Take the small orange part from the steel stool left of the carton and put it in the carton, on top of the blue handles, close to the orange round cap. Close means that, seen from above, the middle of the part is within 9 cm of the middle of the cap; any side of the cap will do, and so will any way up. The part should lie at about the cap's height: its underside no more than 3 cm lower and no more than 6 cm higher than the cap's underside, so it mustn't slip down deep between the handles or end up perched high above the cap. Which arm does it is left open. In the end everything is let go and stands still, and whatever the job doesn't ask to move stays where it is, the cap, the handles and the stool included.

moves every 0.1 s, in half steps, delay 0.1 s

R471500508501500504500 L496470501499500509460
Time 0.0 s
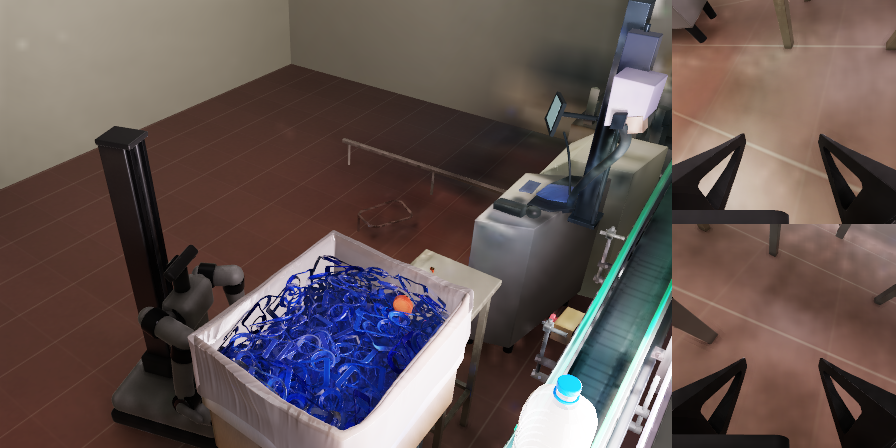C534 R476999580567566467472481406089e366950625 L518999714574567492469524408089e404950738

R446496516502500506500 L496440506501498515460
R432500516503500508500 L501420504500498513470
R427504516503500509500 L505418509500498513490
R429498513501502510500 L501422508499498515500
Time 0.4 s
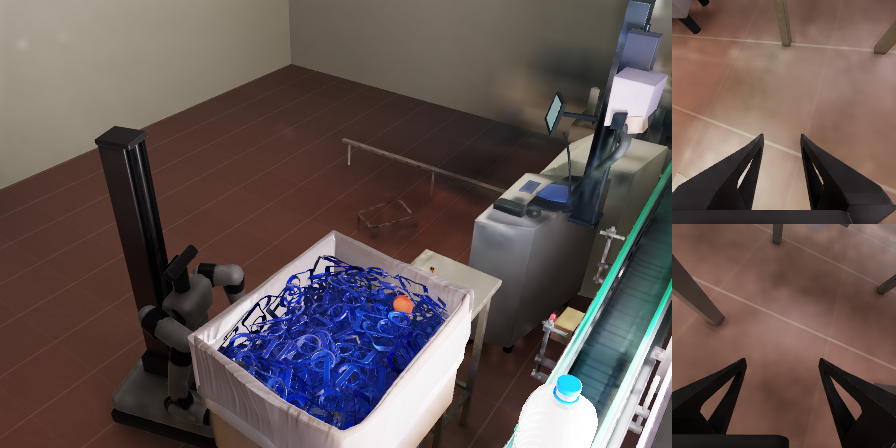C534 R466999584565570469474482405089e358953626 L516995713566575492468519407044e406948739

R432496512501502508500 L501424508501498515500
R433496514503500508500 L502420506501498515500
R429494513503500509500 L502418506499498515500
R434492516503500509500e449506519 L503420508500498513500
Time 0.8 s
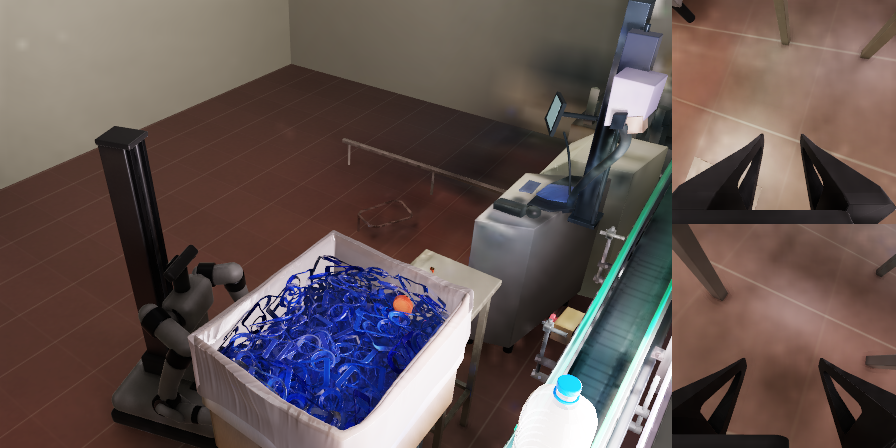C534 R452999587560574470474482405089e347954627 L514982714556583492466514407044e413944740

R435490520503500508500e450504521 L502418506501498515500
R432490518503500508500 L499420504499498517500
R434490516501500510500 L504418505500498513500
R436486517503498509500 L508422523504498511500
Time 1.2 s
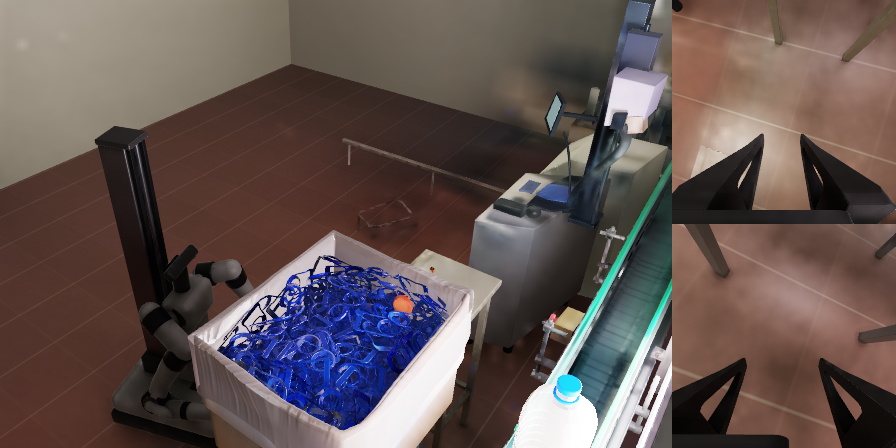C534 R439999590555578471475482405089e336954630 L513968711545589489465506407044e421936741

R462484513 L503444522505496509500
R461474511501500504500 L504438518503500508500
R477474508 L496452508504496507500
R462478513502500506500 L502444512503500508500
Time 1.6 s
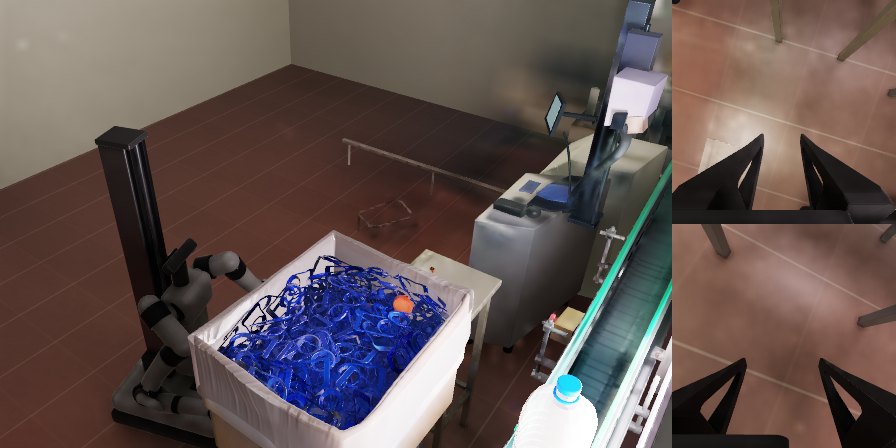C534 R430999593552581473475484404089e330945633 L513959713538592489465503406044e426922744

R477478501 L496456508505496509500
R465472508499498504500 L502440512501500510500
R473476503 L496450508503494508500
R459472510500500506500 L504434513503500508500
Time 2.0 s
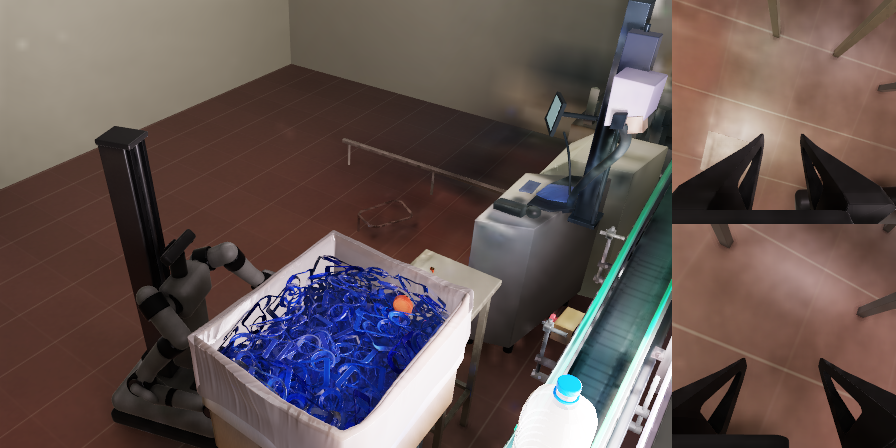C534 R424997596549583474476484404089e326935635 L512952713532594488465500406044e427911744

R473474503 L499452509504498507500
R488480502 L499466511508494504500
R479476501499500503500 L499452509504494507500
R459460510501500504500 L494440508499502511500
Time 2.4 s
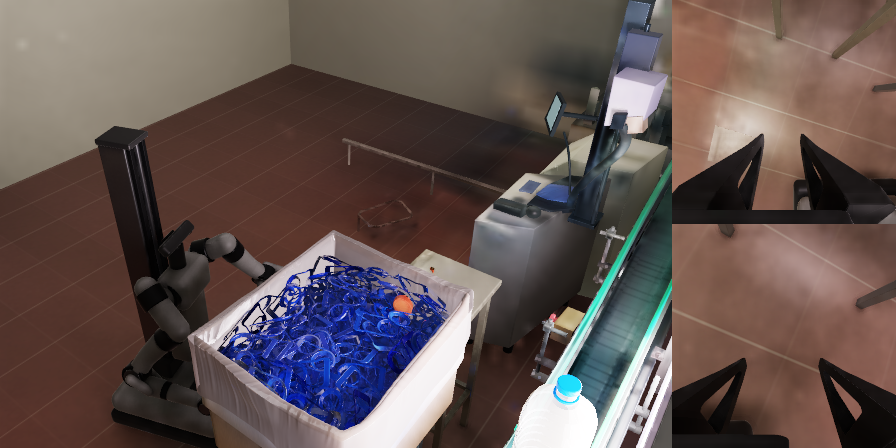C534 R418996597546585475477484404089e323925636 L512945713528595489466499406044e429899743

R466468507 L499442515506496504500
R462466506499500504500 L508428516504498499500
R478470505 L496450506504496501500
R469468508499498504500 L495448510505498503500
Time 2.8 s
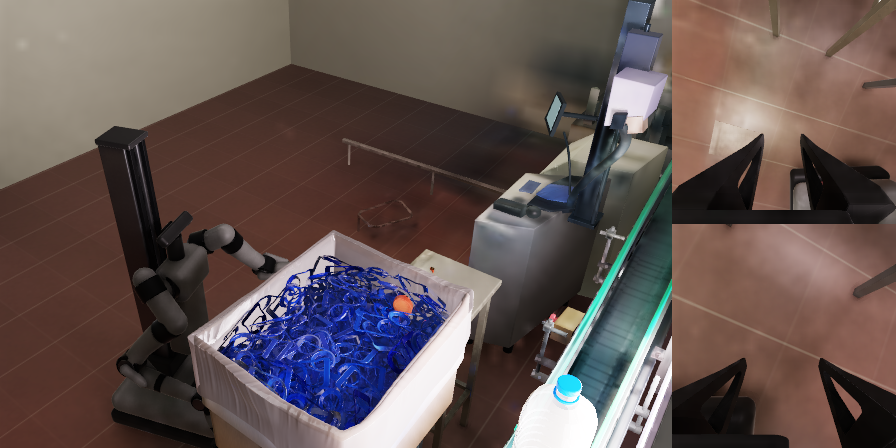C534 R411992599544587476476485404089e320914638 L511936713524596488467497406044e430888743

R480474503 L494464508505496503500
R457458510502498506500 L497436509503502501500
R466466507 L494446506504498501500
R449456513503500508500 L499426517504502499500
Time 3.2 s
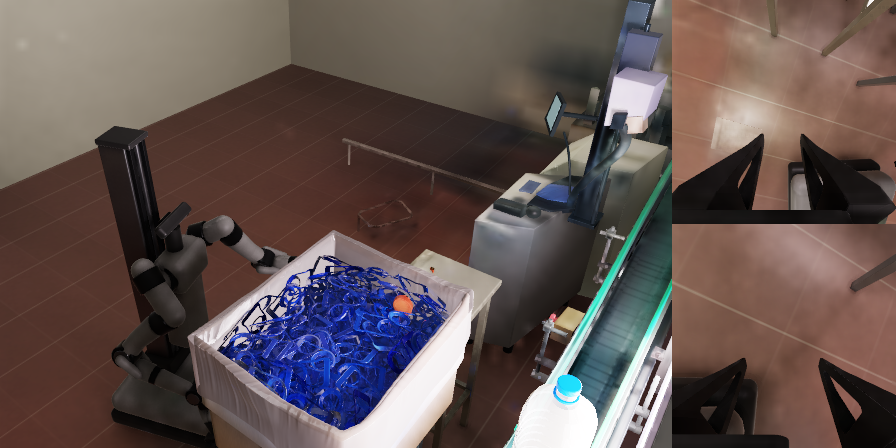C534 R404987601541588476477485404089e317904639 L510929713522597488466496406044e430879742

R470464510 L499438511504498499500
R489472506 L497462511506494500500
R471460508501498504500 L499442511502500499500
R478456505 L491450505503498501500
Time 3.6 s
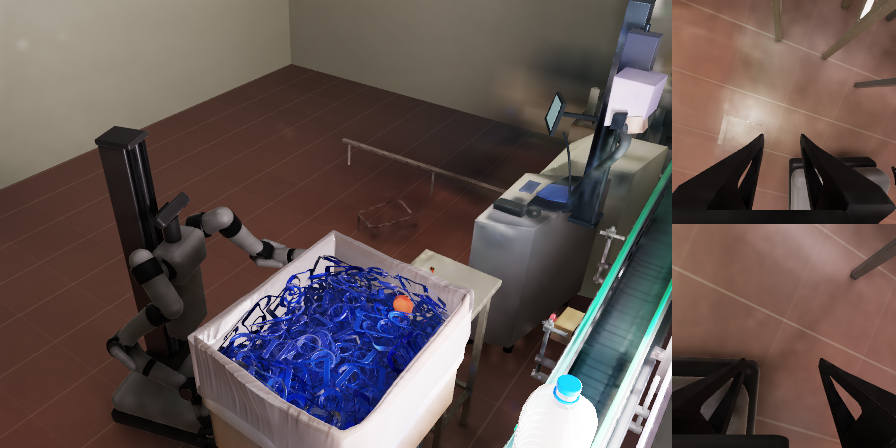C534 R397983603537590478478486404089e315893640 L510920714523597489467497406044e429870742

R458446512503500508500 L499426515501502497500
R469460508500500506500 L496442508504500499500
R491472503e504444488 L497464511508496499500
R473458507501498504500e489436487 L497446509502500499500
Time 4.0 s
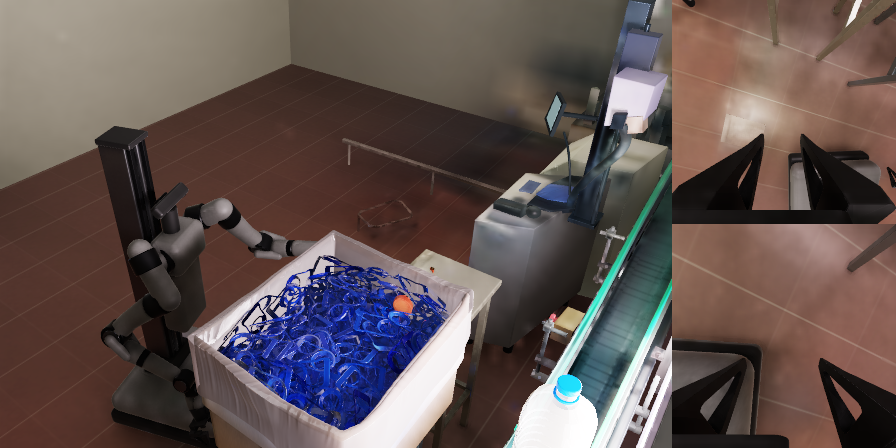C534 R391977606534592479478486403089e312882642 L509911713523597489466497406044e428861743

R479454501 L492452507503498501500
R462442506500500506500 L501426516501502497500
R472460510502500506500 L498440507504500499500
R491472503 L497462511506494500500
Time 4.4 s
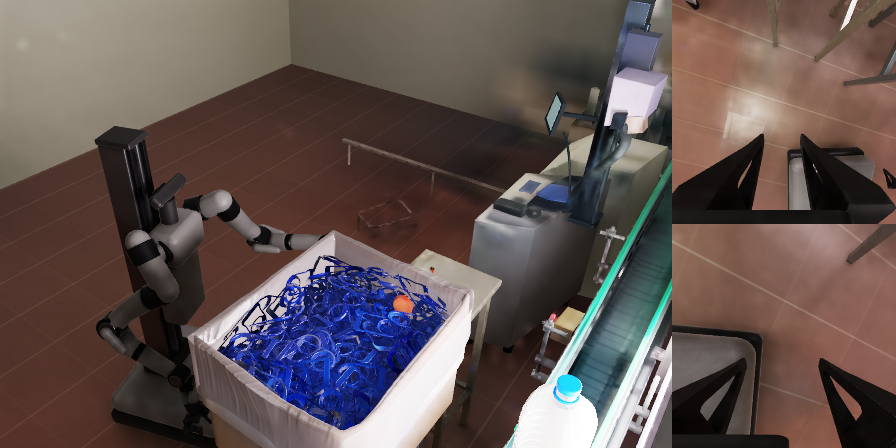C534 R385971608530593481479486403089e311872641 L508902714523597488466497406044e427853743

R475454502501500504500 L496446506502500499500
R486452503 L492452507504498501500
R466440511502500506500 L500426519503502497500
R473458507502500506500 L497440509502500499500
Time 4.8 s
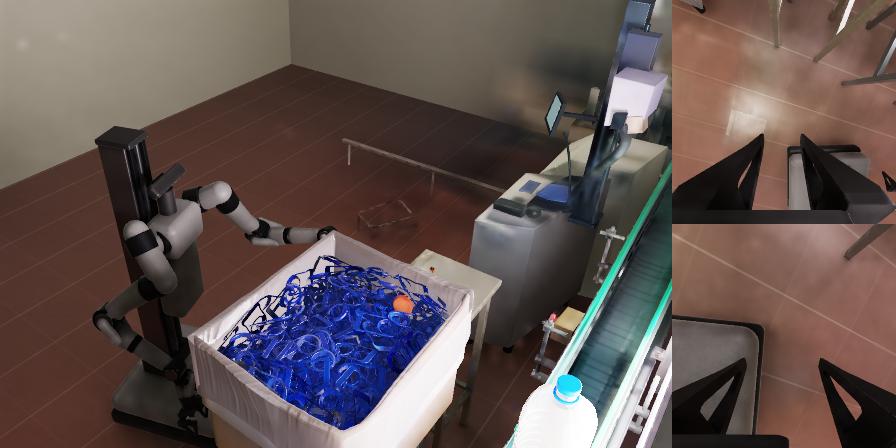C534 R380965609527594481479487403089e310862641 L507895713523597488466496406044e426845743

R492470503 L498462513506494500500
R478454505502500506500 L497446511504500501500
R487452504 L490452508505498503500
R472438511502498506500e484428491 L502426518503502497500
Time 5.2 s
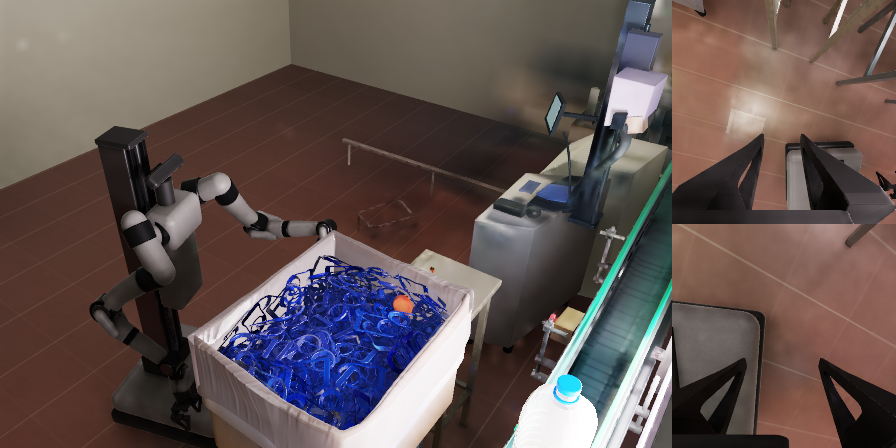C534 R375959611523596483480487403089e309853641 L506887713522597488466496406044e425837743

R476454504e497434486 L499438511504498499500
R494470500 L497462511506494500500
R480452503499500504500 L497446509502500499500
R489450499 L490452508503498503500
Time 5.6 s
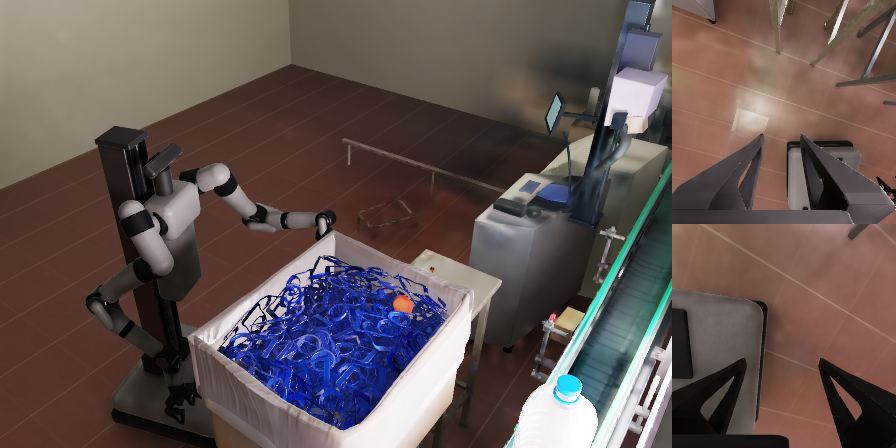C534 R369953612519597485481489402089e309842640 L506878713524597489467497406044e425828743

R473436509501500504500 L499426515501502497500
R475452502 L496438506504496501500
R472434510502500506500 L500426513503502497500
R482452502 L495446510504498501500
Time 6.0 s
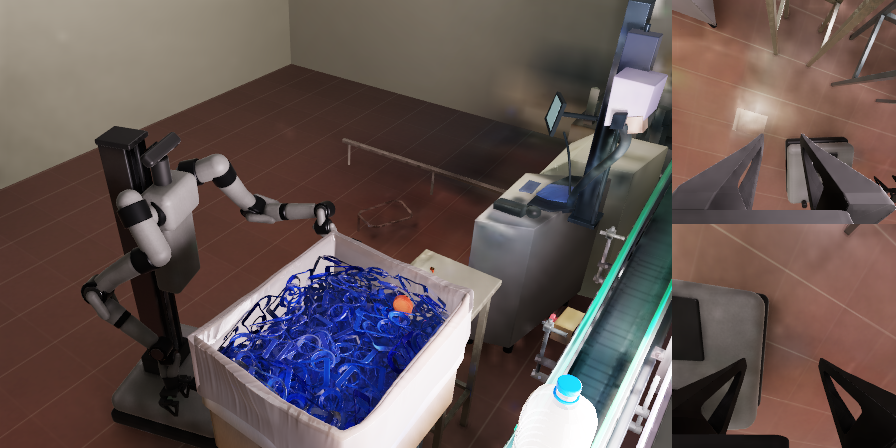C534 R364945614516598486481489402089e307832641 L505868713524596487466496406044e424819744

R496470501 L496464512509494501500
R480450503502500506500e502438487 L495444510504500499500
R493448504e504440488 L490450508504498501500
R480432504499498504500 L501424515501502497500
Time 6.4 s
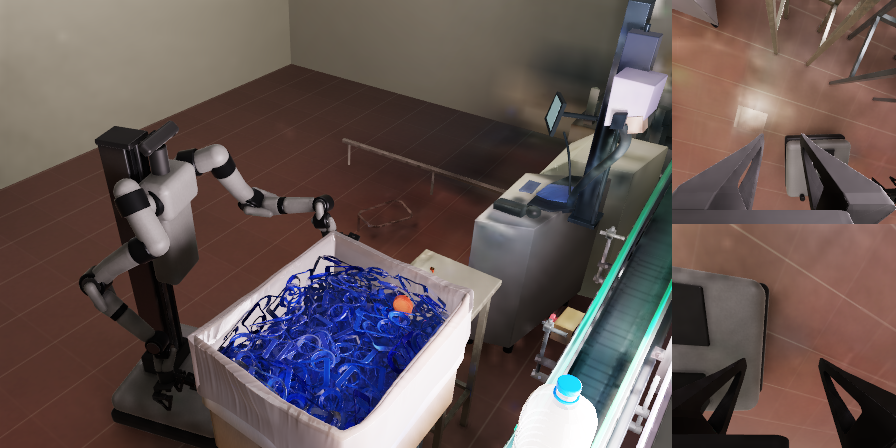C534 R360938616512598487481490402089e308822640 L504860714523597488466497406044e423811743

R480452503 L496438506504496501500
R473434507502500506500 L501424515503502497500
R481450500 L494446508504500501500
R500468500 L496462512509494501500
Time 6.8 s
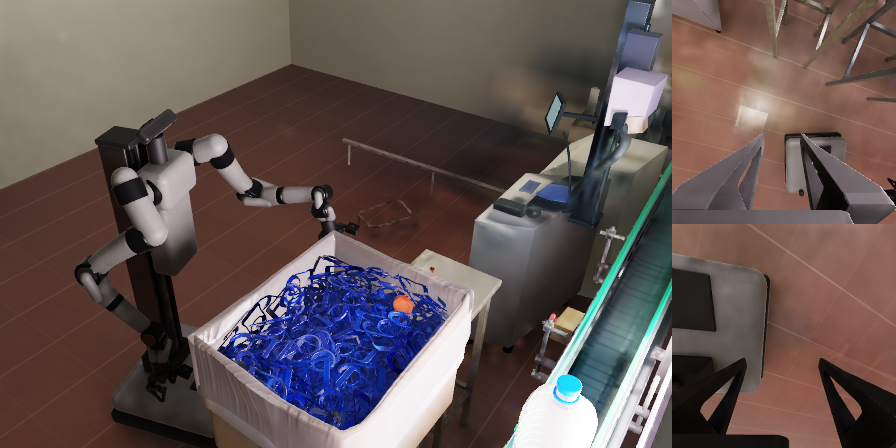C534 R354929617508599488482490402089e307812639 L503850714524596487466496406044e422801744

R484450501502500506500 L499442509504498499500
R496448506 L492448507503496503500
R484432510501500504500 L499426517501502497500
R480452503 L497438511506496500500
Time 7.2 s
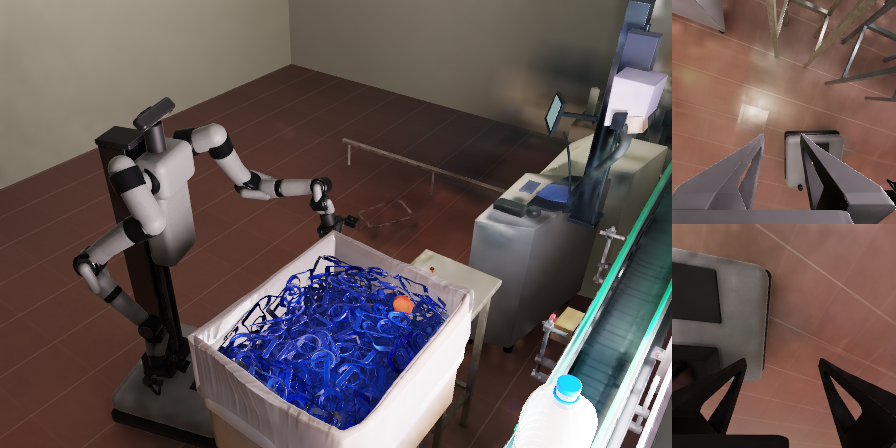C534 R351922618504599489482490402089e308802639 L502842713523597488466496406044e421792744

R479434511504500505500e491428486 L500424513503502497500
R484450501e507438483 L494446506503500501500
R503468495 L496464512509494501500
R485450501499498504500 L497446511504498499500
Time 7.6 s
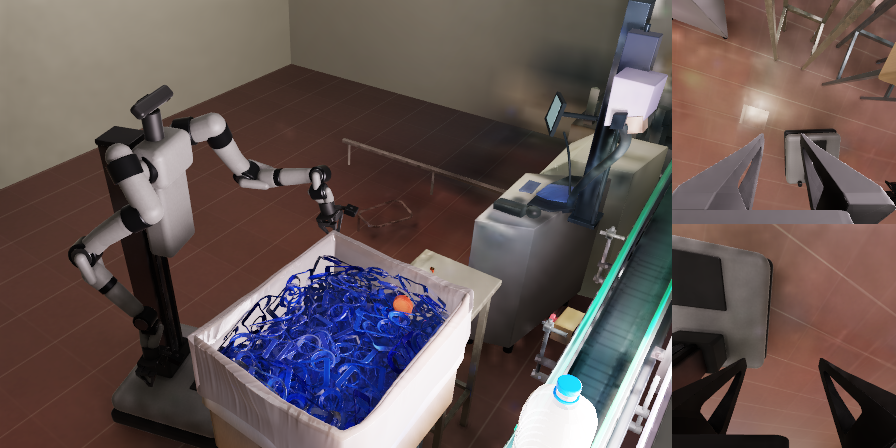C534 R346914620500600491482491402089e308792638 L502831714524596488466497406044e421782745

R496448501 L491450505503498503500
R483432506502500506500 L499424515501502497500
R480450498 L496438508504496501500
R484432510503500503500 L501422515503502497500
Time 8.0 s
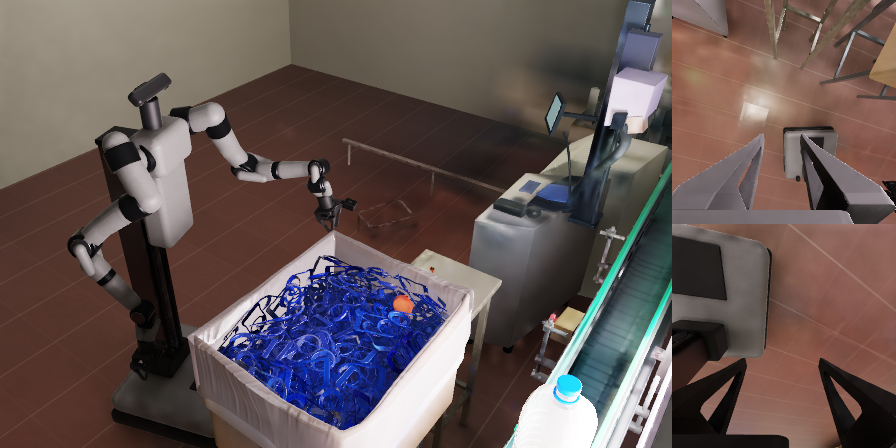C534 R342906621495600492483492402089e309783638 L500823713523596487466496406044e420774744

R486450503 L496446512504498501500
R499470503 L496464514509494501500
R503488495 L496484506507494502500
R519488500e514486491 L496492506
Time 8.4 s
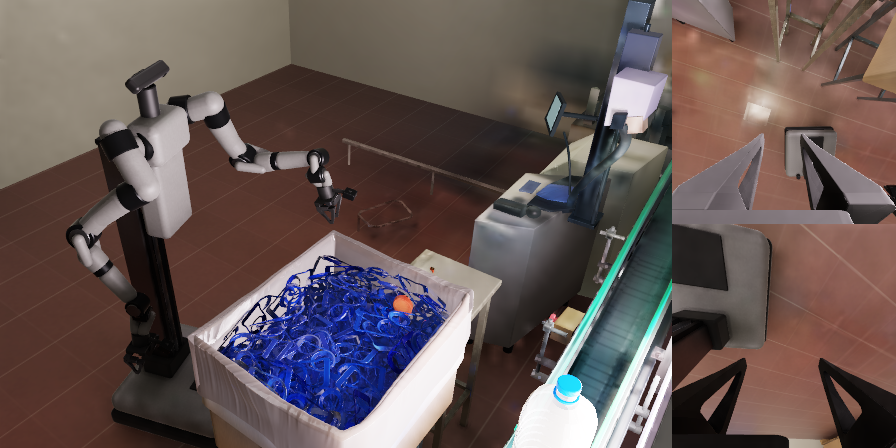C534 R337900622492599493483492402089e311774638 L500815714524596489467497406044e419766743

R518492498 L499496511
R513494496 L498500513
R501496489 L500498513
R501498496 L502498512
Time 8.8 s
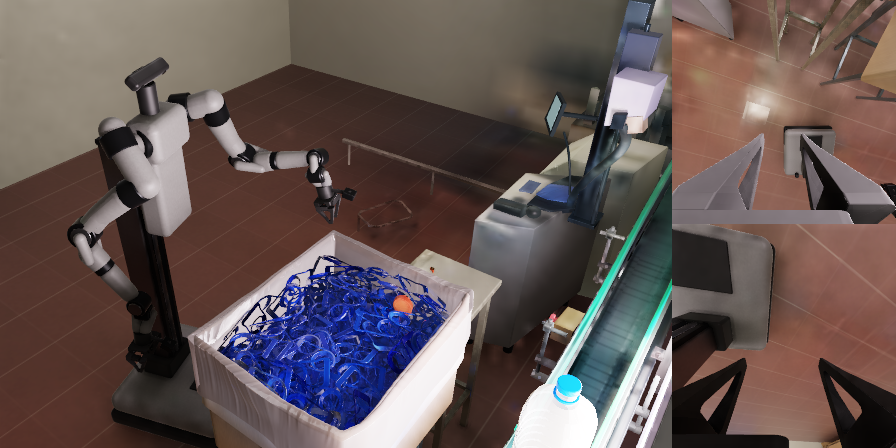C534 R340899623494600494483493402089e312773637 L500814714523597489468497405044e419765743

L501496510
L500496506
L501496502
hold
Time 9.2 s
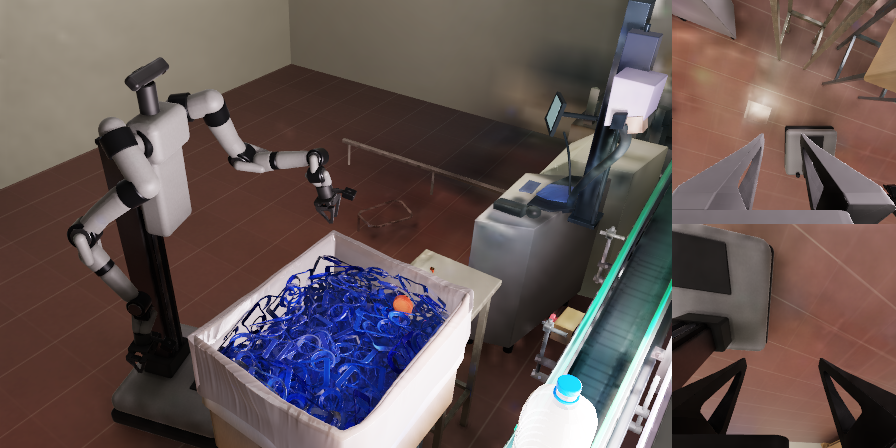C534 R340899622494600493483492402089e312773637 L500814714524597490468498405044e419765743

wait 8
B505502498
B509504495
B514505493
B517507493
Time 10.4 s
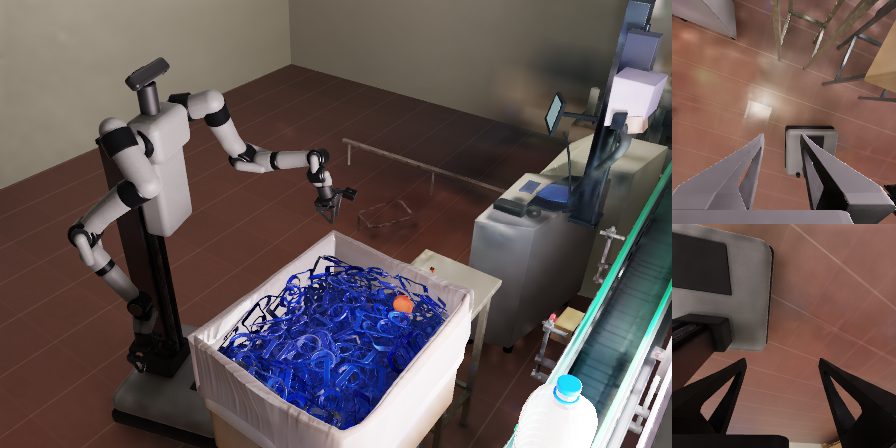C534 R341899622494600493483492402089e313773637 L501814714524597491468499405044e420765742

B518507492
B518507492
B518507492
B518507491
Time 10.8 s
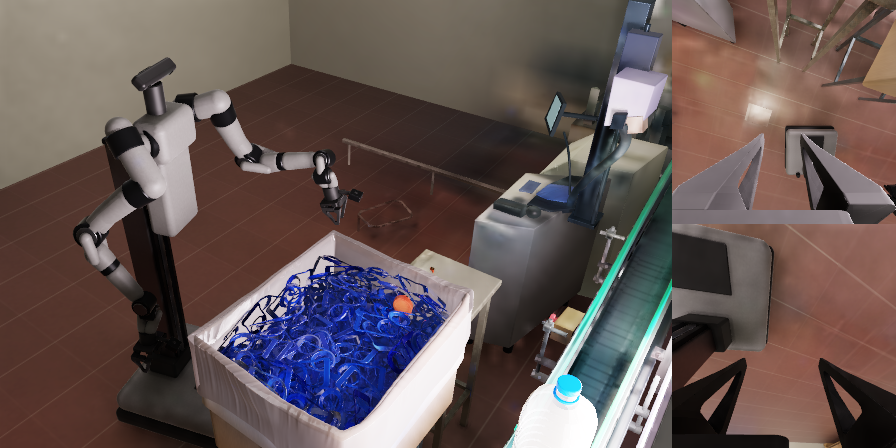C534 R345899622494600493481492402089e317773638 L506814712523597490466499406044e425765741

B518507491
B518507491
B518507492
B518507492
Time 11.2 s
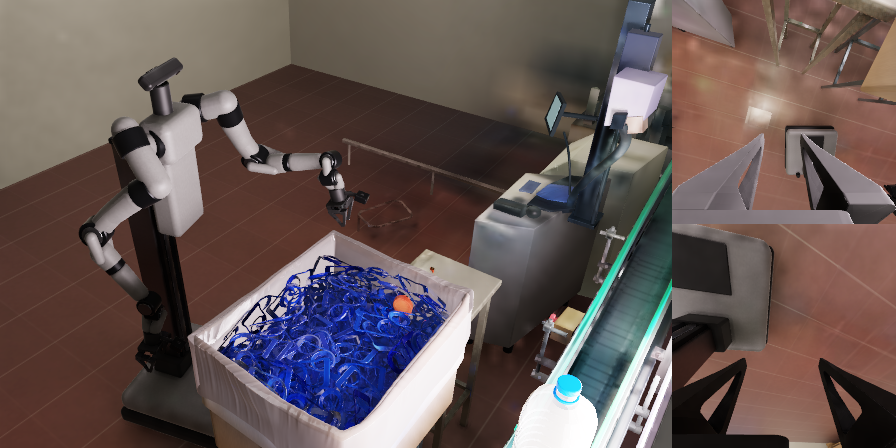C534 R348899622494600494479492403089e321773638 L511814709523597490465499407044e431765740

B518508492
B518508491
B518508491
B518507491
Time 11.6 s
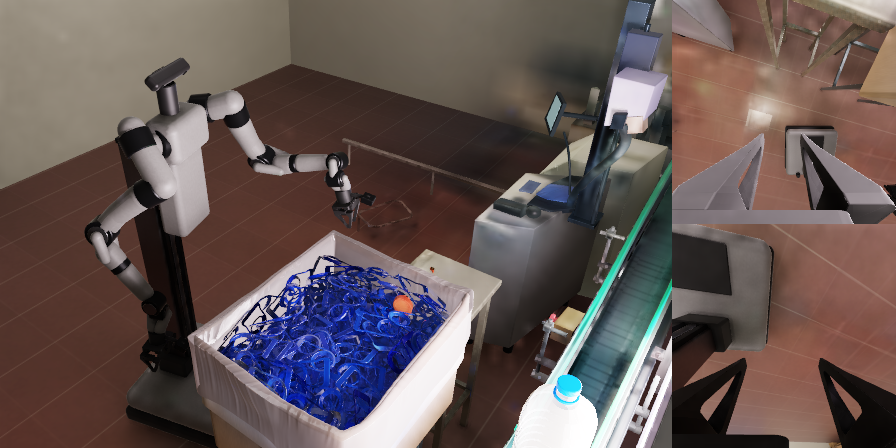C534 R352899623494600494477492403089e325773639 L517814706523597489463499407044e437765739

B518507492
B518507492
B518507491
B518507492
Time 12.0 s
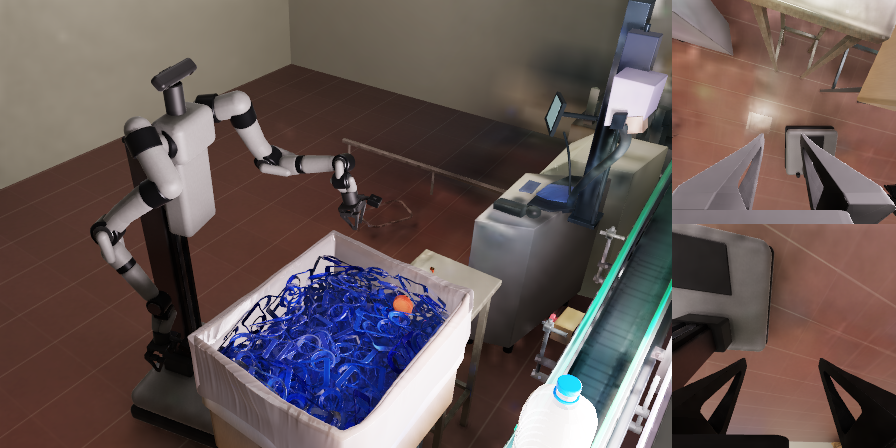C534 R356899623494600494476492403089e329773640 L522814704523597489461499408044e443765737

B518507492
B518507491
B518507491
B518508491
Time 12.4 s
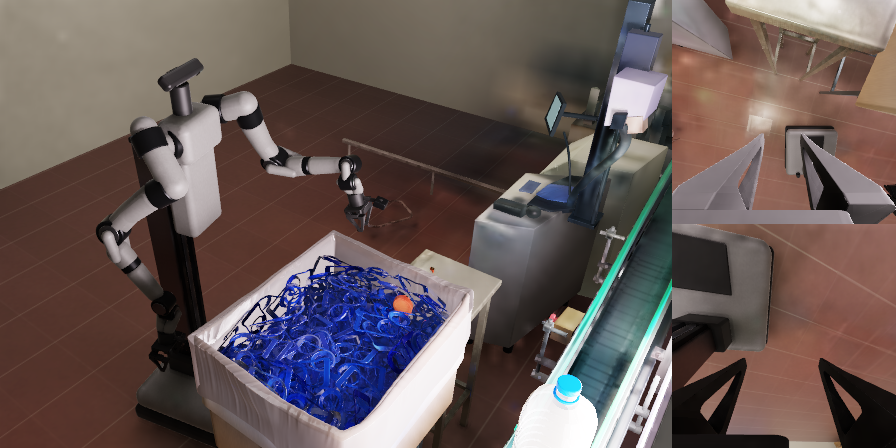C534 R360899623494600494474492404089e333773640 L527814701523597489459499409044e449765736

B518508492
B518508492
B518507492
B518507491
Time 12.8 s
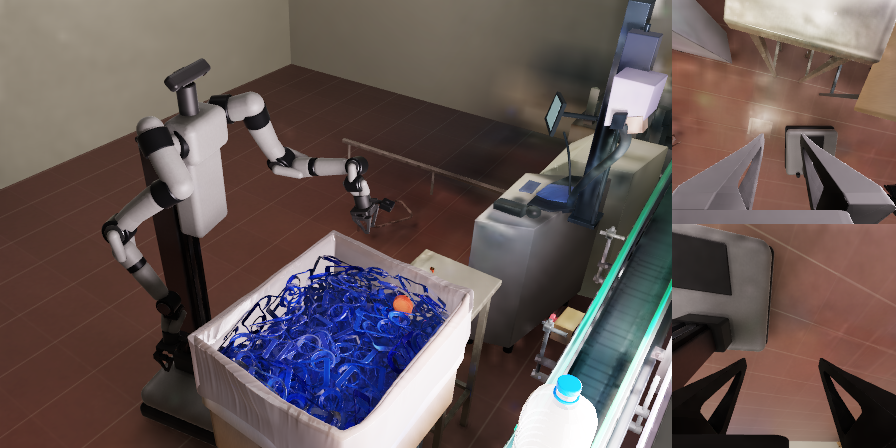C534 R364899623494600494472492404089e337773641 L532814698522597488458499409044e455765734

B518507491
B518507491
B518507492
B518507492
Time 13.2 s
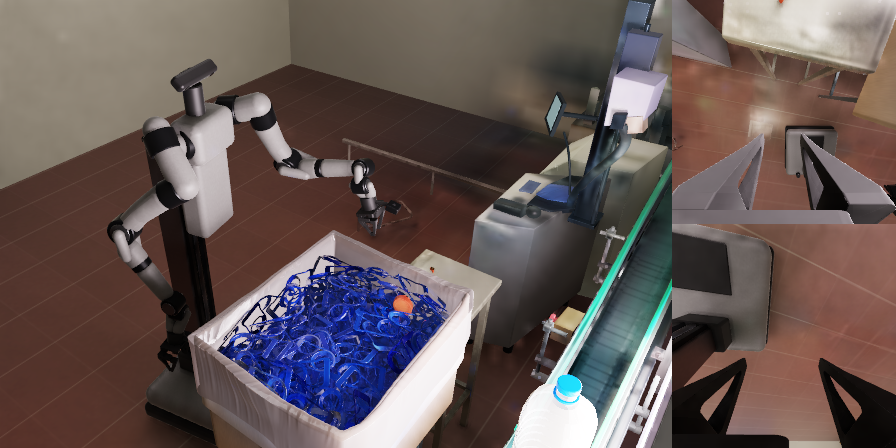C534 R367899623493600494470492405089e341773641 L537814694522597488456499410044e461765733

B518508491
B518508491
B518508492
B518507492
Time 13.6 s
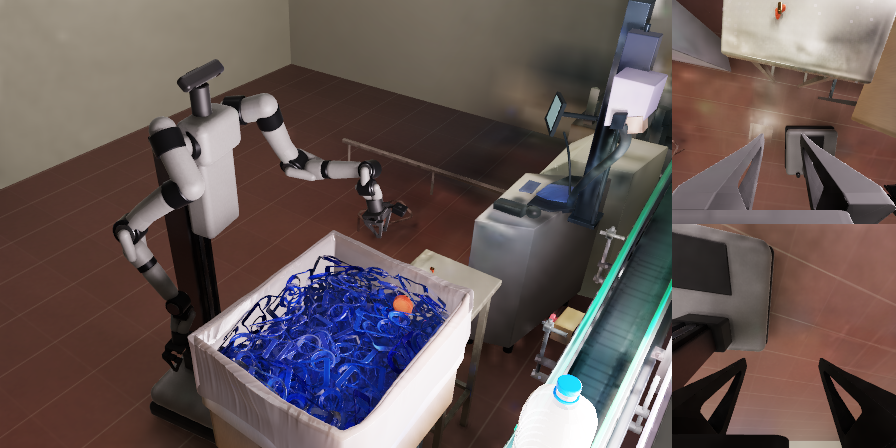C534 R371899623493600494469492405089e345773642 L543814691522597487454499411044e466765731

B518507492
B518507491
B518507491
B518507491
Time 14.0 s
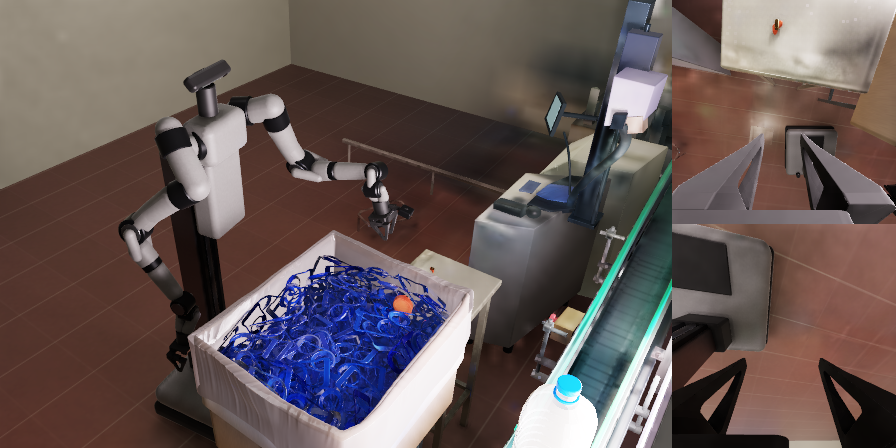C534 R375899623493600494467492406089e349773642 L548814688522597487453499412044e472765729

B518508491
B518508492
B518508492
B518507492
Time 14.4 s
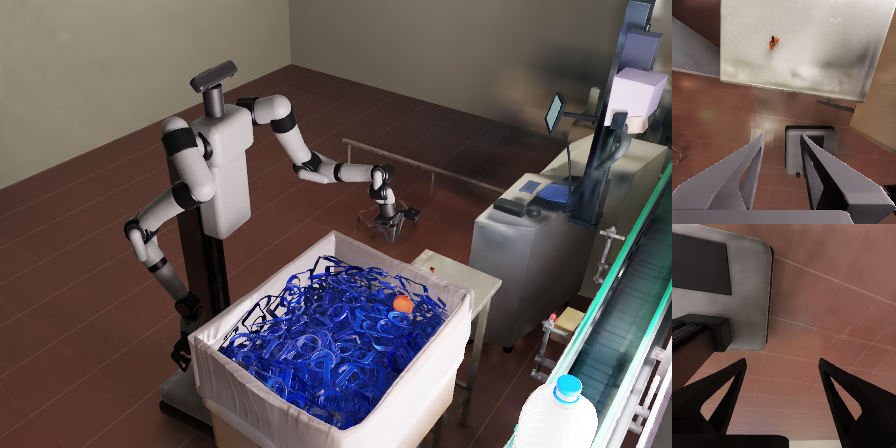C534 R379899622493600494465492407089e354773642 L552814684522597486451499413044e478765727

B518507491
B518507491
B518507491
B518508492
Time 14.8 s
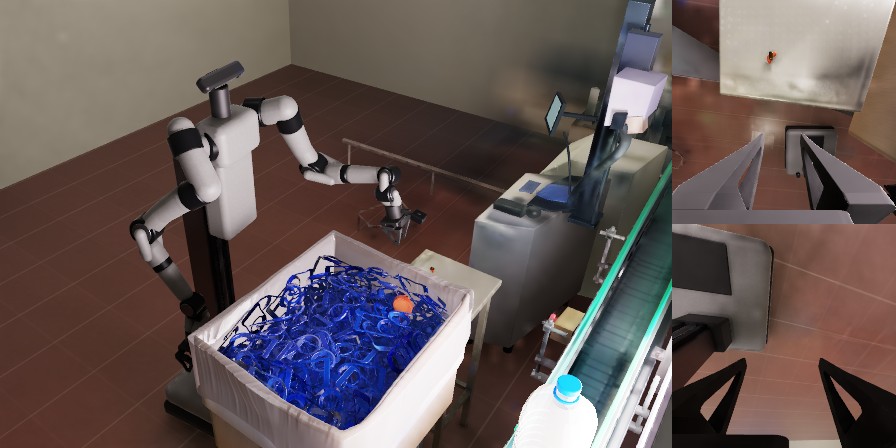C534 R383899622493600495463492407089e358773642 L557814681521597486450499414044e484765725

B518508492
B518508492
B518507491
B518507491
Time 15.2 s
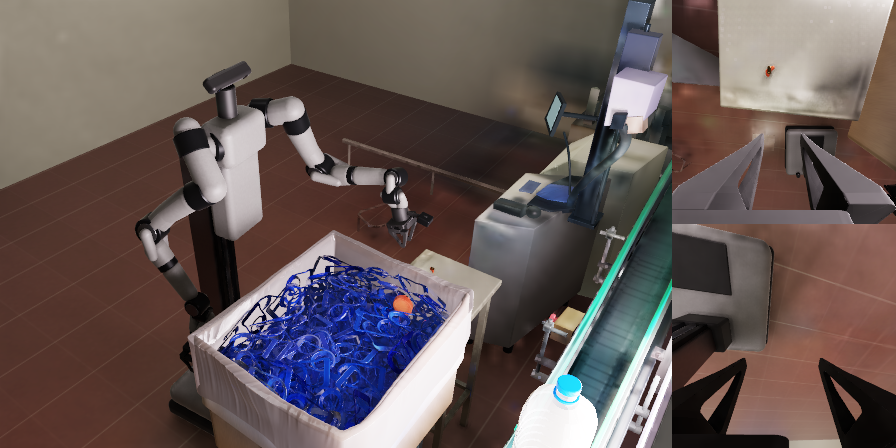C534 R387899622493600495462492408089e362773642 L562814677521597486448499415044e489765722

B518507491
B518507492
B518508492
B517508492
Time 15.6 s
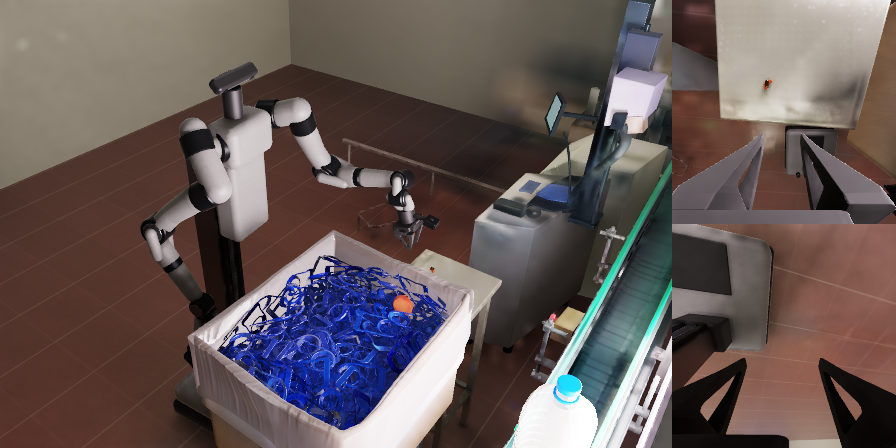C534 R390899621493600495460492409089e366773642 L567814673521597485447499416044e495765720

B517508492
B517507491
B518507491
B518507491
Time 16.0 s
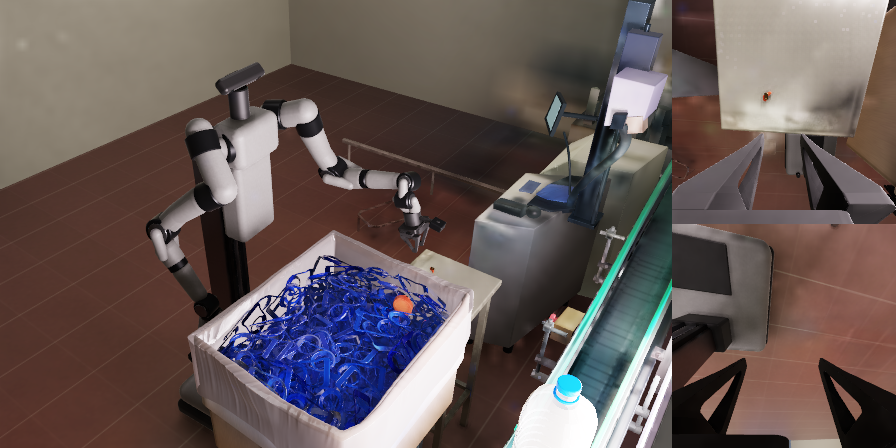C534 R394899621493600495458492409089e370773642 L572814670520597485445499416044e500765718

B518507491
B518508492
B518508492
B518508492
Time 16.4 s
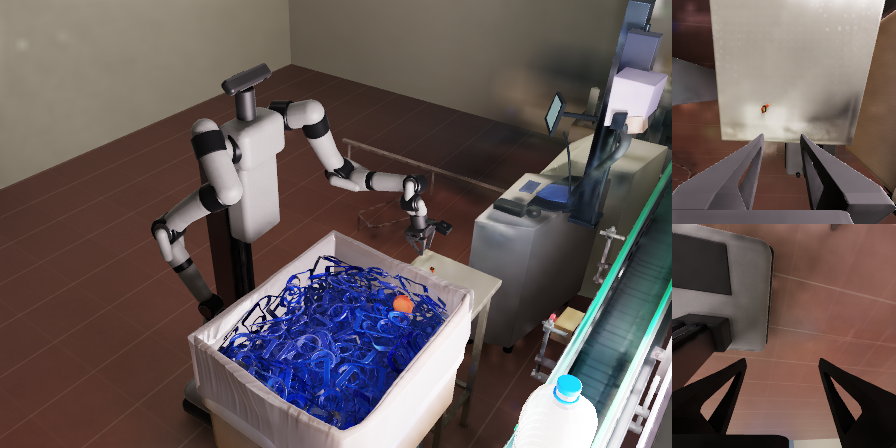C534 R398899620493600495457492410089e374773642 L576814666520597485443499418044e506765715

B518507492
B513506494
B508504496
hold
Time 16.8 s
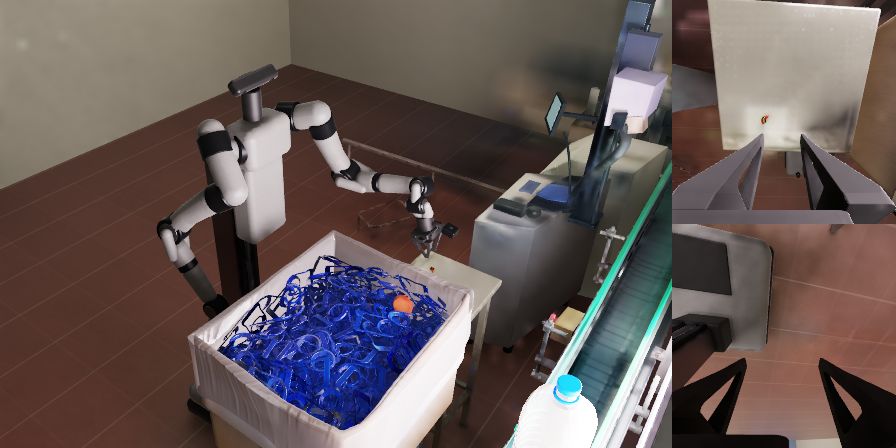C534 R401899620493600495455492411089e378773642 L580814662520597484442499418044e511765713

hold
hold
hold
L502508516501514502500
L505518531502528503500
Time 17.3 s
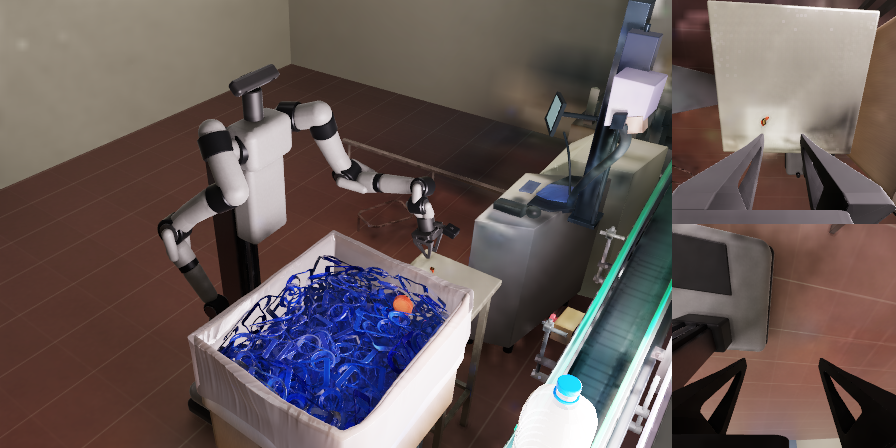C534 R402899619493600495455492411089e379773642 L581815662519597484440499420044e512763714

L513524550504530502500
L523516553504528499500
L520518545504530499500
L517522542503530500500
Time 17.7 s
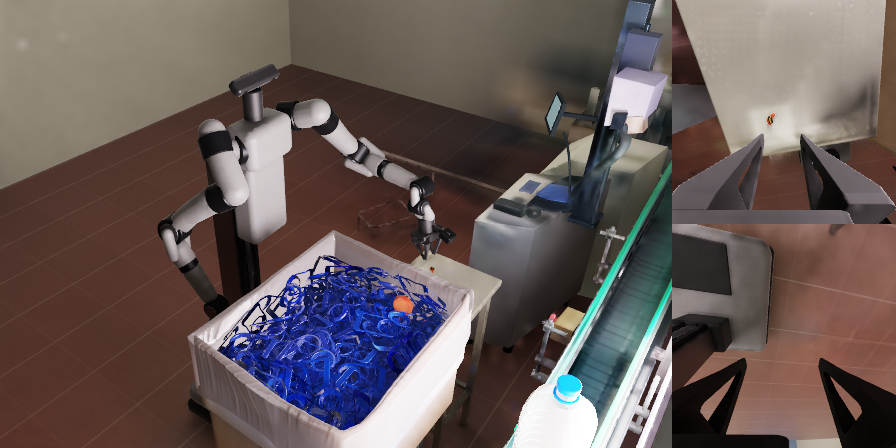C534 R402899620493600495455492411089e379773642 L581822669513597482424498435044e519751727

L513508525503518500500
L511508519503516500500
L509514509500520500500
L505520514501518502500
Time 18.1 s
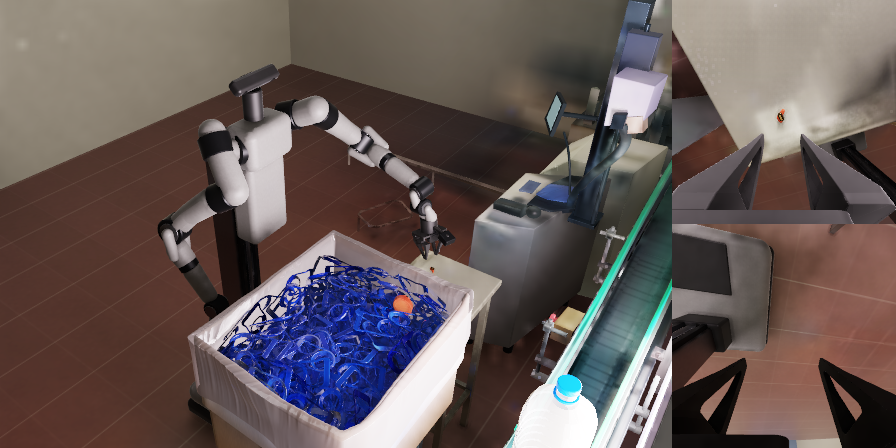C534 R402899620493600495455492411089e379773642 L583826673510598482415499448044e523743730

L506508513501510502500
L504504502500508500500
L505506497499508498500
L500512500500508503500
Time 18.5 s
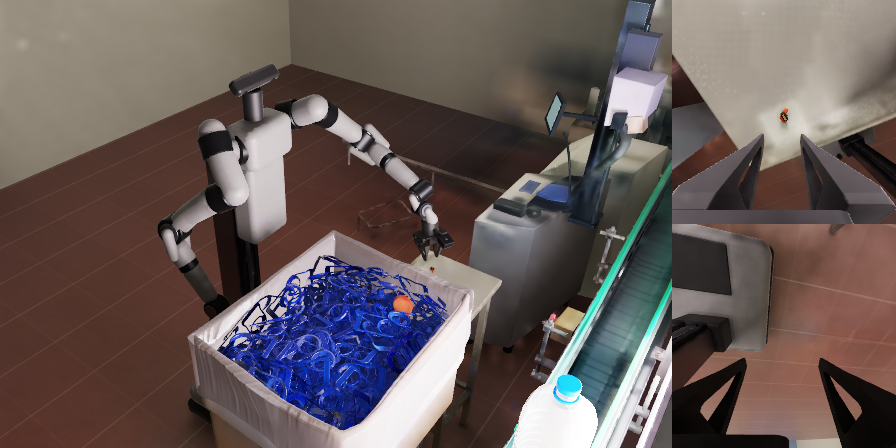C534 R402899620493600495455492411089e379773642 L584829675509598482411500455044e523741730

L498514501500508503500
L501510494498508501500
L500508493498510501500
L499504496500506503500
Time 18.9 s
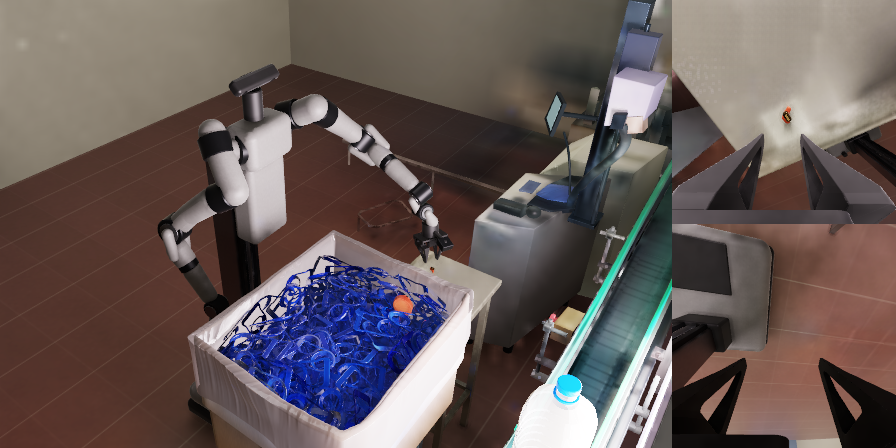C534 R402899620493600495455492411089e379773642 L584832677507598482409499459044e524741730

L499498496
L501494494
L498496494
L498498497
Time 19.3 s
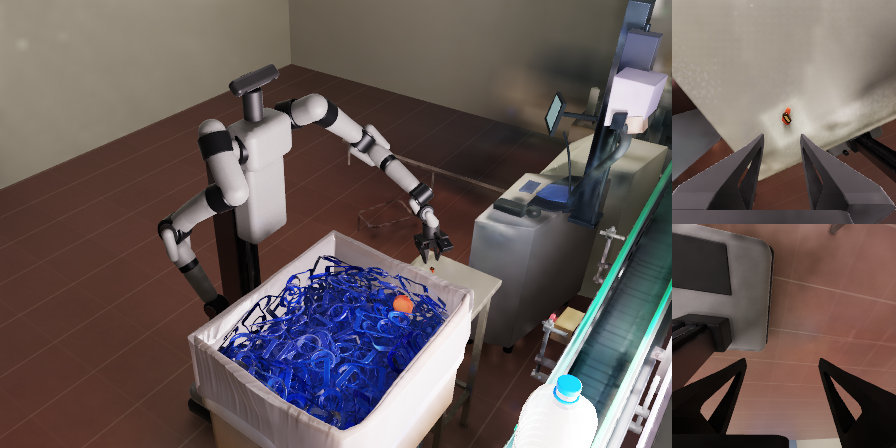C534 R402899620493600495455492411089e379773642 L584833676507598482408499461044e524741729

L498498497
hold
hold
hold
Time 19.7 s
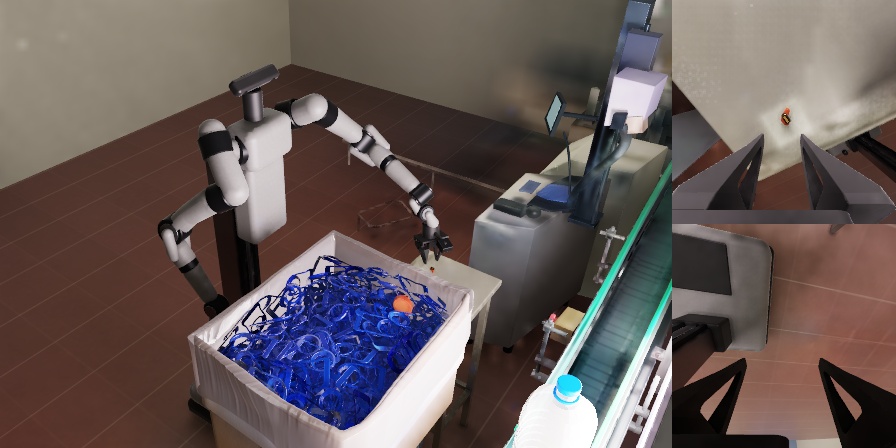C534 R402899620493600495455492411089e379773642 L584833676506598482408498461044e524741729

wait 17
L501500494
L502502489
L503504483
L502502486499502498500
L503504490
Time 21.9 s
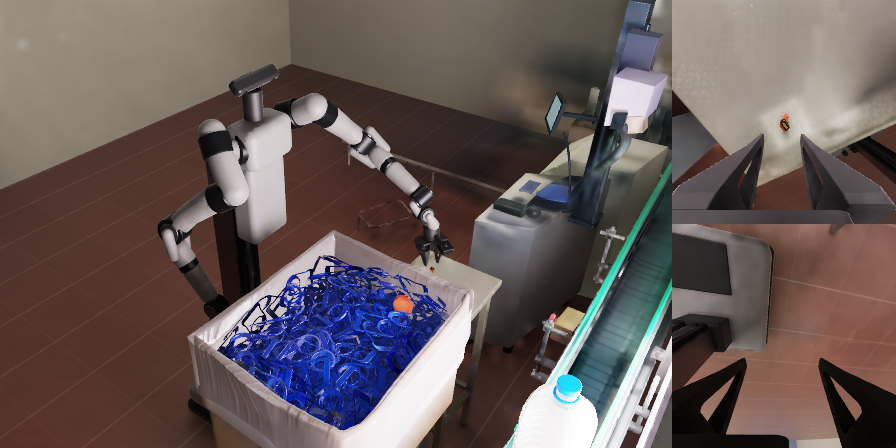C534 R402899620493600495455492411089e379773642 L584834674506598482408498461044e524742727

L503508493
L501510494
L501508492
L501508494
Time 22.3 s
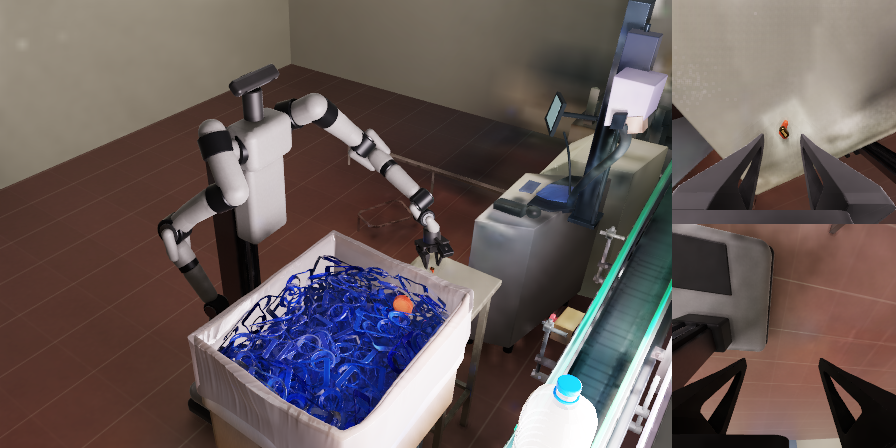C534 R402899620493600495455492411089e379773642 L585836673507598482408499462044e524743725

L502508496
L502510496
L500510497
L500512497
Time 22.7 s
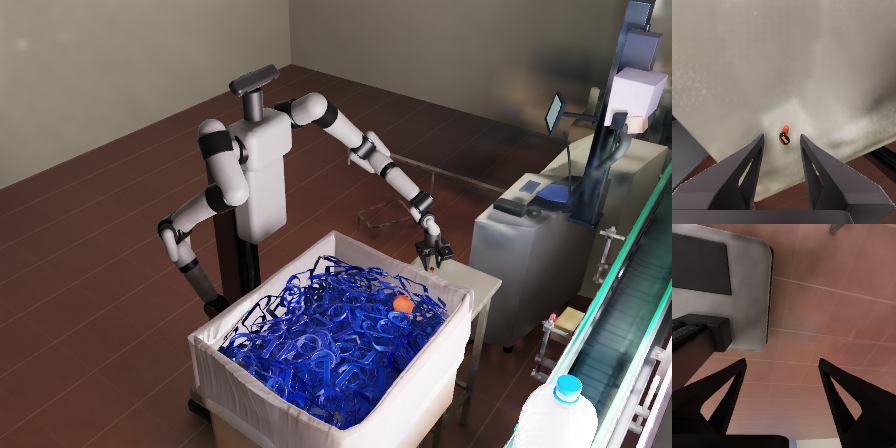C534 R402899620493600495455492411089e379773642 L585838672507598482408499462044e524744723

L500500500
L500500500
L498500504
hold
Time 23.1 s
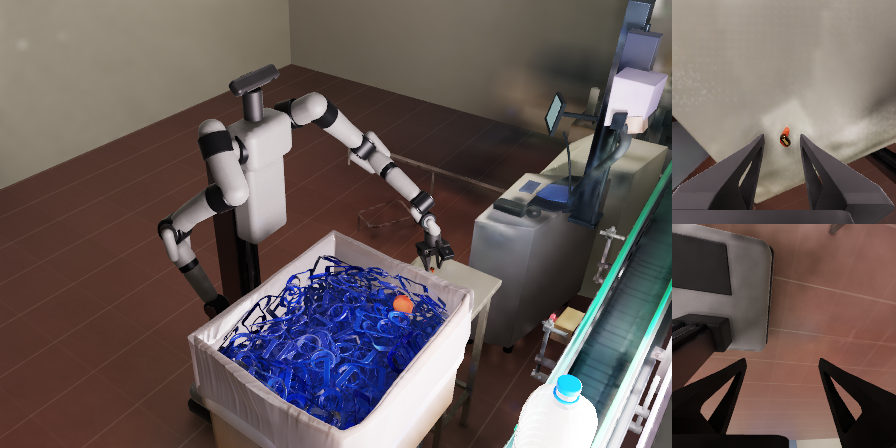C534 R402899620493600495455492411089e379773642 L586838672507598481407499462043e524744722

L500498503
L498496501
L498496501
hold
L498500504
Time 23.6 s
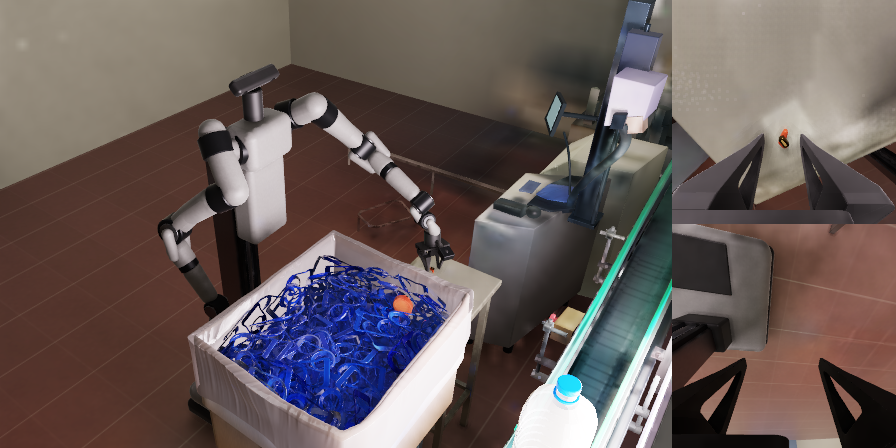C534 R402899620493600495455492411089e379773642 L585838671507598481407499463043e524744722

L498500504
L498500504
hold
hold
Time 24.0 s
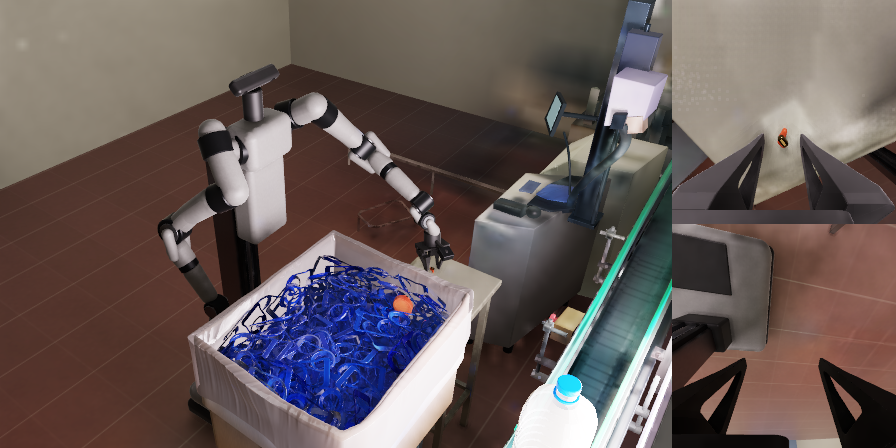C534 R402899620493600495455492411089e379773642 L585838671507598481407499462043e524744723

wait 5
L501498502500500500495
L501498502500500500495
L501498502500500500492
L500496500500500500492
L499496498500500500492
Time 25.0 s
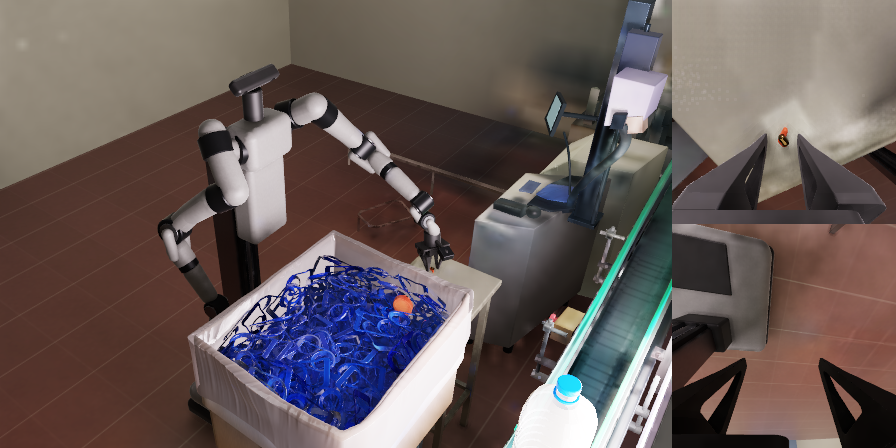C534 R402899620493600495455492411089e379773642 L585838672507598481407499462034e524744723

L499498498500500500492
L500498497500502500492
L500498497500502500492
L500496497500500500492
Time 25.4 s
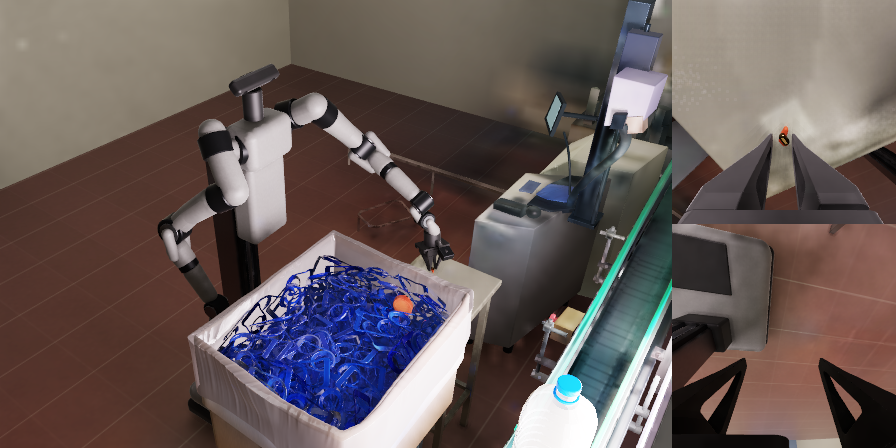C534 R402899620493600495455492411089e379773642 L585838672507598481408499462022e524744723

L502496499500500500492
L502496499500500500493
L500496500500500500494
L500498500500500500495
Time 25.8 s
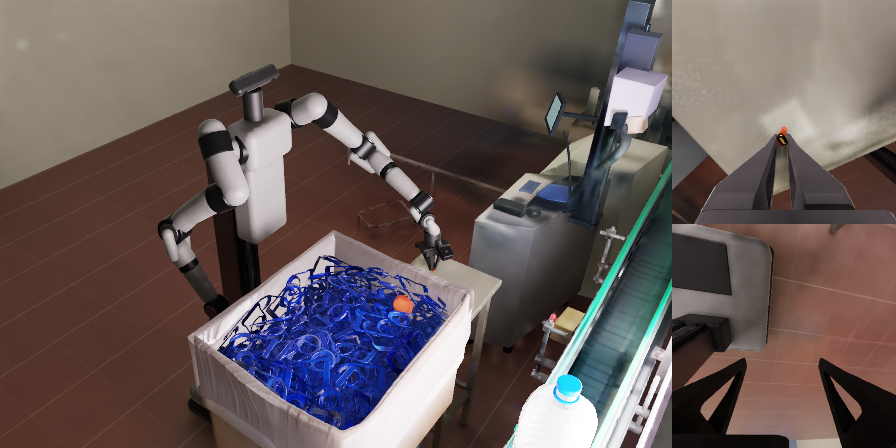C534 R402899620493600495455492411089e379773642 L585838672507598481408499462012e524744723

L500498500500500500495
L500498500500500500495
L500498500500500500506
hold
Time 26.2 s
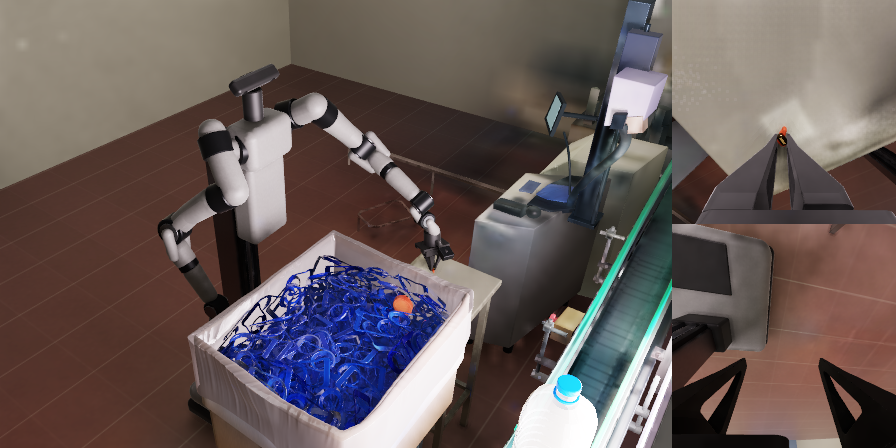C534 R402899620493600495455492411089e379773642 L585838672507598481408499462011e524744723

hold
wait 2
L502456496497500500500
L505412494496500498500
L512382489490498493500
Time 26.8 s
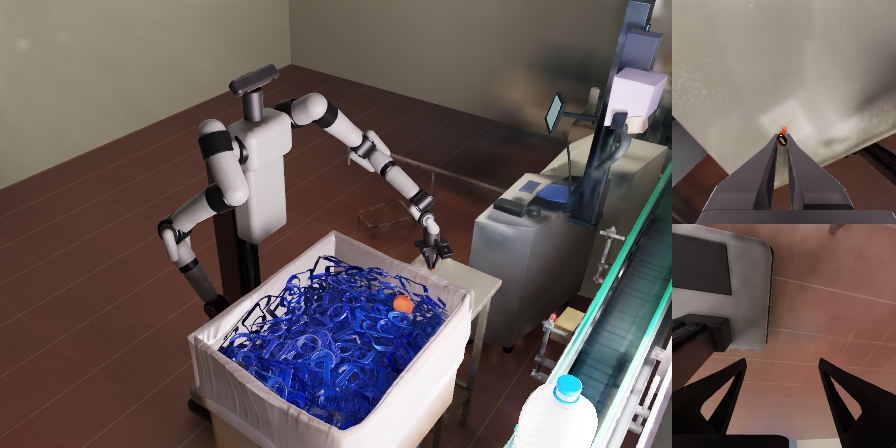C534 R402899620493600495455492411089e379773642 L584834671505598480407497462011e524743725

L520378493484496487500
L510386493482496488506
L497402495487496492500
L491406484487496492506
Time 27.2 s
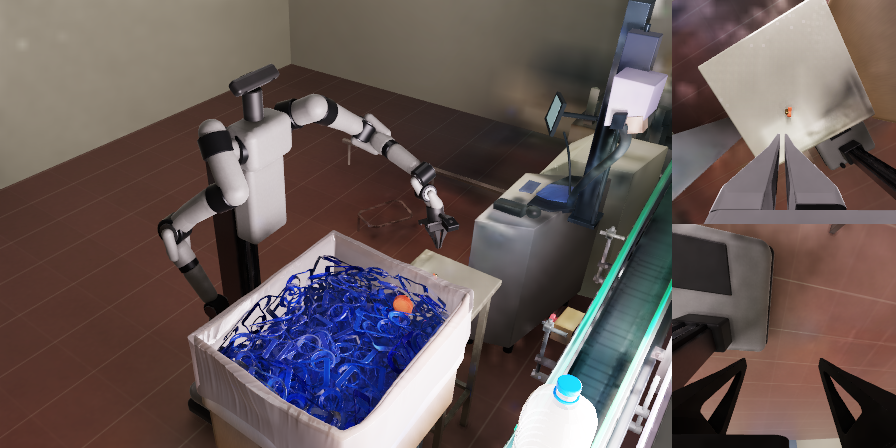C534 R402899620493600495455492411089e379773642 L587809666513594468408499460004e525735735

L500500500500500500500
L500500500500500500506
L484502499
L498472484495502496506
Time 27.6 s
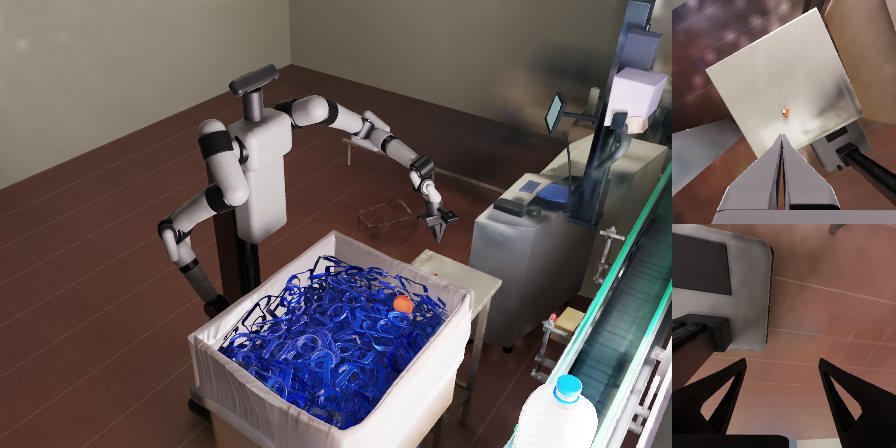C534 R402899620493600495455492411089e379773642 L585804665513593465409498459000e524734738

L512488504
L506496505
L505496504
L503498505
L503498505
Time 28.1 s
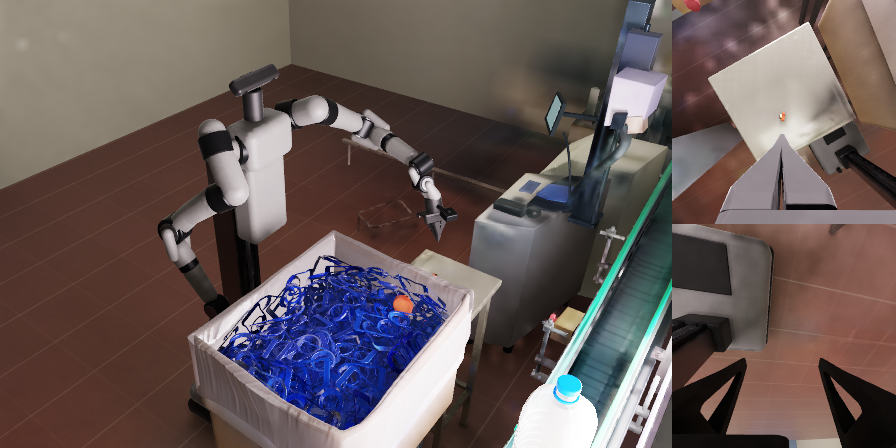C534 R402899620493600495455492411089e379773642 L585801664515592463408499460000e524733739

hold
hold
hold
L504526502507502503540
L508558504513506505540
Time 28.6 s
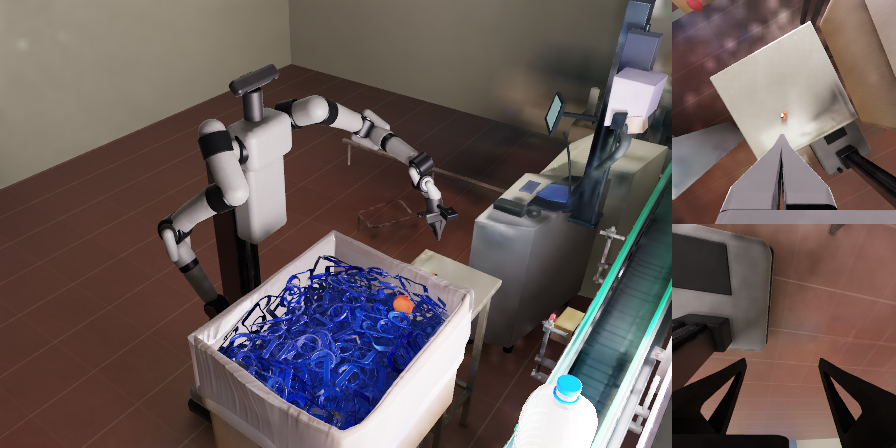C534 R402899620493600495455492411089e379773642 L587802665516592465409501459006e524733738

L498556494509506509532
L497546482506508505513
L507544485508508504500
L501546487509506506500
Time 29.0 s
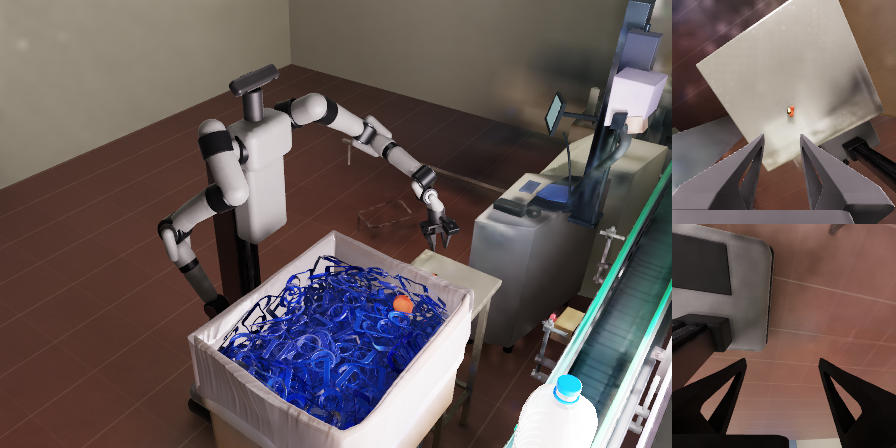C534 R402899620493600495455492411089e379773642 L589814667512596474407502463043e525736732

L495526486503504505500
L496516481501506504500
L500518486502504503500
L496522488502504503500
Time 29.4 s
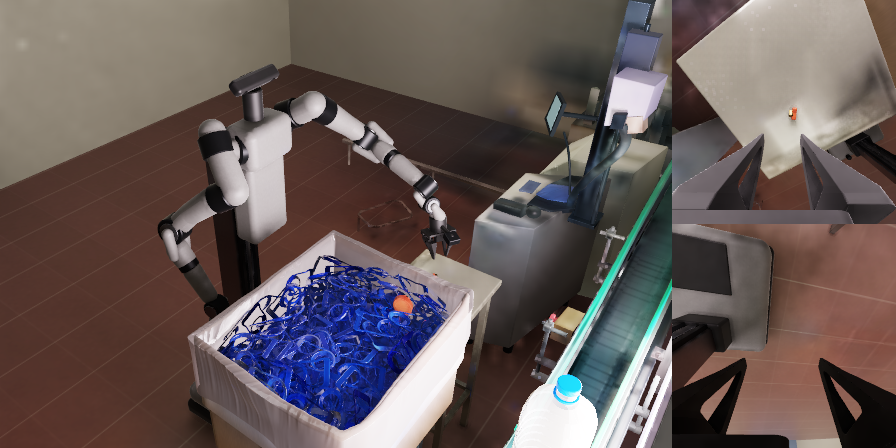C534 R402899620493600495455492411089e379773642 L589821667510597478406502465044e526738726

L492520486502504503500
L496514488
L498510487500504503500
L496512488501504504500
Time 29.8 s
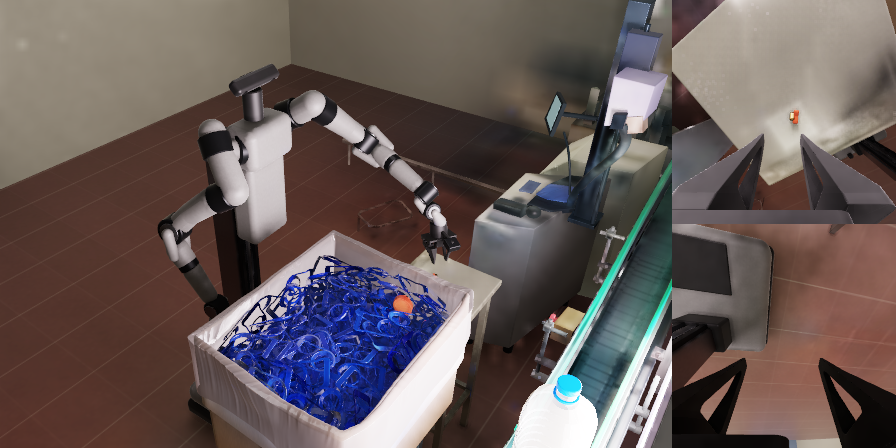C534 R402899620493600495455492411089e379773642 L589825666509598480406502466044e526739722

L495512489
L494510487501502502500
L495504489
L494500492
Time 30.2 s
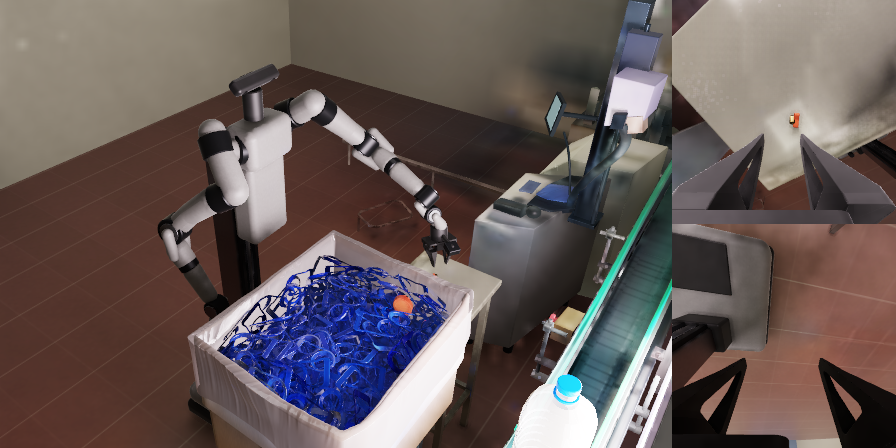C534 R402899620493600495455492411089e379773642 L589828665508598482406502467044e526740720

L497498492
L497496492
L497496492
L495496493
L495498493
L496498498
L498498497
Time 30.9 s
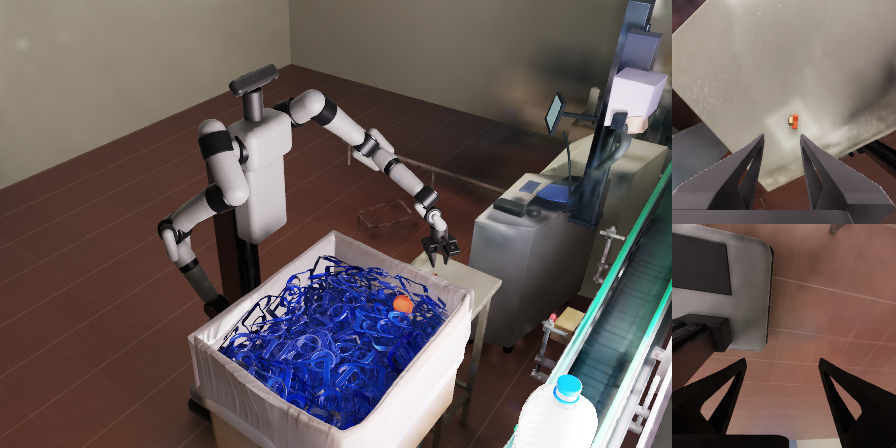C534 R402899620493600495455492411089e379773642 L589828665508598482406501467044e526740719

hold
hold
L498502497
L494508495
L492512496500500503500
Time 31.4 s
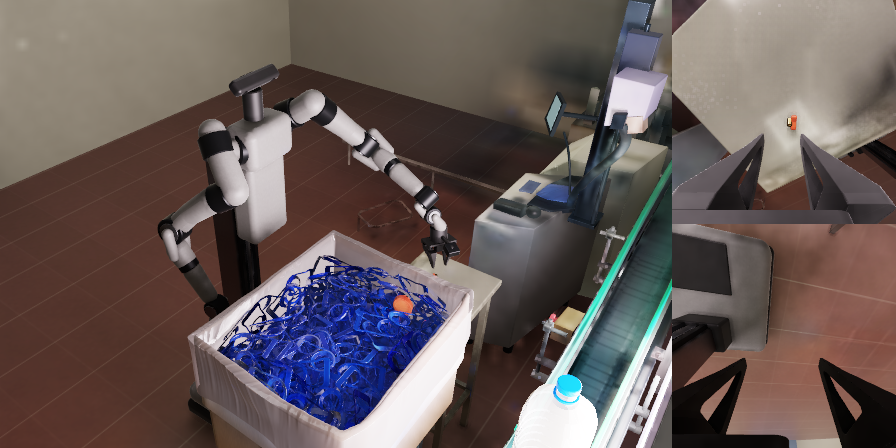C534 R402899620493600495455492411089e379773642 L589828664507598481405501467044e526740719

L494512499
L496514501
L493514497
L493518500
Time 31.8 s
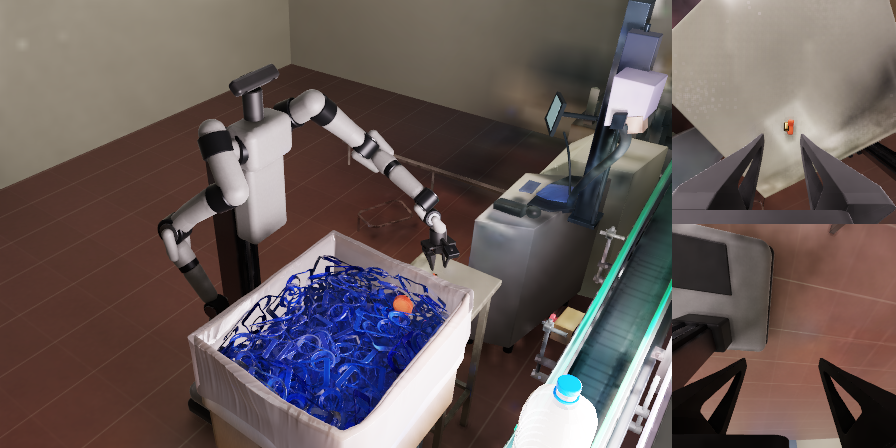C534 R402899620493600495455492411089e379773642 L588830662507598480405500468044e526741718

L495516503
L497516502501498502500
L498516501
L500516500
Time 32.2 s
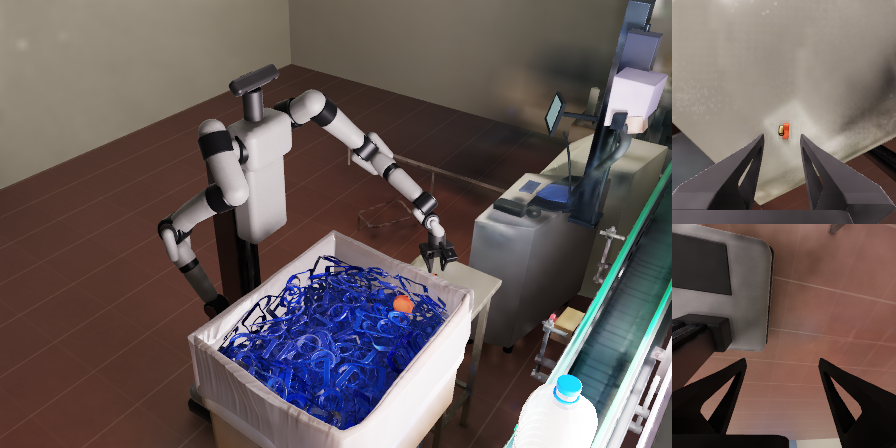C534 R402899620493600495455492411089e379773642 L587833662505598481405499468044e526743716

L500514500
L500516503
L500516503
L500516503
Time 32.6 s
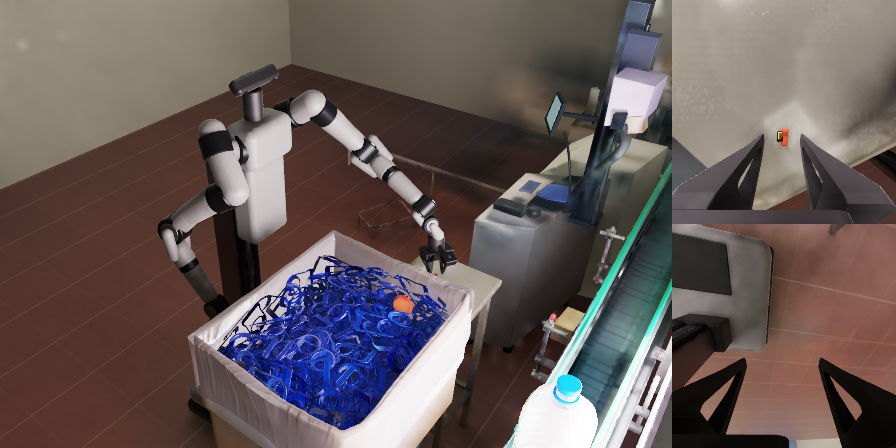C534 R402899620493600495455492411089e379773642 L587835661506598481405499468044e525744715

L500514503
L500514503
L501516504
L501518504
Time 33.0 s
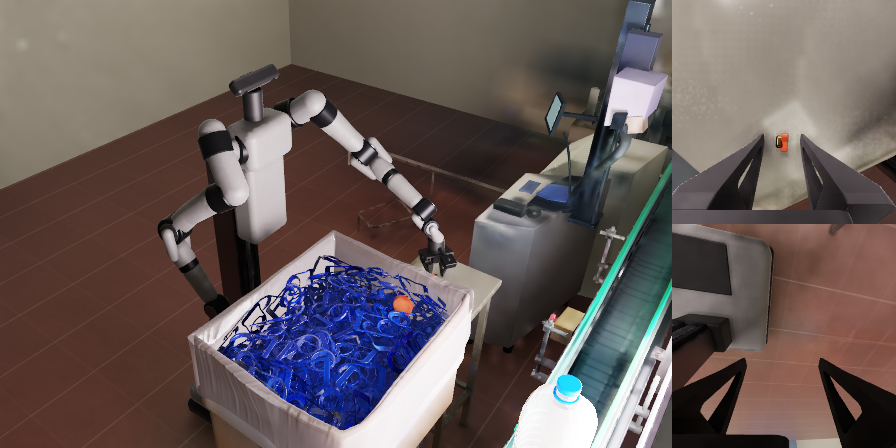C534 R402899620493600495455492411089e379773642 L587838661506598481405499468044e525745713

L500500500
L500500500500500500500
L499500506
hold
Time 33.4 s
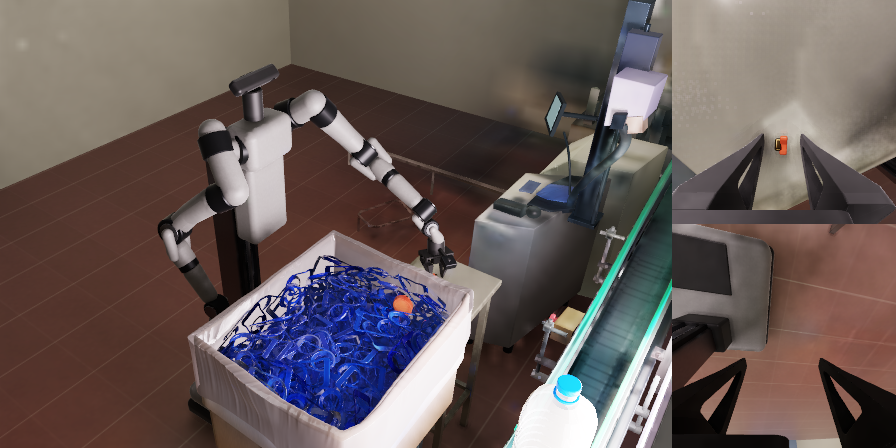C534 R402899620493600495455492411089e379773642 L586838660505598480405499468044e525745713

L499498506
L499498506
L499498506
hold
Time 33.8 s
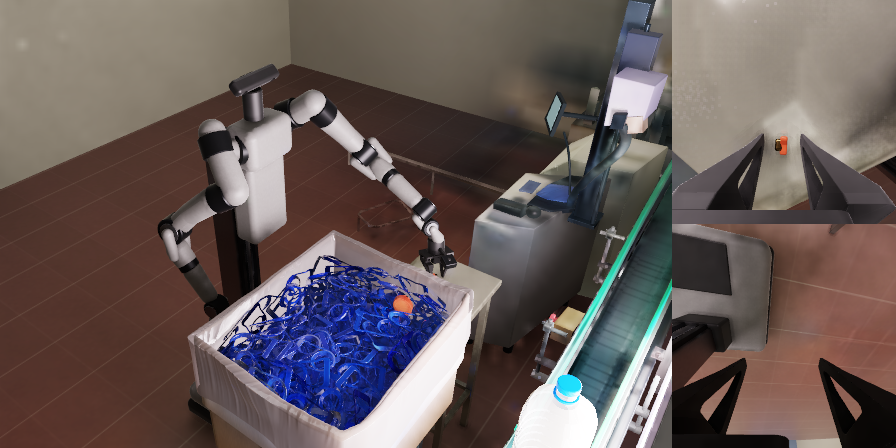C534 R402899620493600495455492411089e379773642 L587837660506598480405499468044e525745713

hold
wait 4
L500498500500500500495
L500498500500500500495
L500498500500500500494
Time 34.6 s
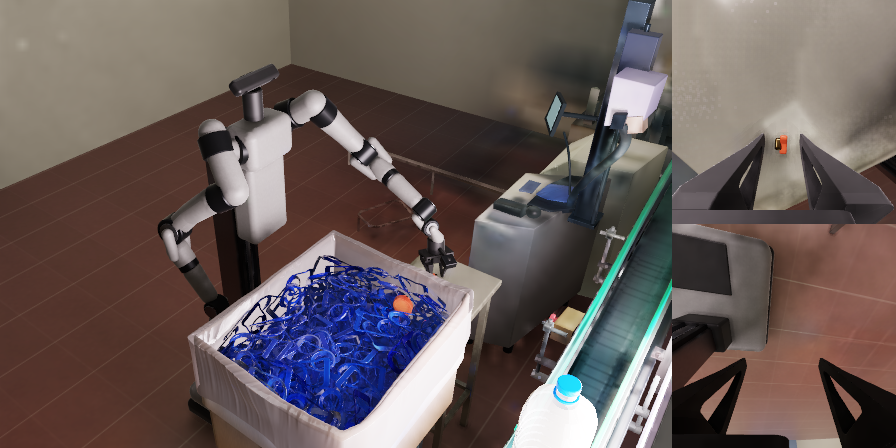C534 R402899620493600495455492411089e379773642 L586837660506598480405499468041e525745713

L500498500500500500494
L500498500500500500494
L500498500500500500494
L500498500500500500494
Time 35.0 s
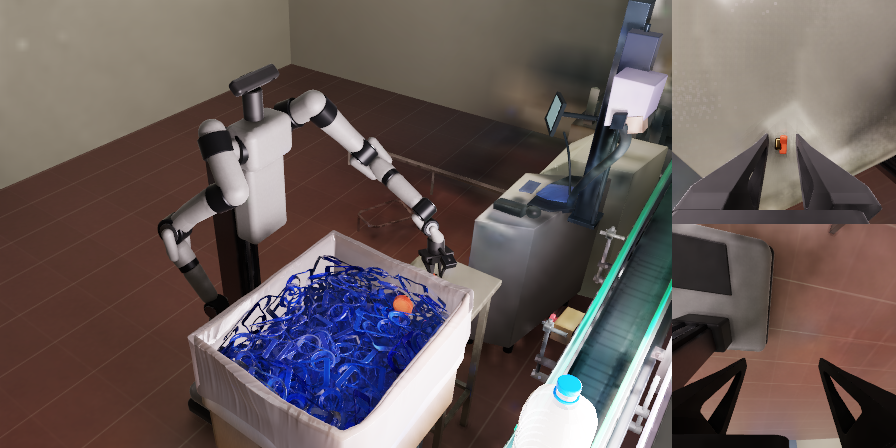C534 R402899620493600495455492411089e379773642 L586837660506598480405499468032e525745713

L500498500500500500494
L500498500500500500494
L500498500500500500494
L500498500500500500494
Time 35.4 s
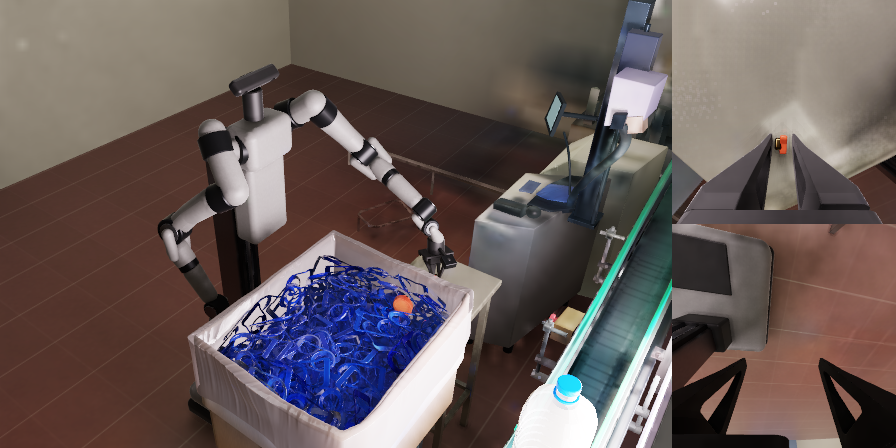C534 R402899620493600495455492411089e379773642 L586837660506598480405499468022e525745713

L500498500500500500494
L500498500500500500494
L500498500500500500494
L500498500500500500495
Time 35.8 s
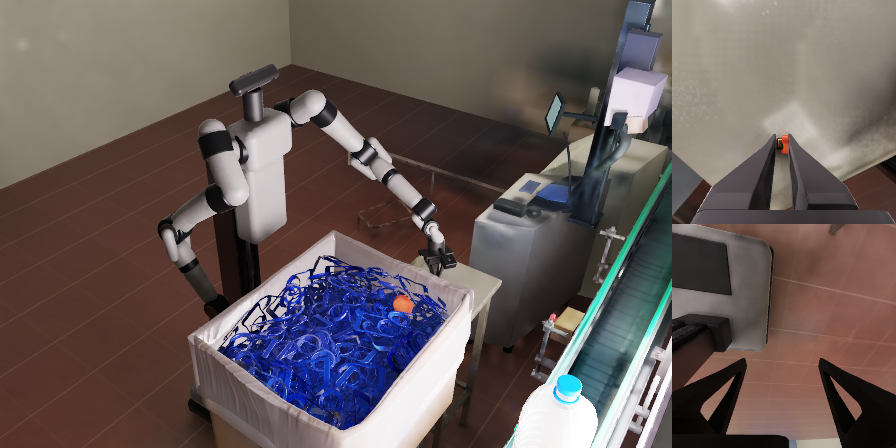C534 R402899620493600495455492411089e379773642 L586837660506598480405499468014e525745713

L500498500500500500495
L500498500500500500495
L500498500500500500507
hold
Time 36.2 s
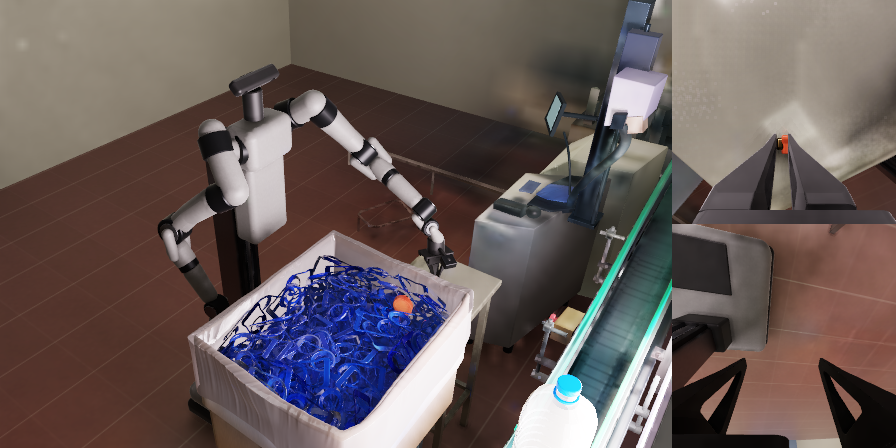C534 R402899620493600495455492411089e379773642 L586837660506598480405499468013e525745713

hold
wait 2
L502452496497500500500
L505406494493498497500
L516380491487496489500
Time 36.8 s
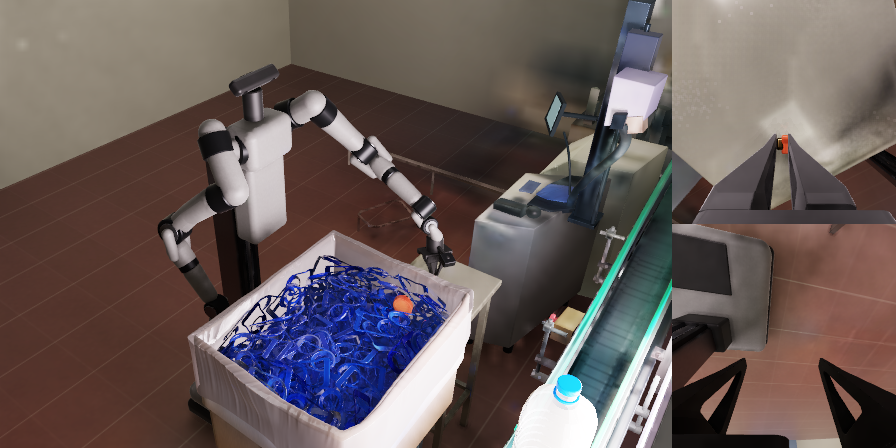C534 R402899620493600495455492411089e379773642 L584833659503597478405496468013e525744716

L524376495485494486500
L515386497484494487500
L503400498485492489500
L497402490484492492500
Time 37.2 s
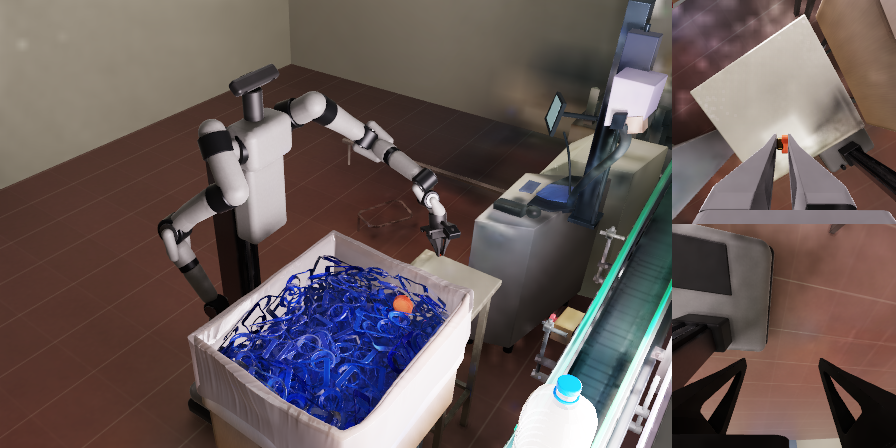C534 R402899620493600495455492411089e379773642 L587808655512593465406499465013e526737728

L497398482483494490500
L495396472483494490500
L491402467483494490500
L483408456483494490500
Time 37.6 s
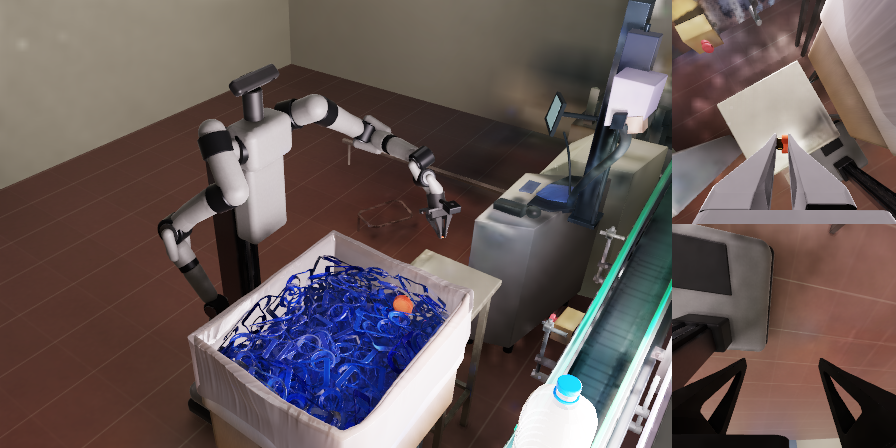C534 R402899620493600495455492411089e379773642 L586786650519587454408499461013e525737733

L477410447483494490500
L467416433481496491500
L465420427479496491500
L458430420479494491500e494540443
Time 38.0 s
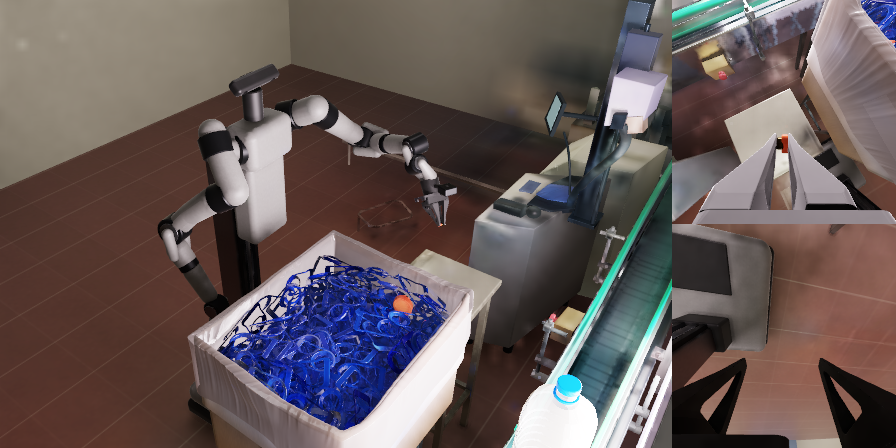C534 R402899620493600495455492411089e379773642 L581768639527579445410501457013e524743728

L453436416479494491500e489544429
L457450422483496493500
L463460431485496493500
L464472439488496494500
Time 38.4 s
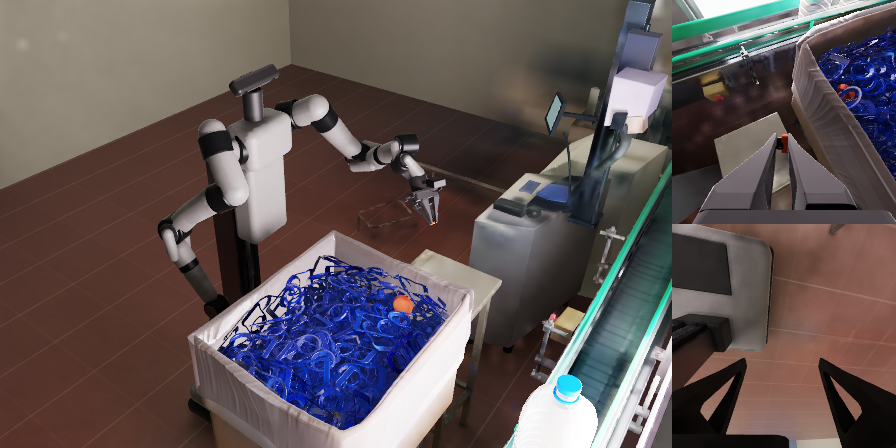C534 R402899620493600495455492411089e379773642 L572757624533570436411500454013e522752716

L475482461492498496500
L477484460490496497500e471532449
L475486454490492493500e462538436
L456484435487496495500
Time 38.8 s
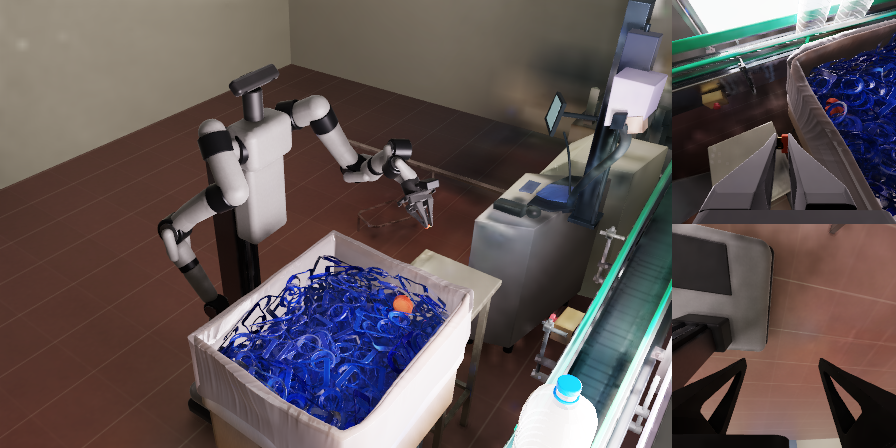C534 R402899620493600495455492411089e379773642 L567754615537564433413500451013e517758705

L456488438493494497500
L467490443497488500500
L458492437500490503500
L474494460500492503500
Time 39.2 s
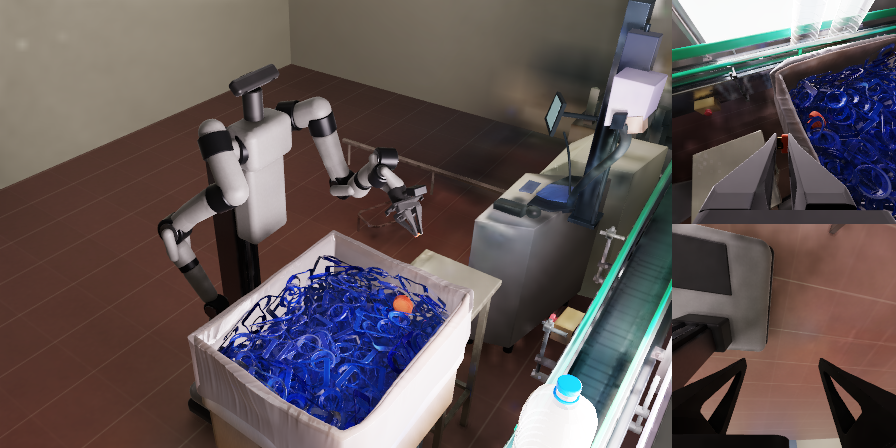C534 R402899620493600495455492411089e379773642 L558753602541561432415500448013e508764690

L475498461498492501500
L471508456502488499500
L452512439501490502500
L459512443503490505500
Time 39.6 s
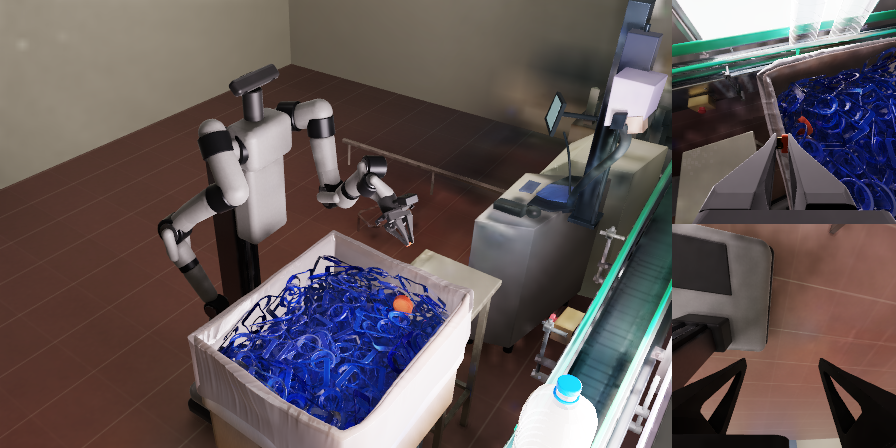C534 R402899620493600495455492411089e379773642 L551754593545562436418500443013e498765678

L462518446505494507500
L463518448506494505500
L464526452506494505500
L462534453506494505500
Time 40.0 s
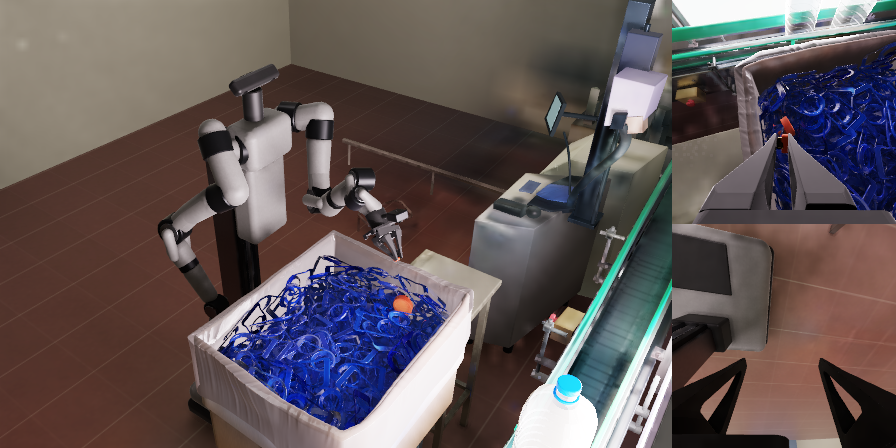C534 R402899620493600495455492411089e379773642 L543759582545567440420499440013e488763667

L468536462506494505500
L479524473503496505500
L491520484502496503500
L494522487
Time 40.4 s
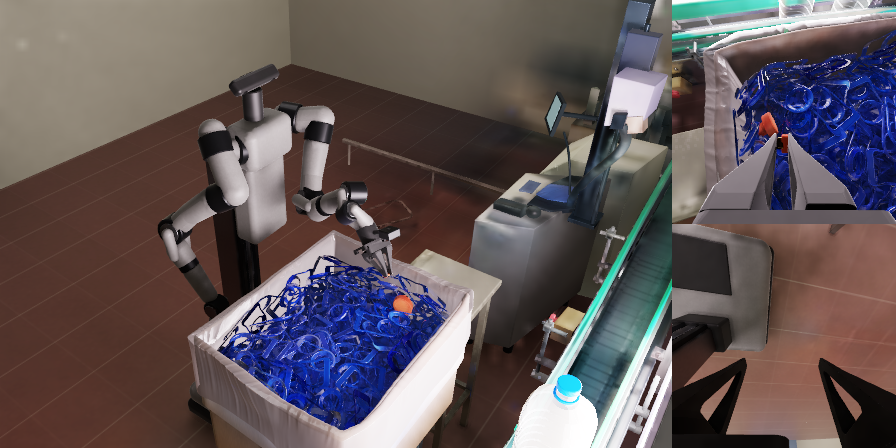C534 R402899620493600495455492411089e379773642 L537766575543571444422498438013e481762662

L490528490506496501500
L494522495506496501500e472494488
L495512493e472494488
L493508490
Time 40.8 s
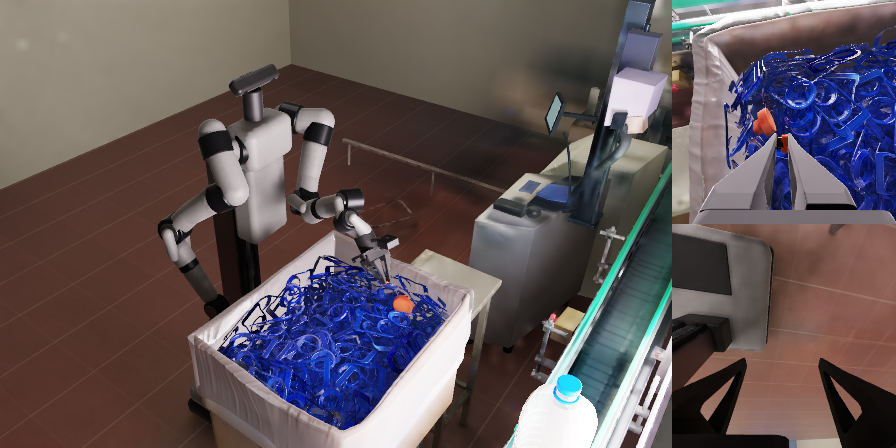C534 R402899620493600495455492411089e379773642 L536772574544573447423500436013e477762660

L494510492501498502500
L495510493
L498508494
L499508496
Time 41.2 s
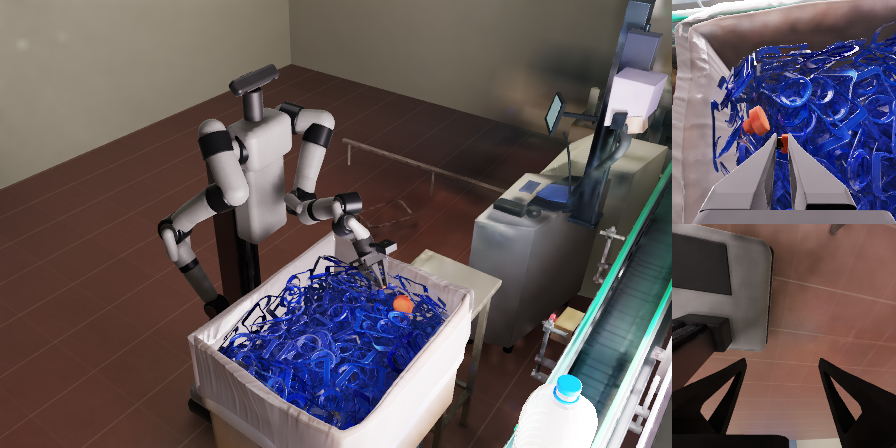C534 R402899620493600495455492411089e379773642 L534774573542574447423498436013e475761659

Le484492492
Le487492492
L498494497
L500494497
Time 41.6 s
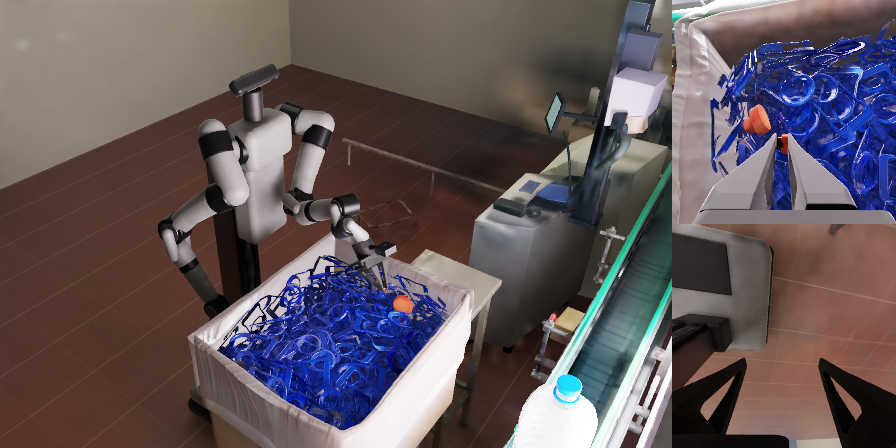C534 R402899620493600495455492411089e379773642 L534776573543574448424500435013e473761659

L500494497
L502494499
L500494497
L500496497
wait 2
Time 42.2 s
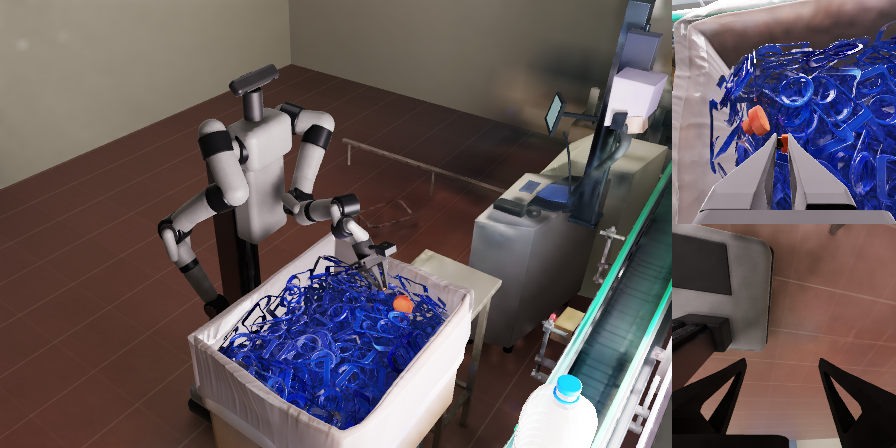C534 R402899620493600495455492411089e379773642 L534775572543574448424499435013e473761659

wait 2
L504502499501500502500
L506508498504500502500
L509510499
L508506497502500503500
L509508499
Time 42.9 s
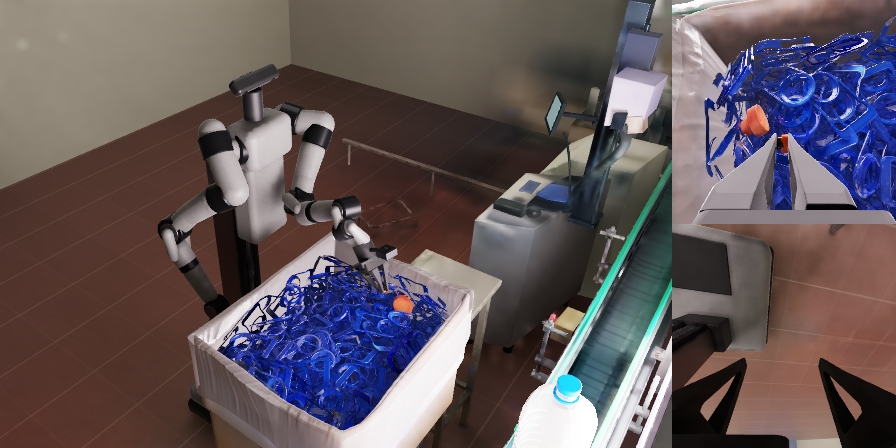C534 R402899620493600495455492411089e379773642 L535778572542575450424500435013e473760658

L508510497502500503500
L505512497
L505510497502500503500
L503510498
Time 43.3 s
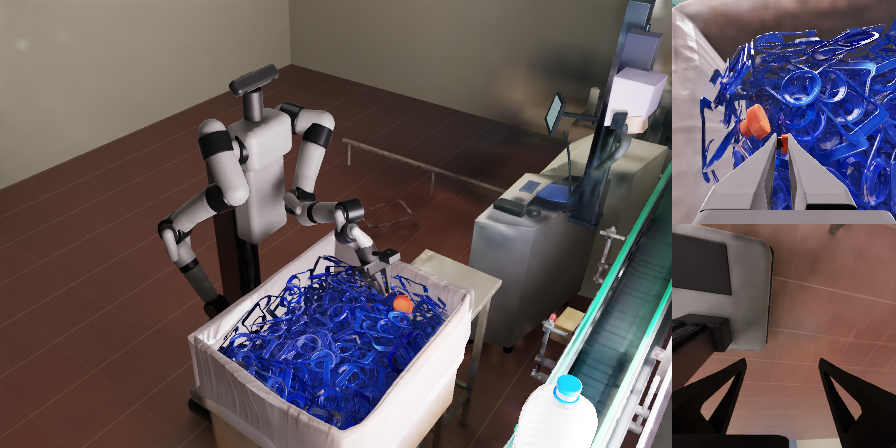C534 R402899620493600495455492411089e379773642 L536780572542577451424500435013e474760657

L503512498502500503500
L502514499502500503500
L503512500502500503500
L503510500502502503500
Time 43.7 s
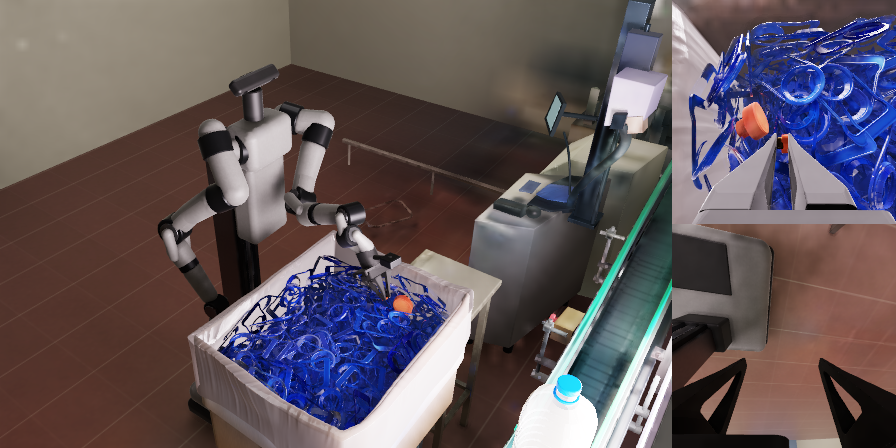C534 R402899620493600495455492411089e379773642 L536783571540578453424499435013e475759657

L502512499
L502512499504500502500e495492493
L503514500e495492493
L500514500501500504500
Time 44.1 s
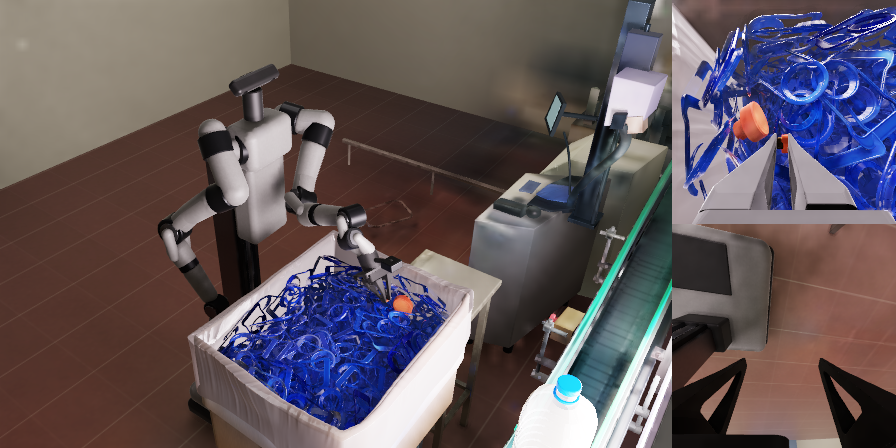C534 R402899620493600495455492411089e379773642 L537785571540579454424500435013e475758656

L500518503503500505500
L498520501503500505500
L500518500
L500500500500500500500
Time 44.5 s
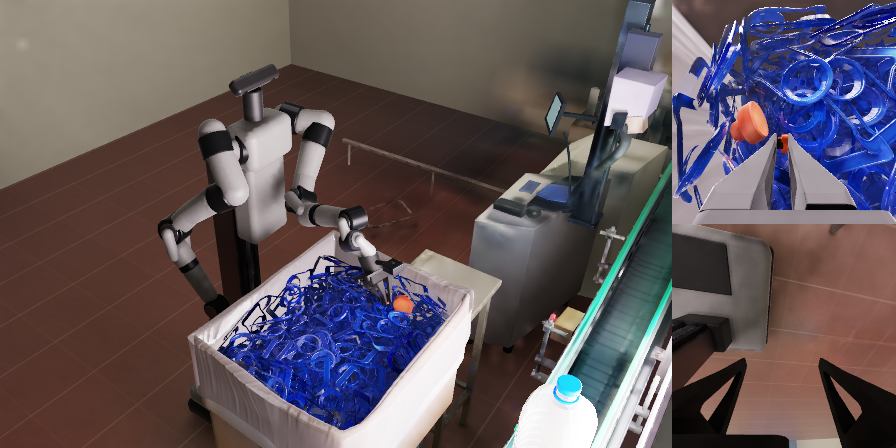C534 R402899620493600495455492411089e379773642 L537786571539580455424500435013e475757655

L500500500
hold
L500504503
L498502501500500500514
L498500501500500500513
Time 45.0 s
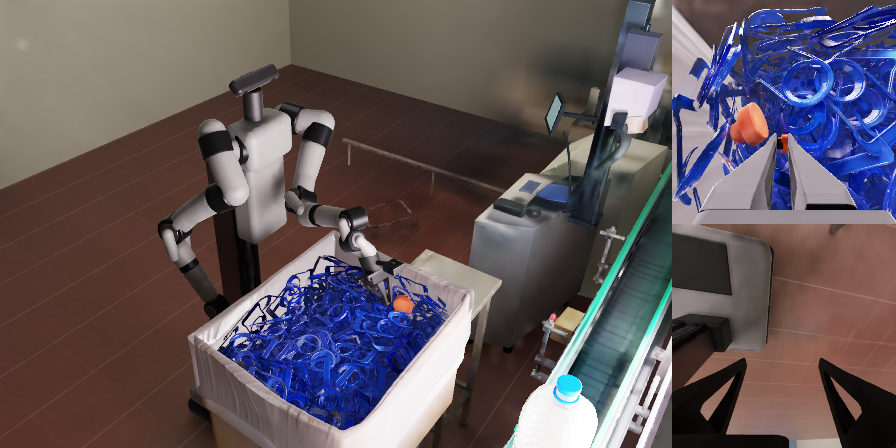C534 R402899620493600495455492411089e379773642 L537787570539580455424500435016e475757655

L500500503501500502507
hold
hold
hold
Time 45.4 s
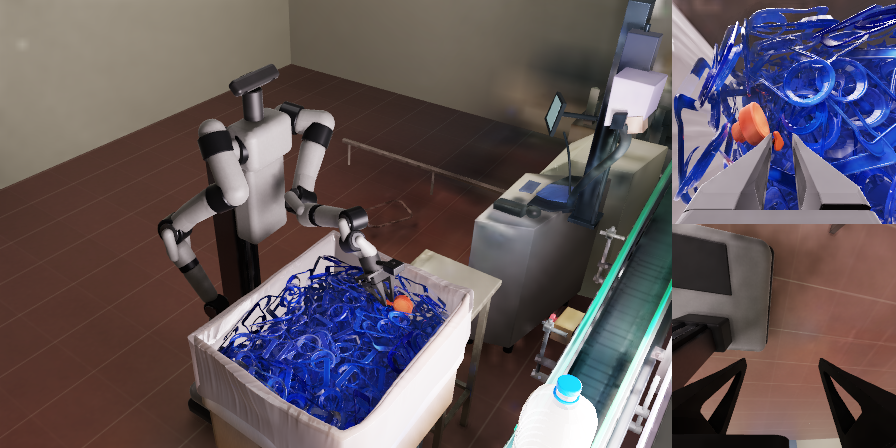C534 R402899620493600495455492411089e379773642 L538787571539580455425500434024e475757655

L494472502497500500500
L491446504495502496500
L489428505489500491500
L490432510486500490500
L484444516489500491500
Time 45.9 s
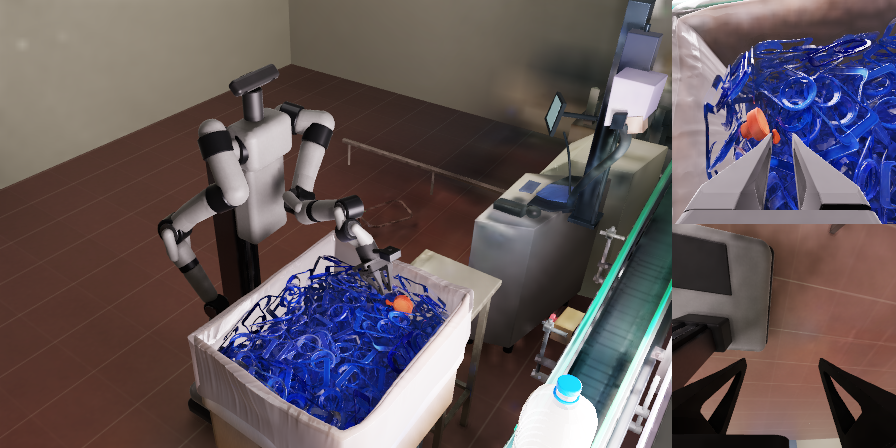C534 R402899620493600495455492411089e379773642 L535775571542576450424499435024e473758656

L484448519490500490500
L478444518487500489500
L479444522487498489500
L487472516494498495500
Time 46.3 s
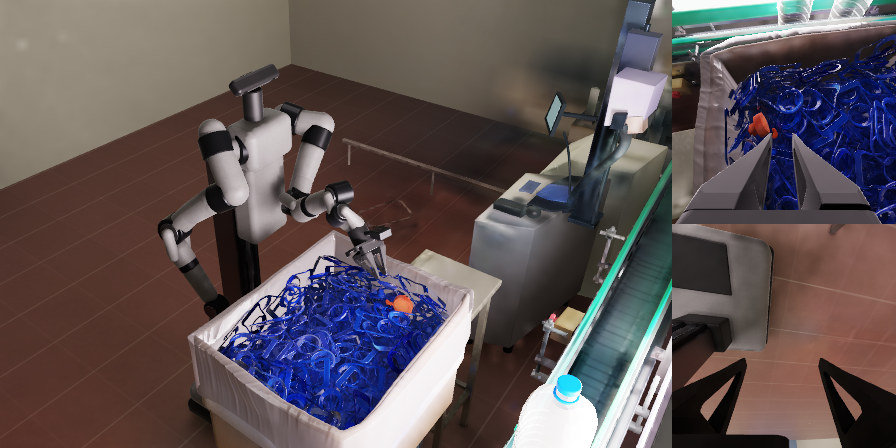C534 R402899620493600495455492411089e379773642 L531763573547567442423499436024e471761659

L499496508
L505504507
L503502505
L503502505
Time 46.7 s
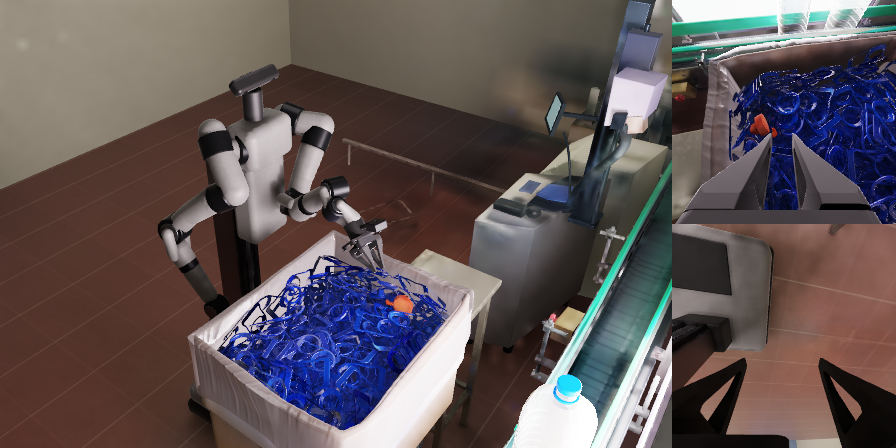C534 R402899620493600495455492411089e379773642 L530760574548565441423498436024e470762660

L503502505
L501502504
hold
hold
hold
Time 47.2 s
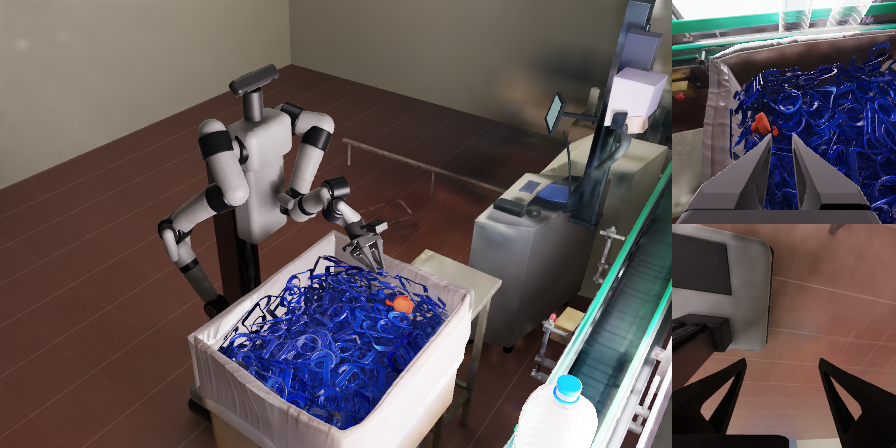C534 R402899620493600495455492411089e379773642 L530761575548566442424499435024e470762660

hold
hold
hold
hold
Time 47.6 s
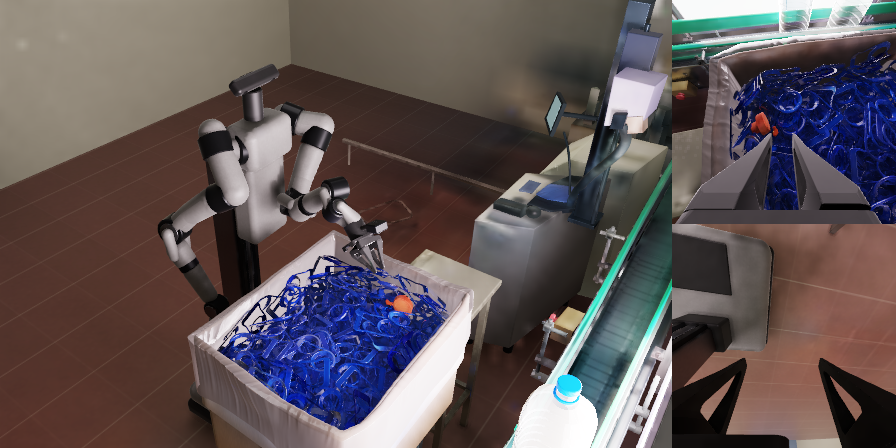C534 R402899620493600495455492411089e379773642 L530761575548566442424499435024e470762660

hold
hold
hold
hold
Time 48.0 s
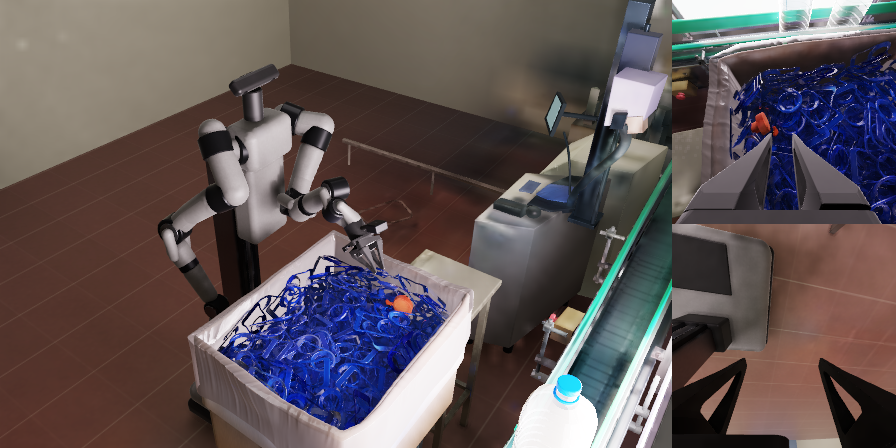C534 R402899620493600495455492411089e379773642 L530761575548566442424499435024e470762660

hold
hold
hold
hold
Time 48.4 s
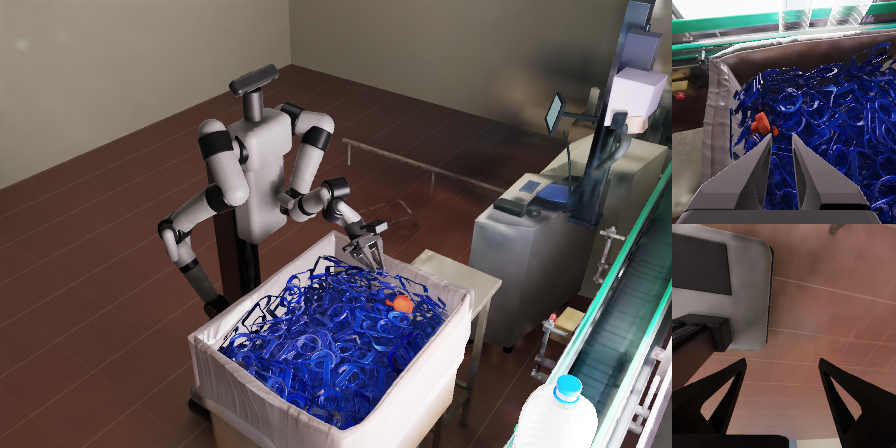C534 R402899620493600495455492411089e379773642 L530761575548566442424499435024e470762660

done
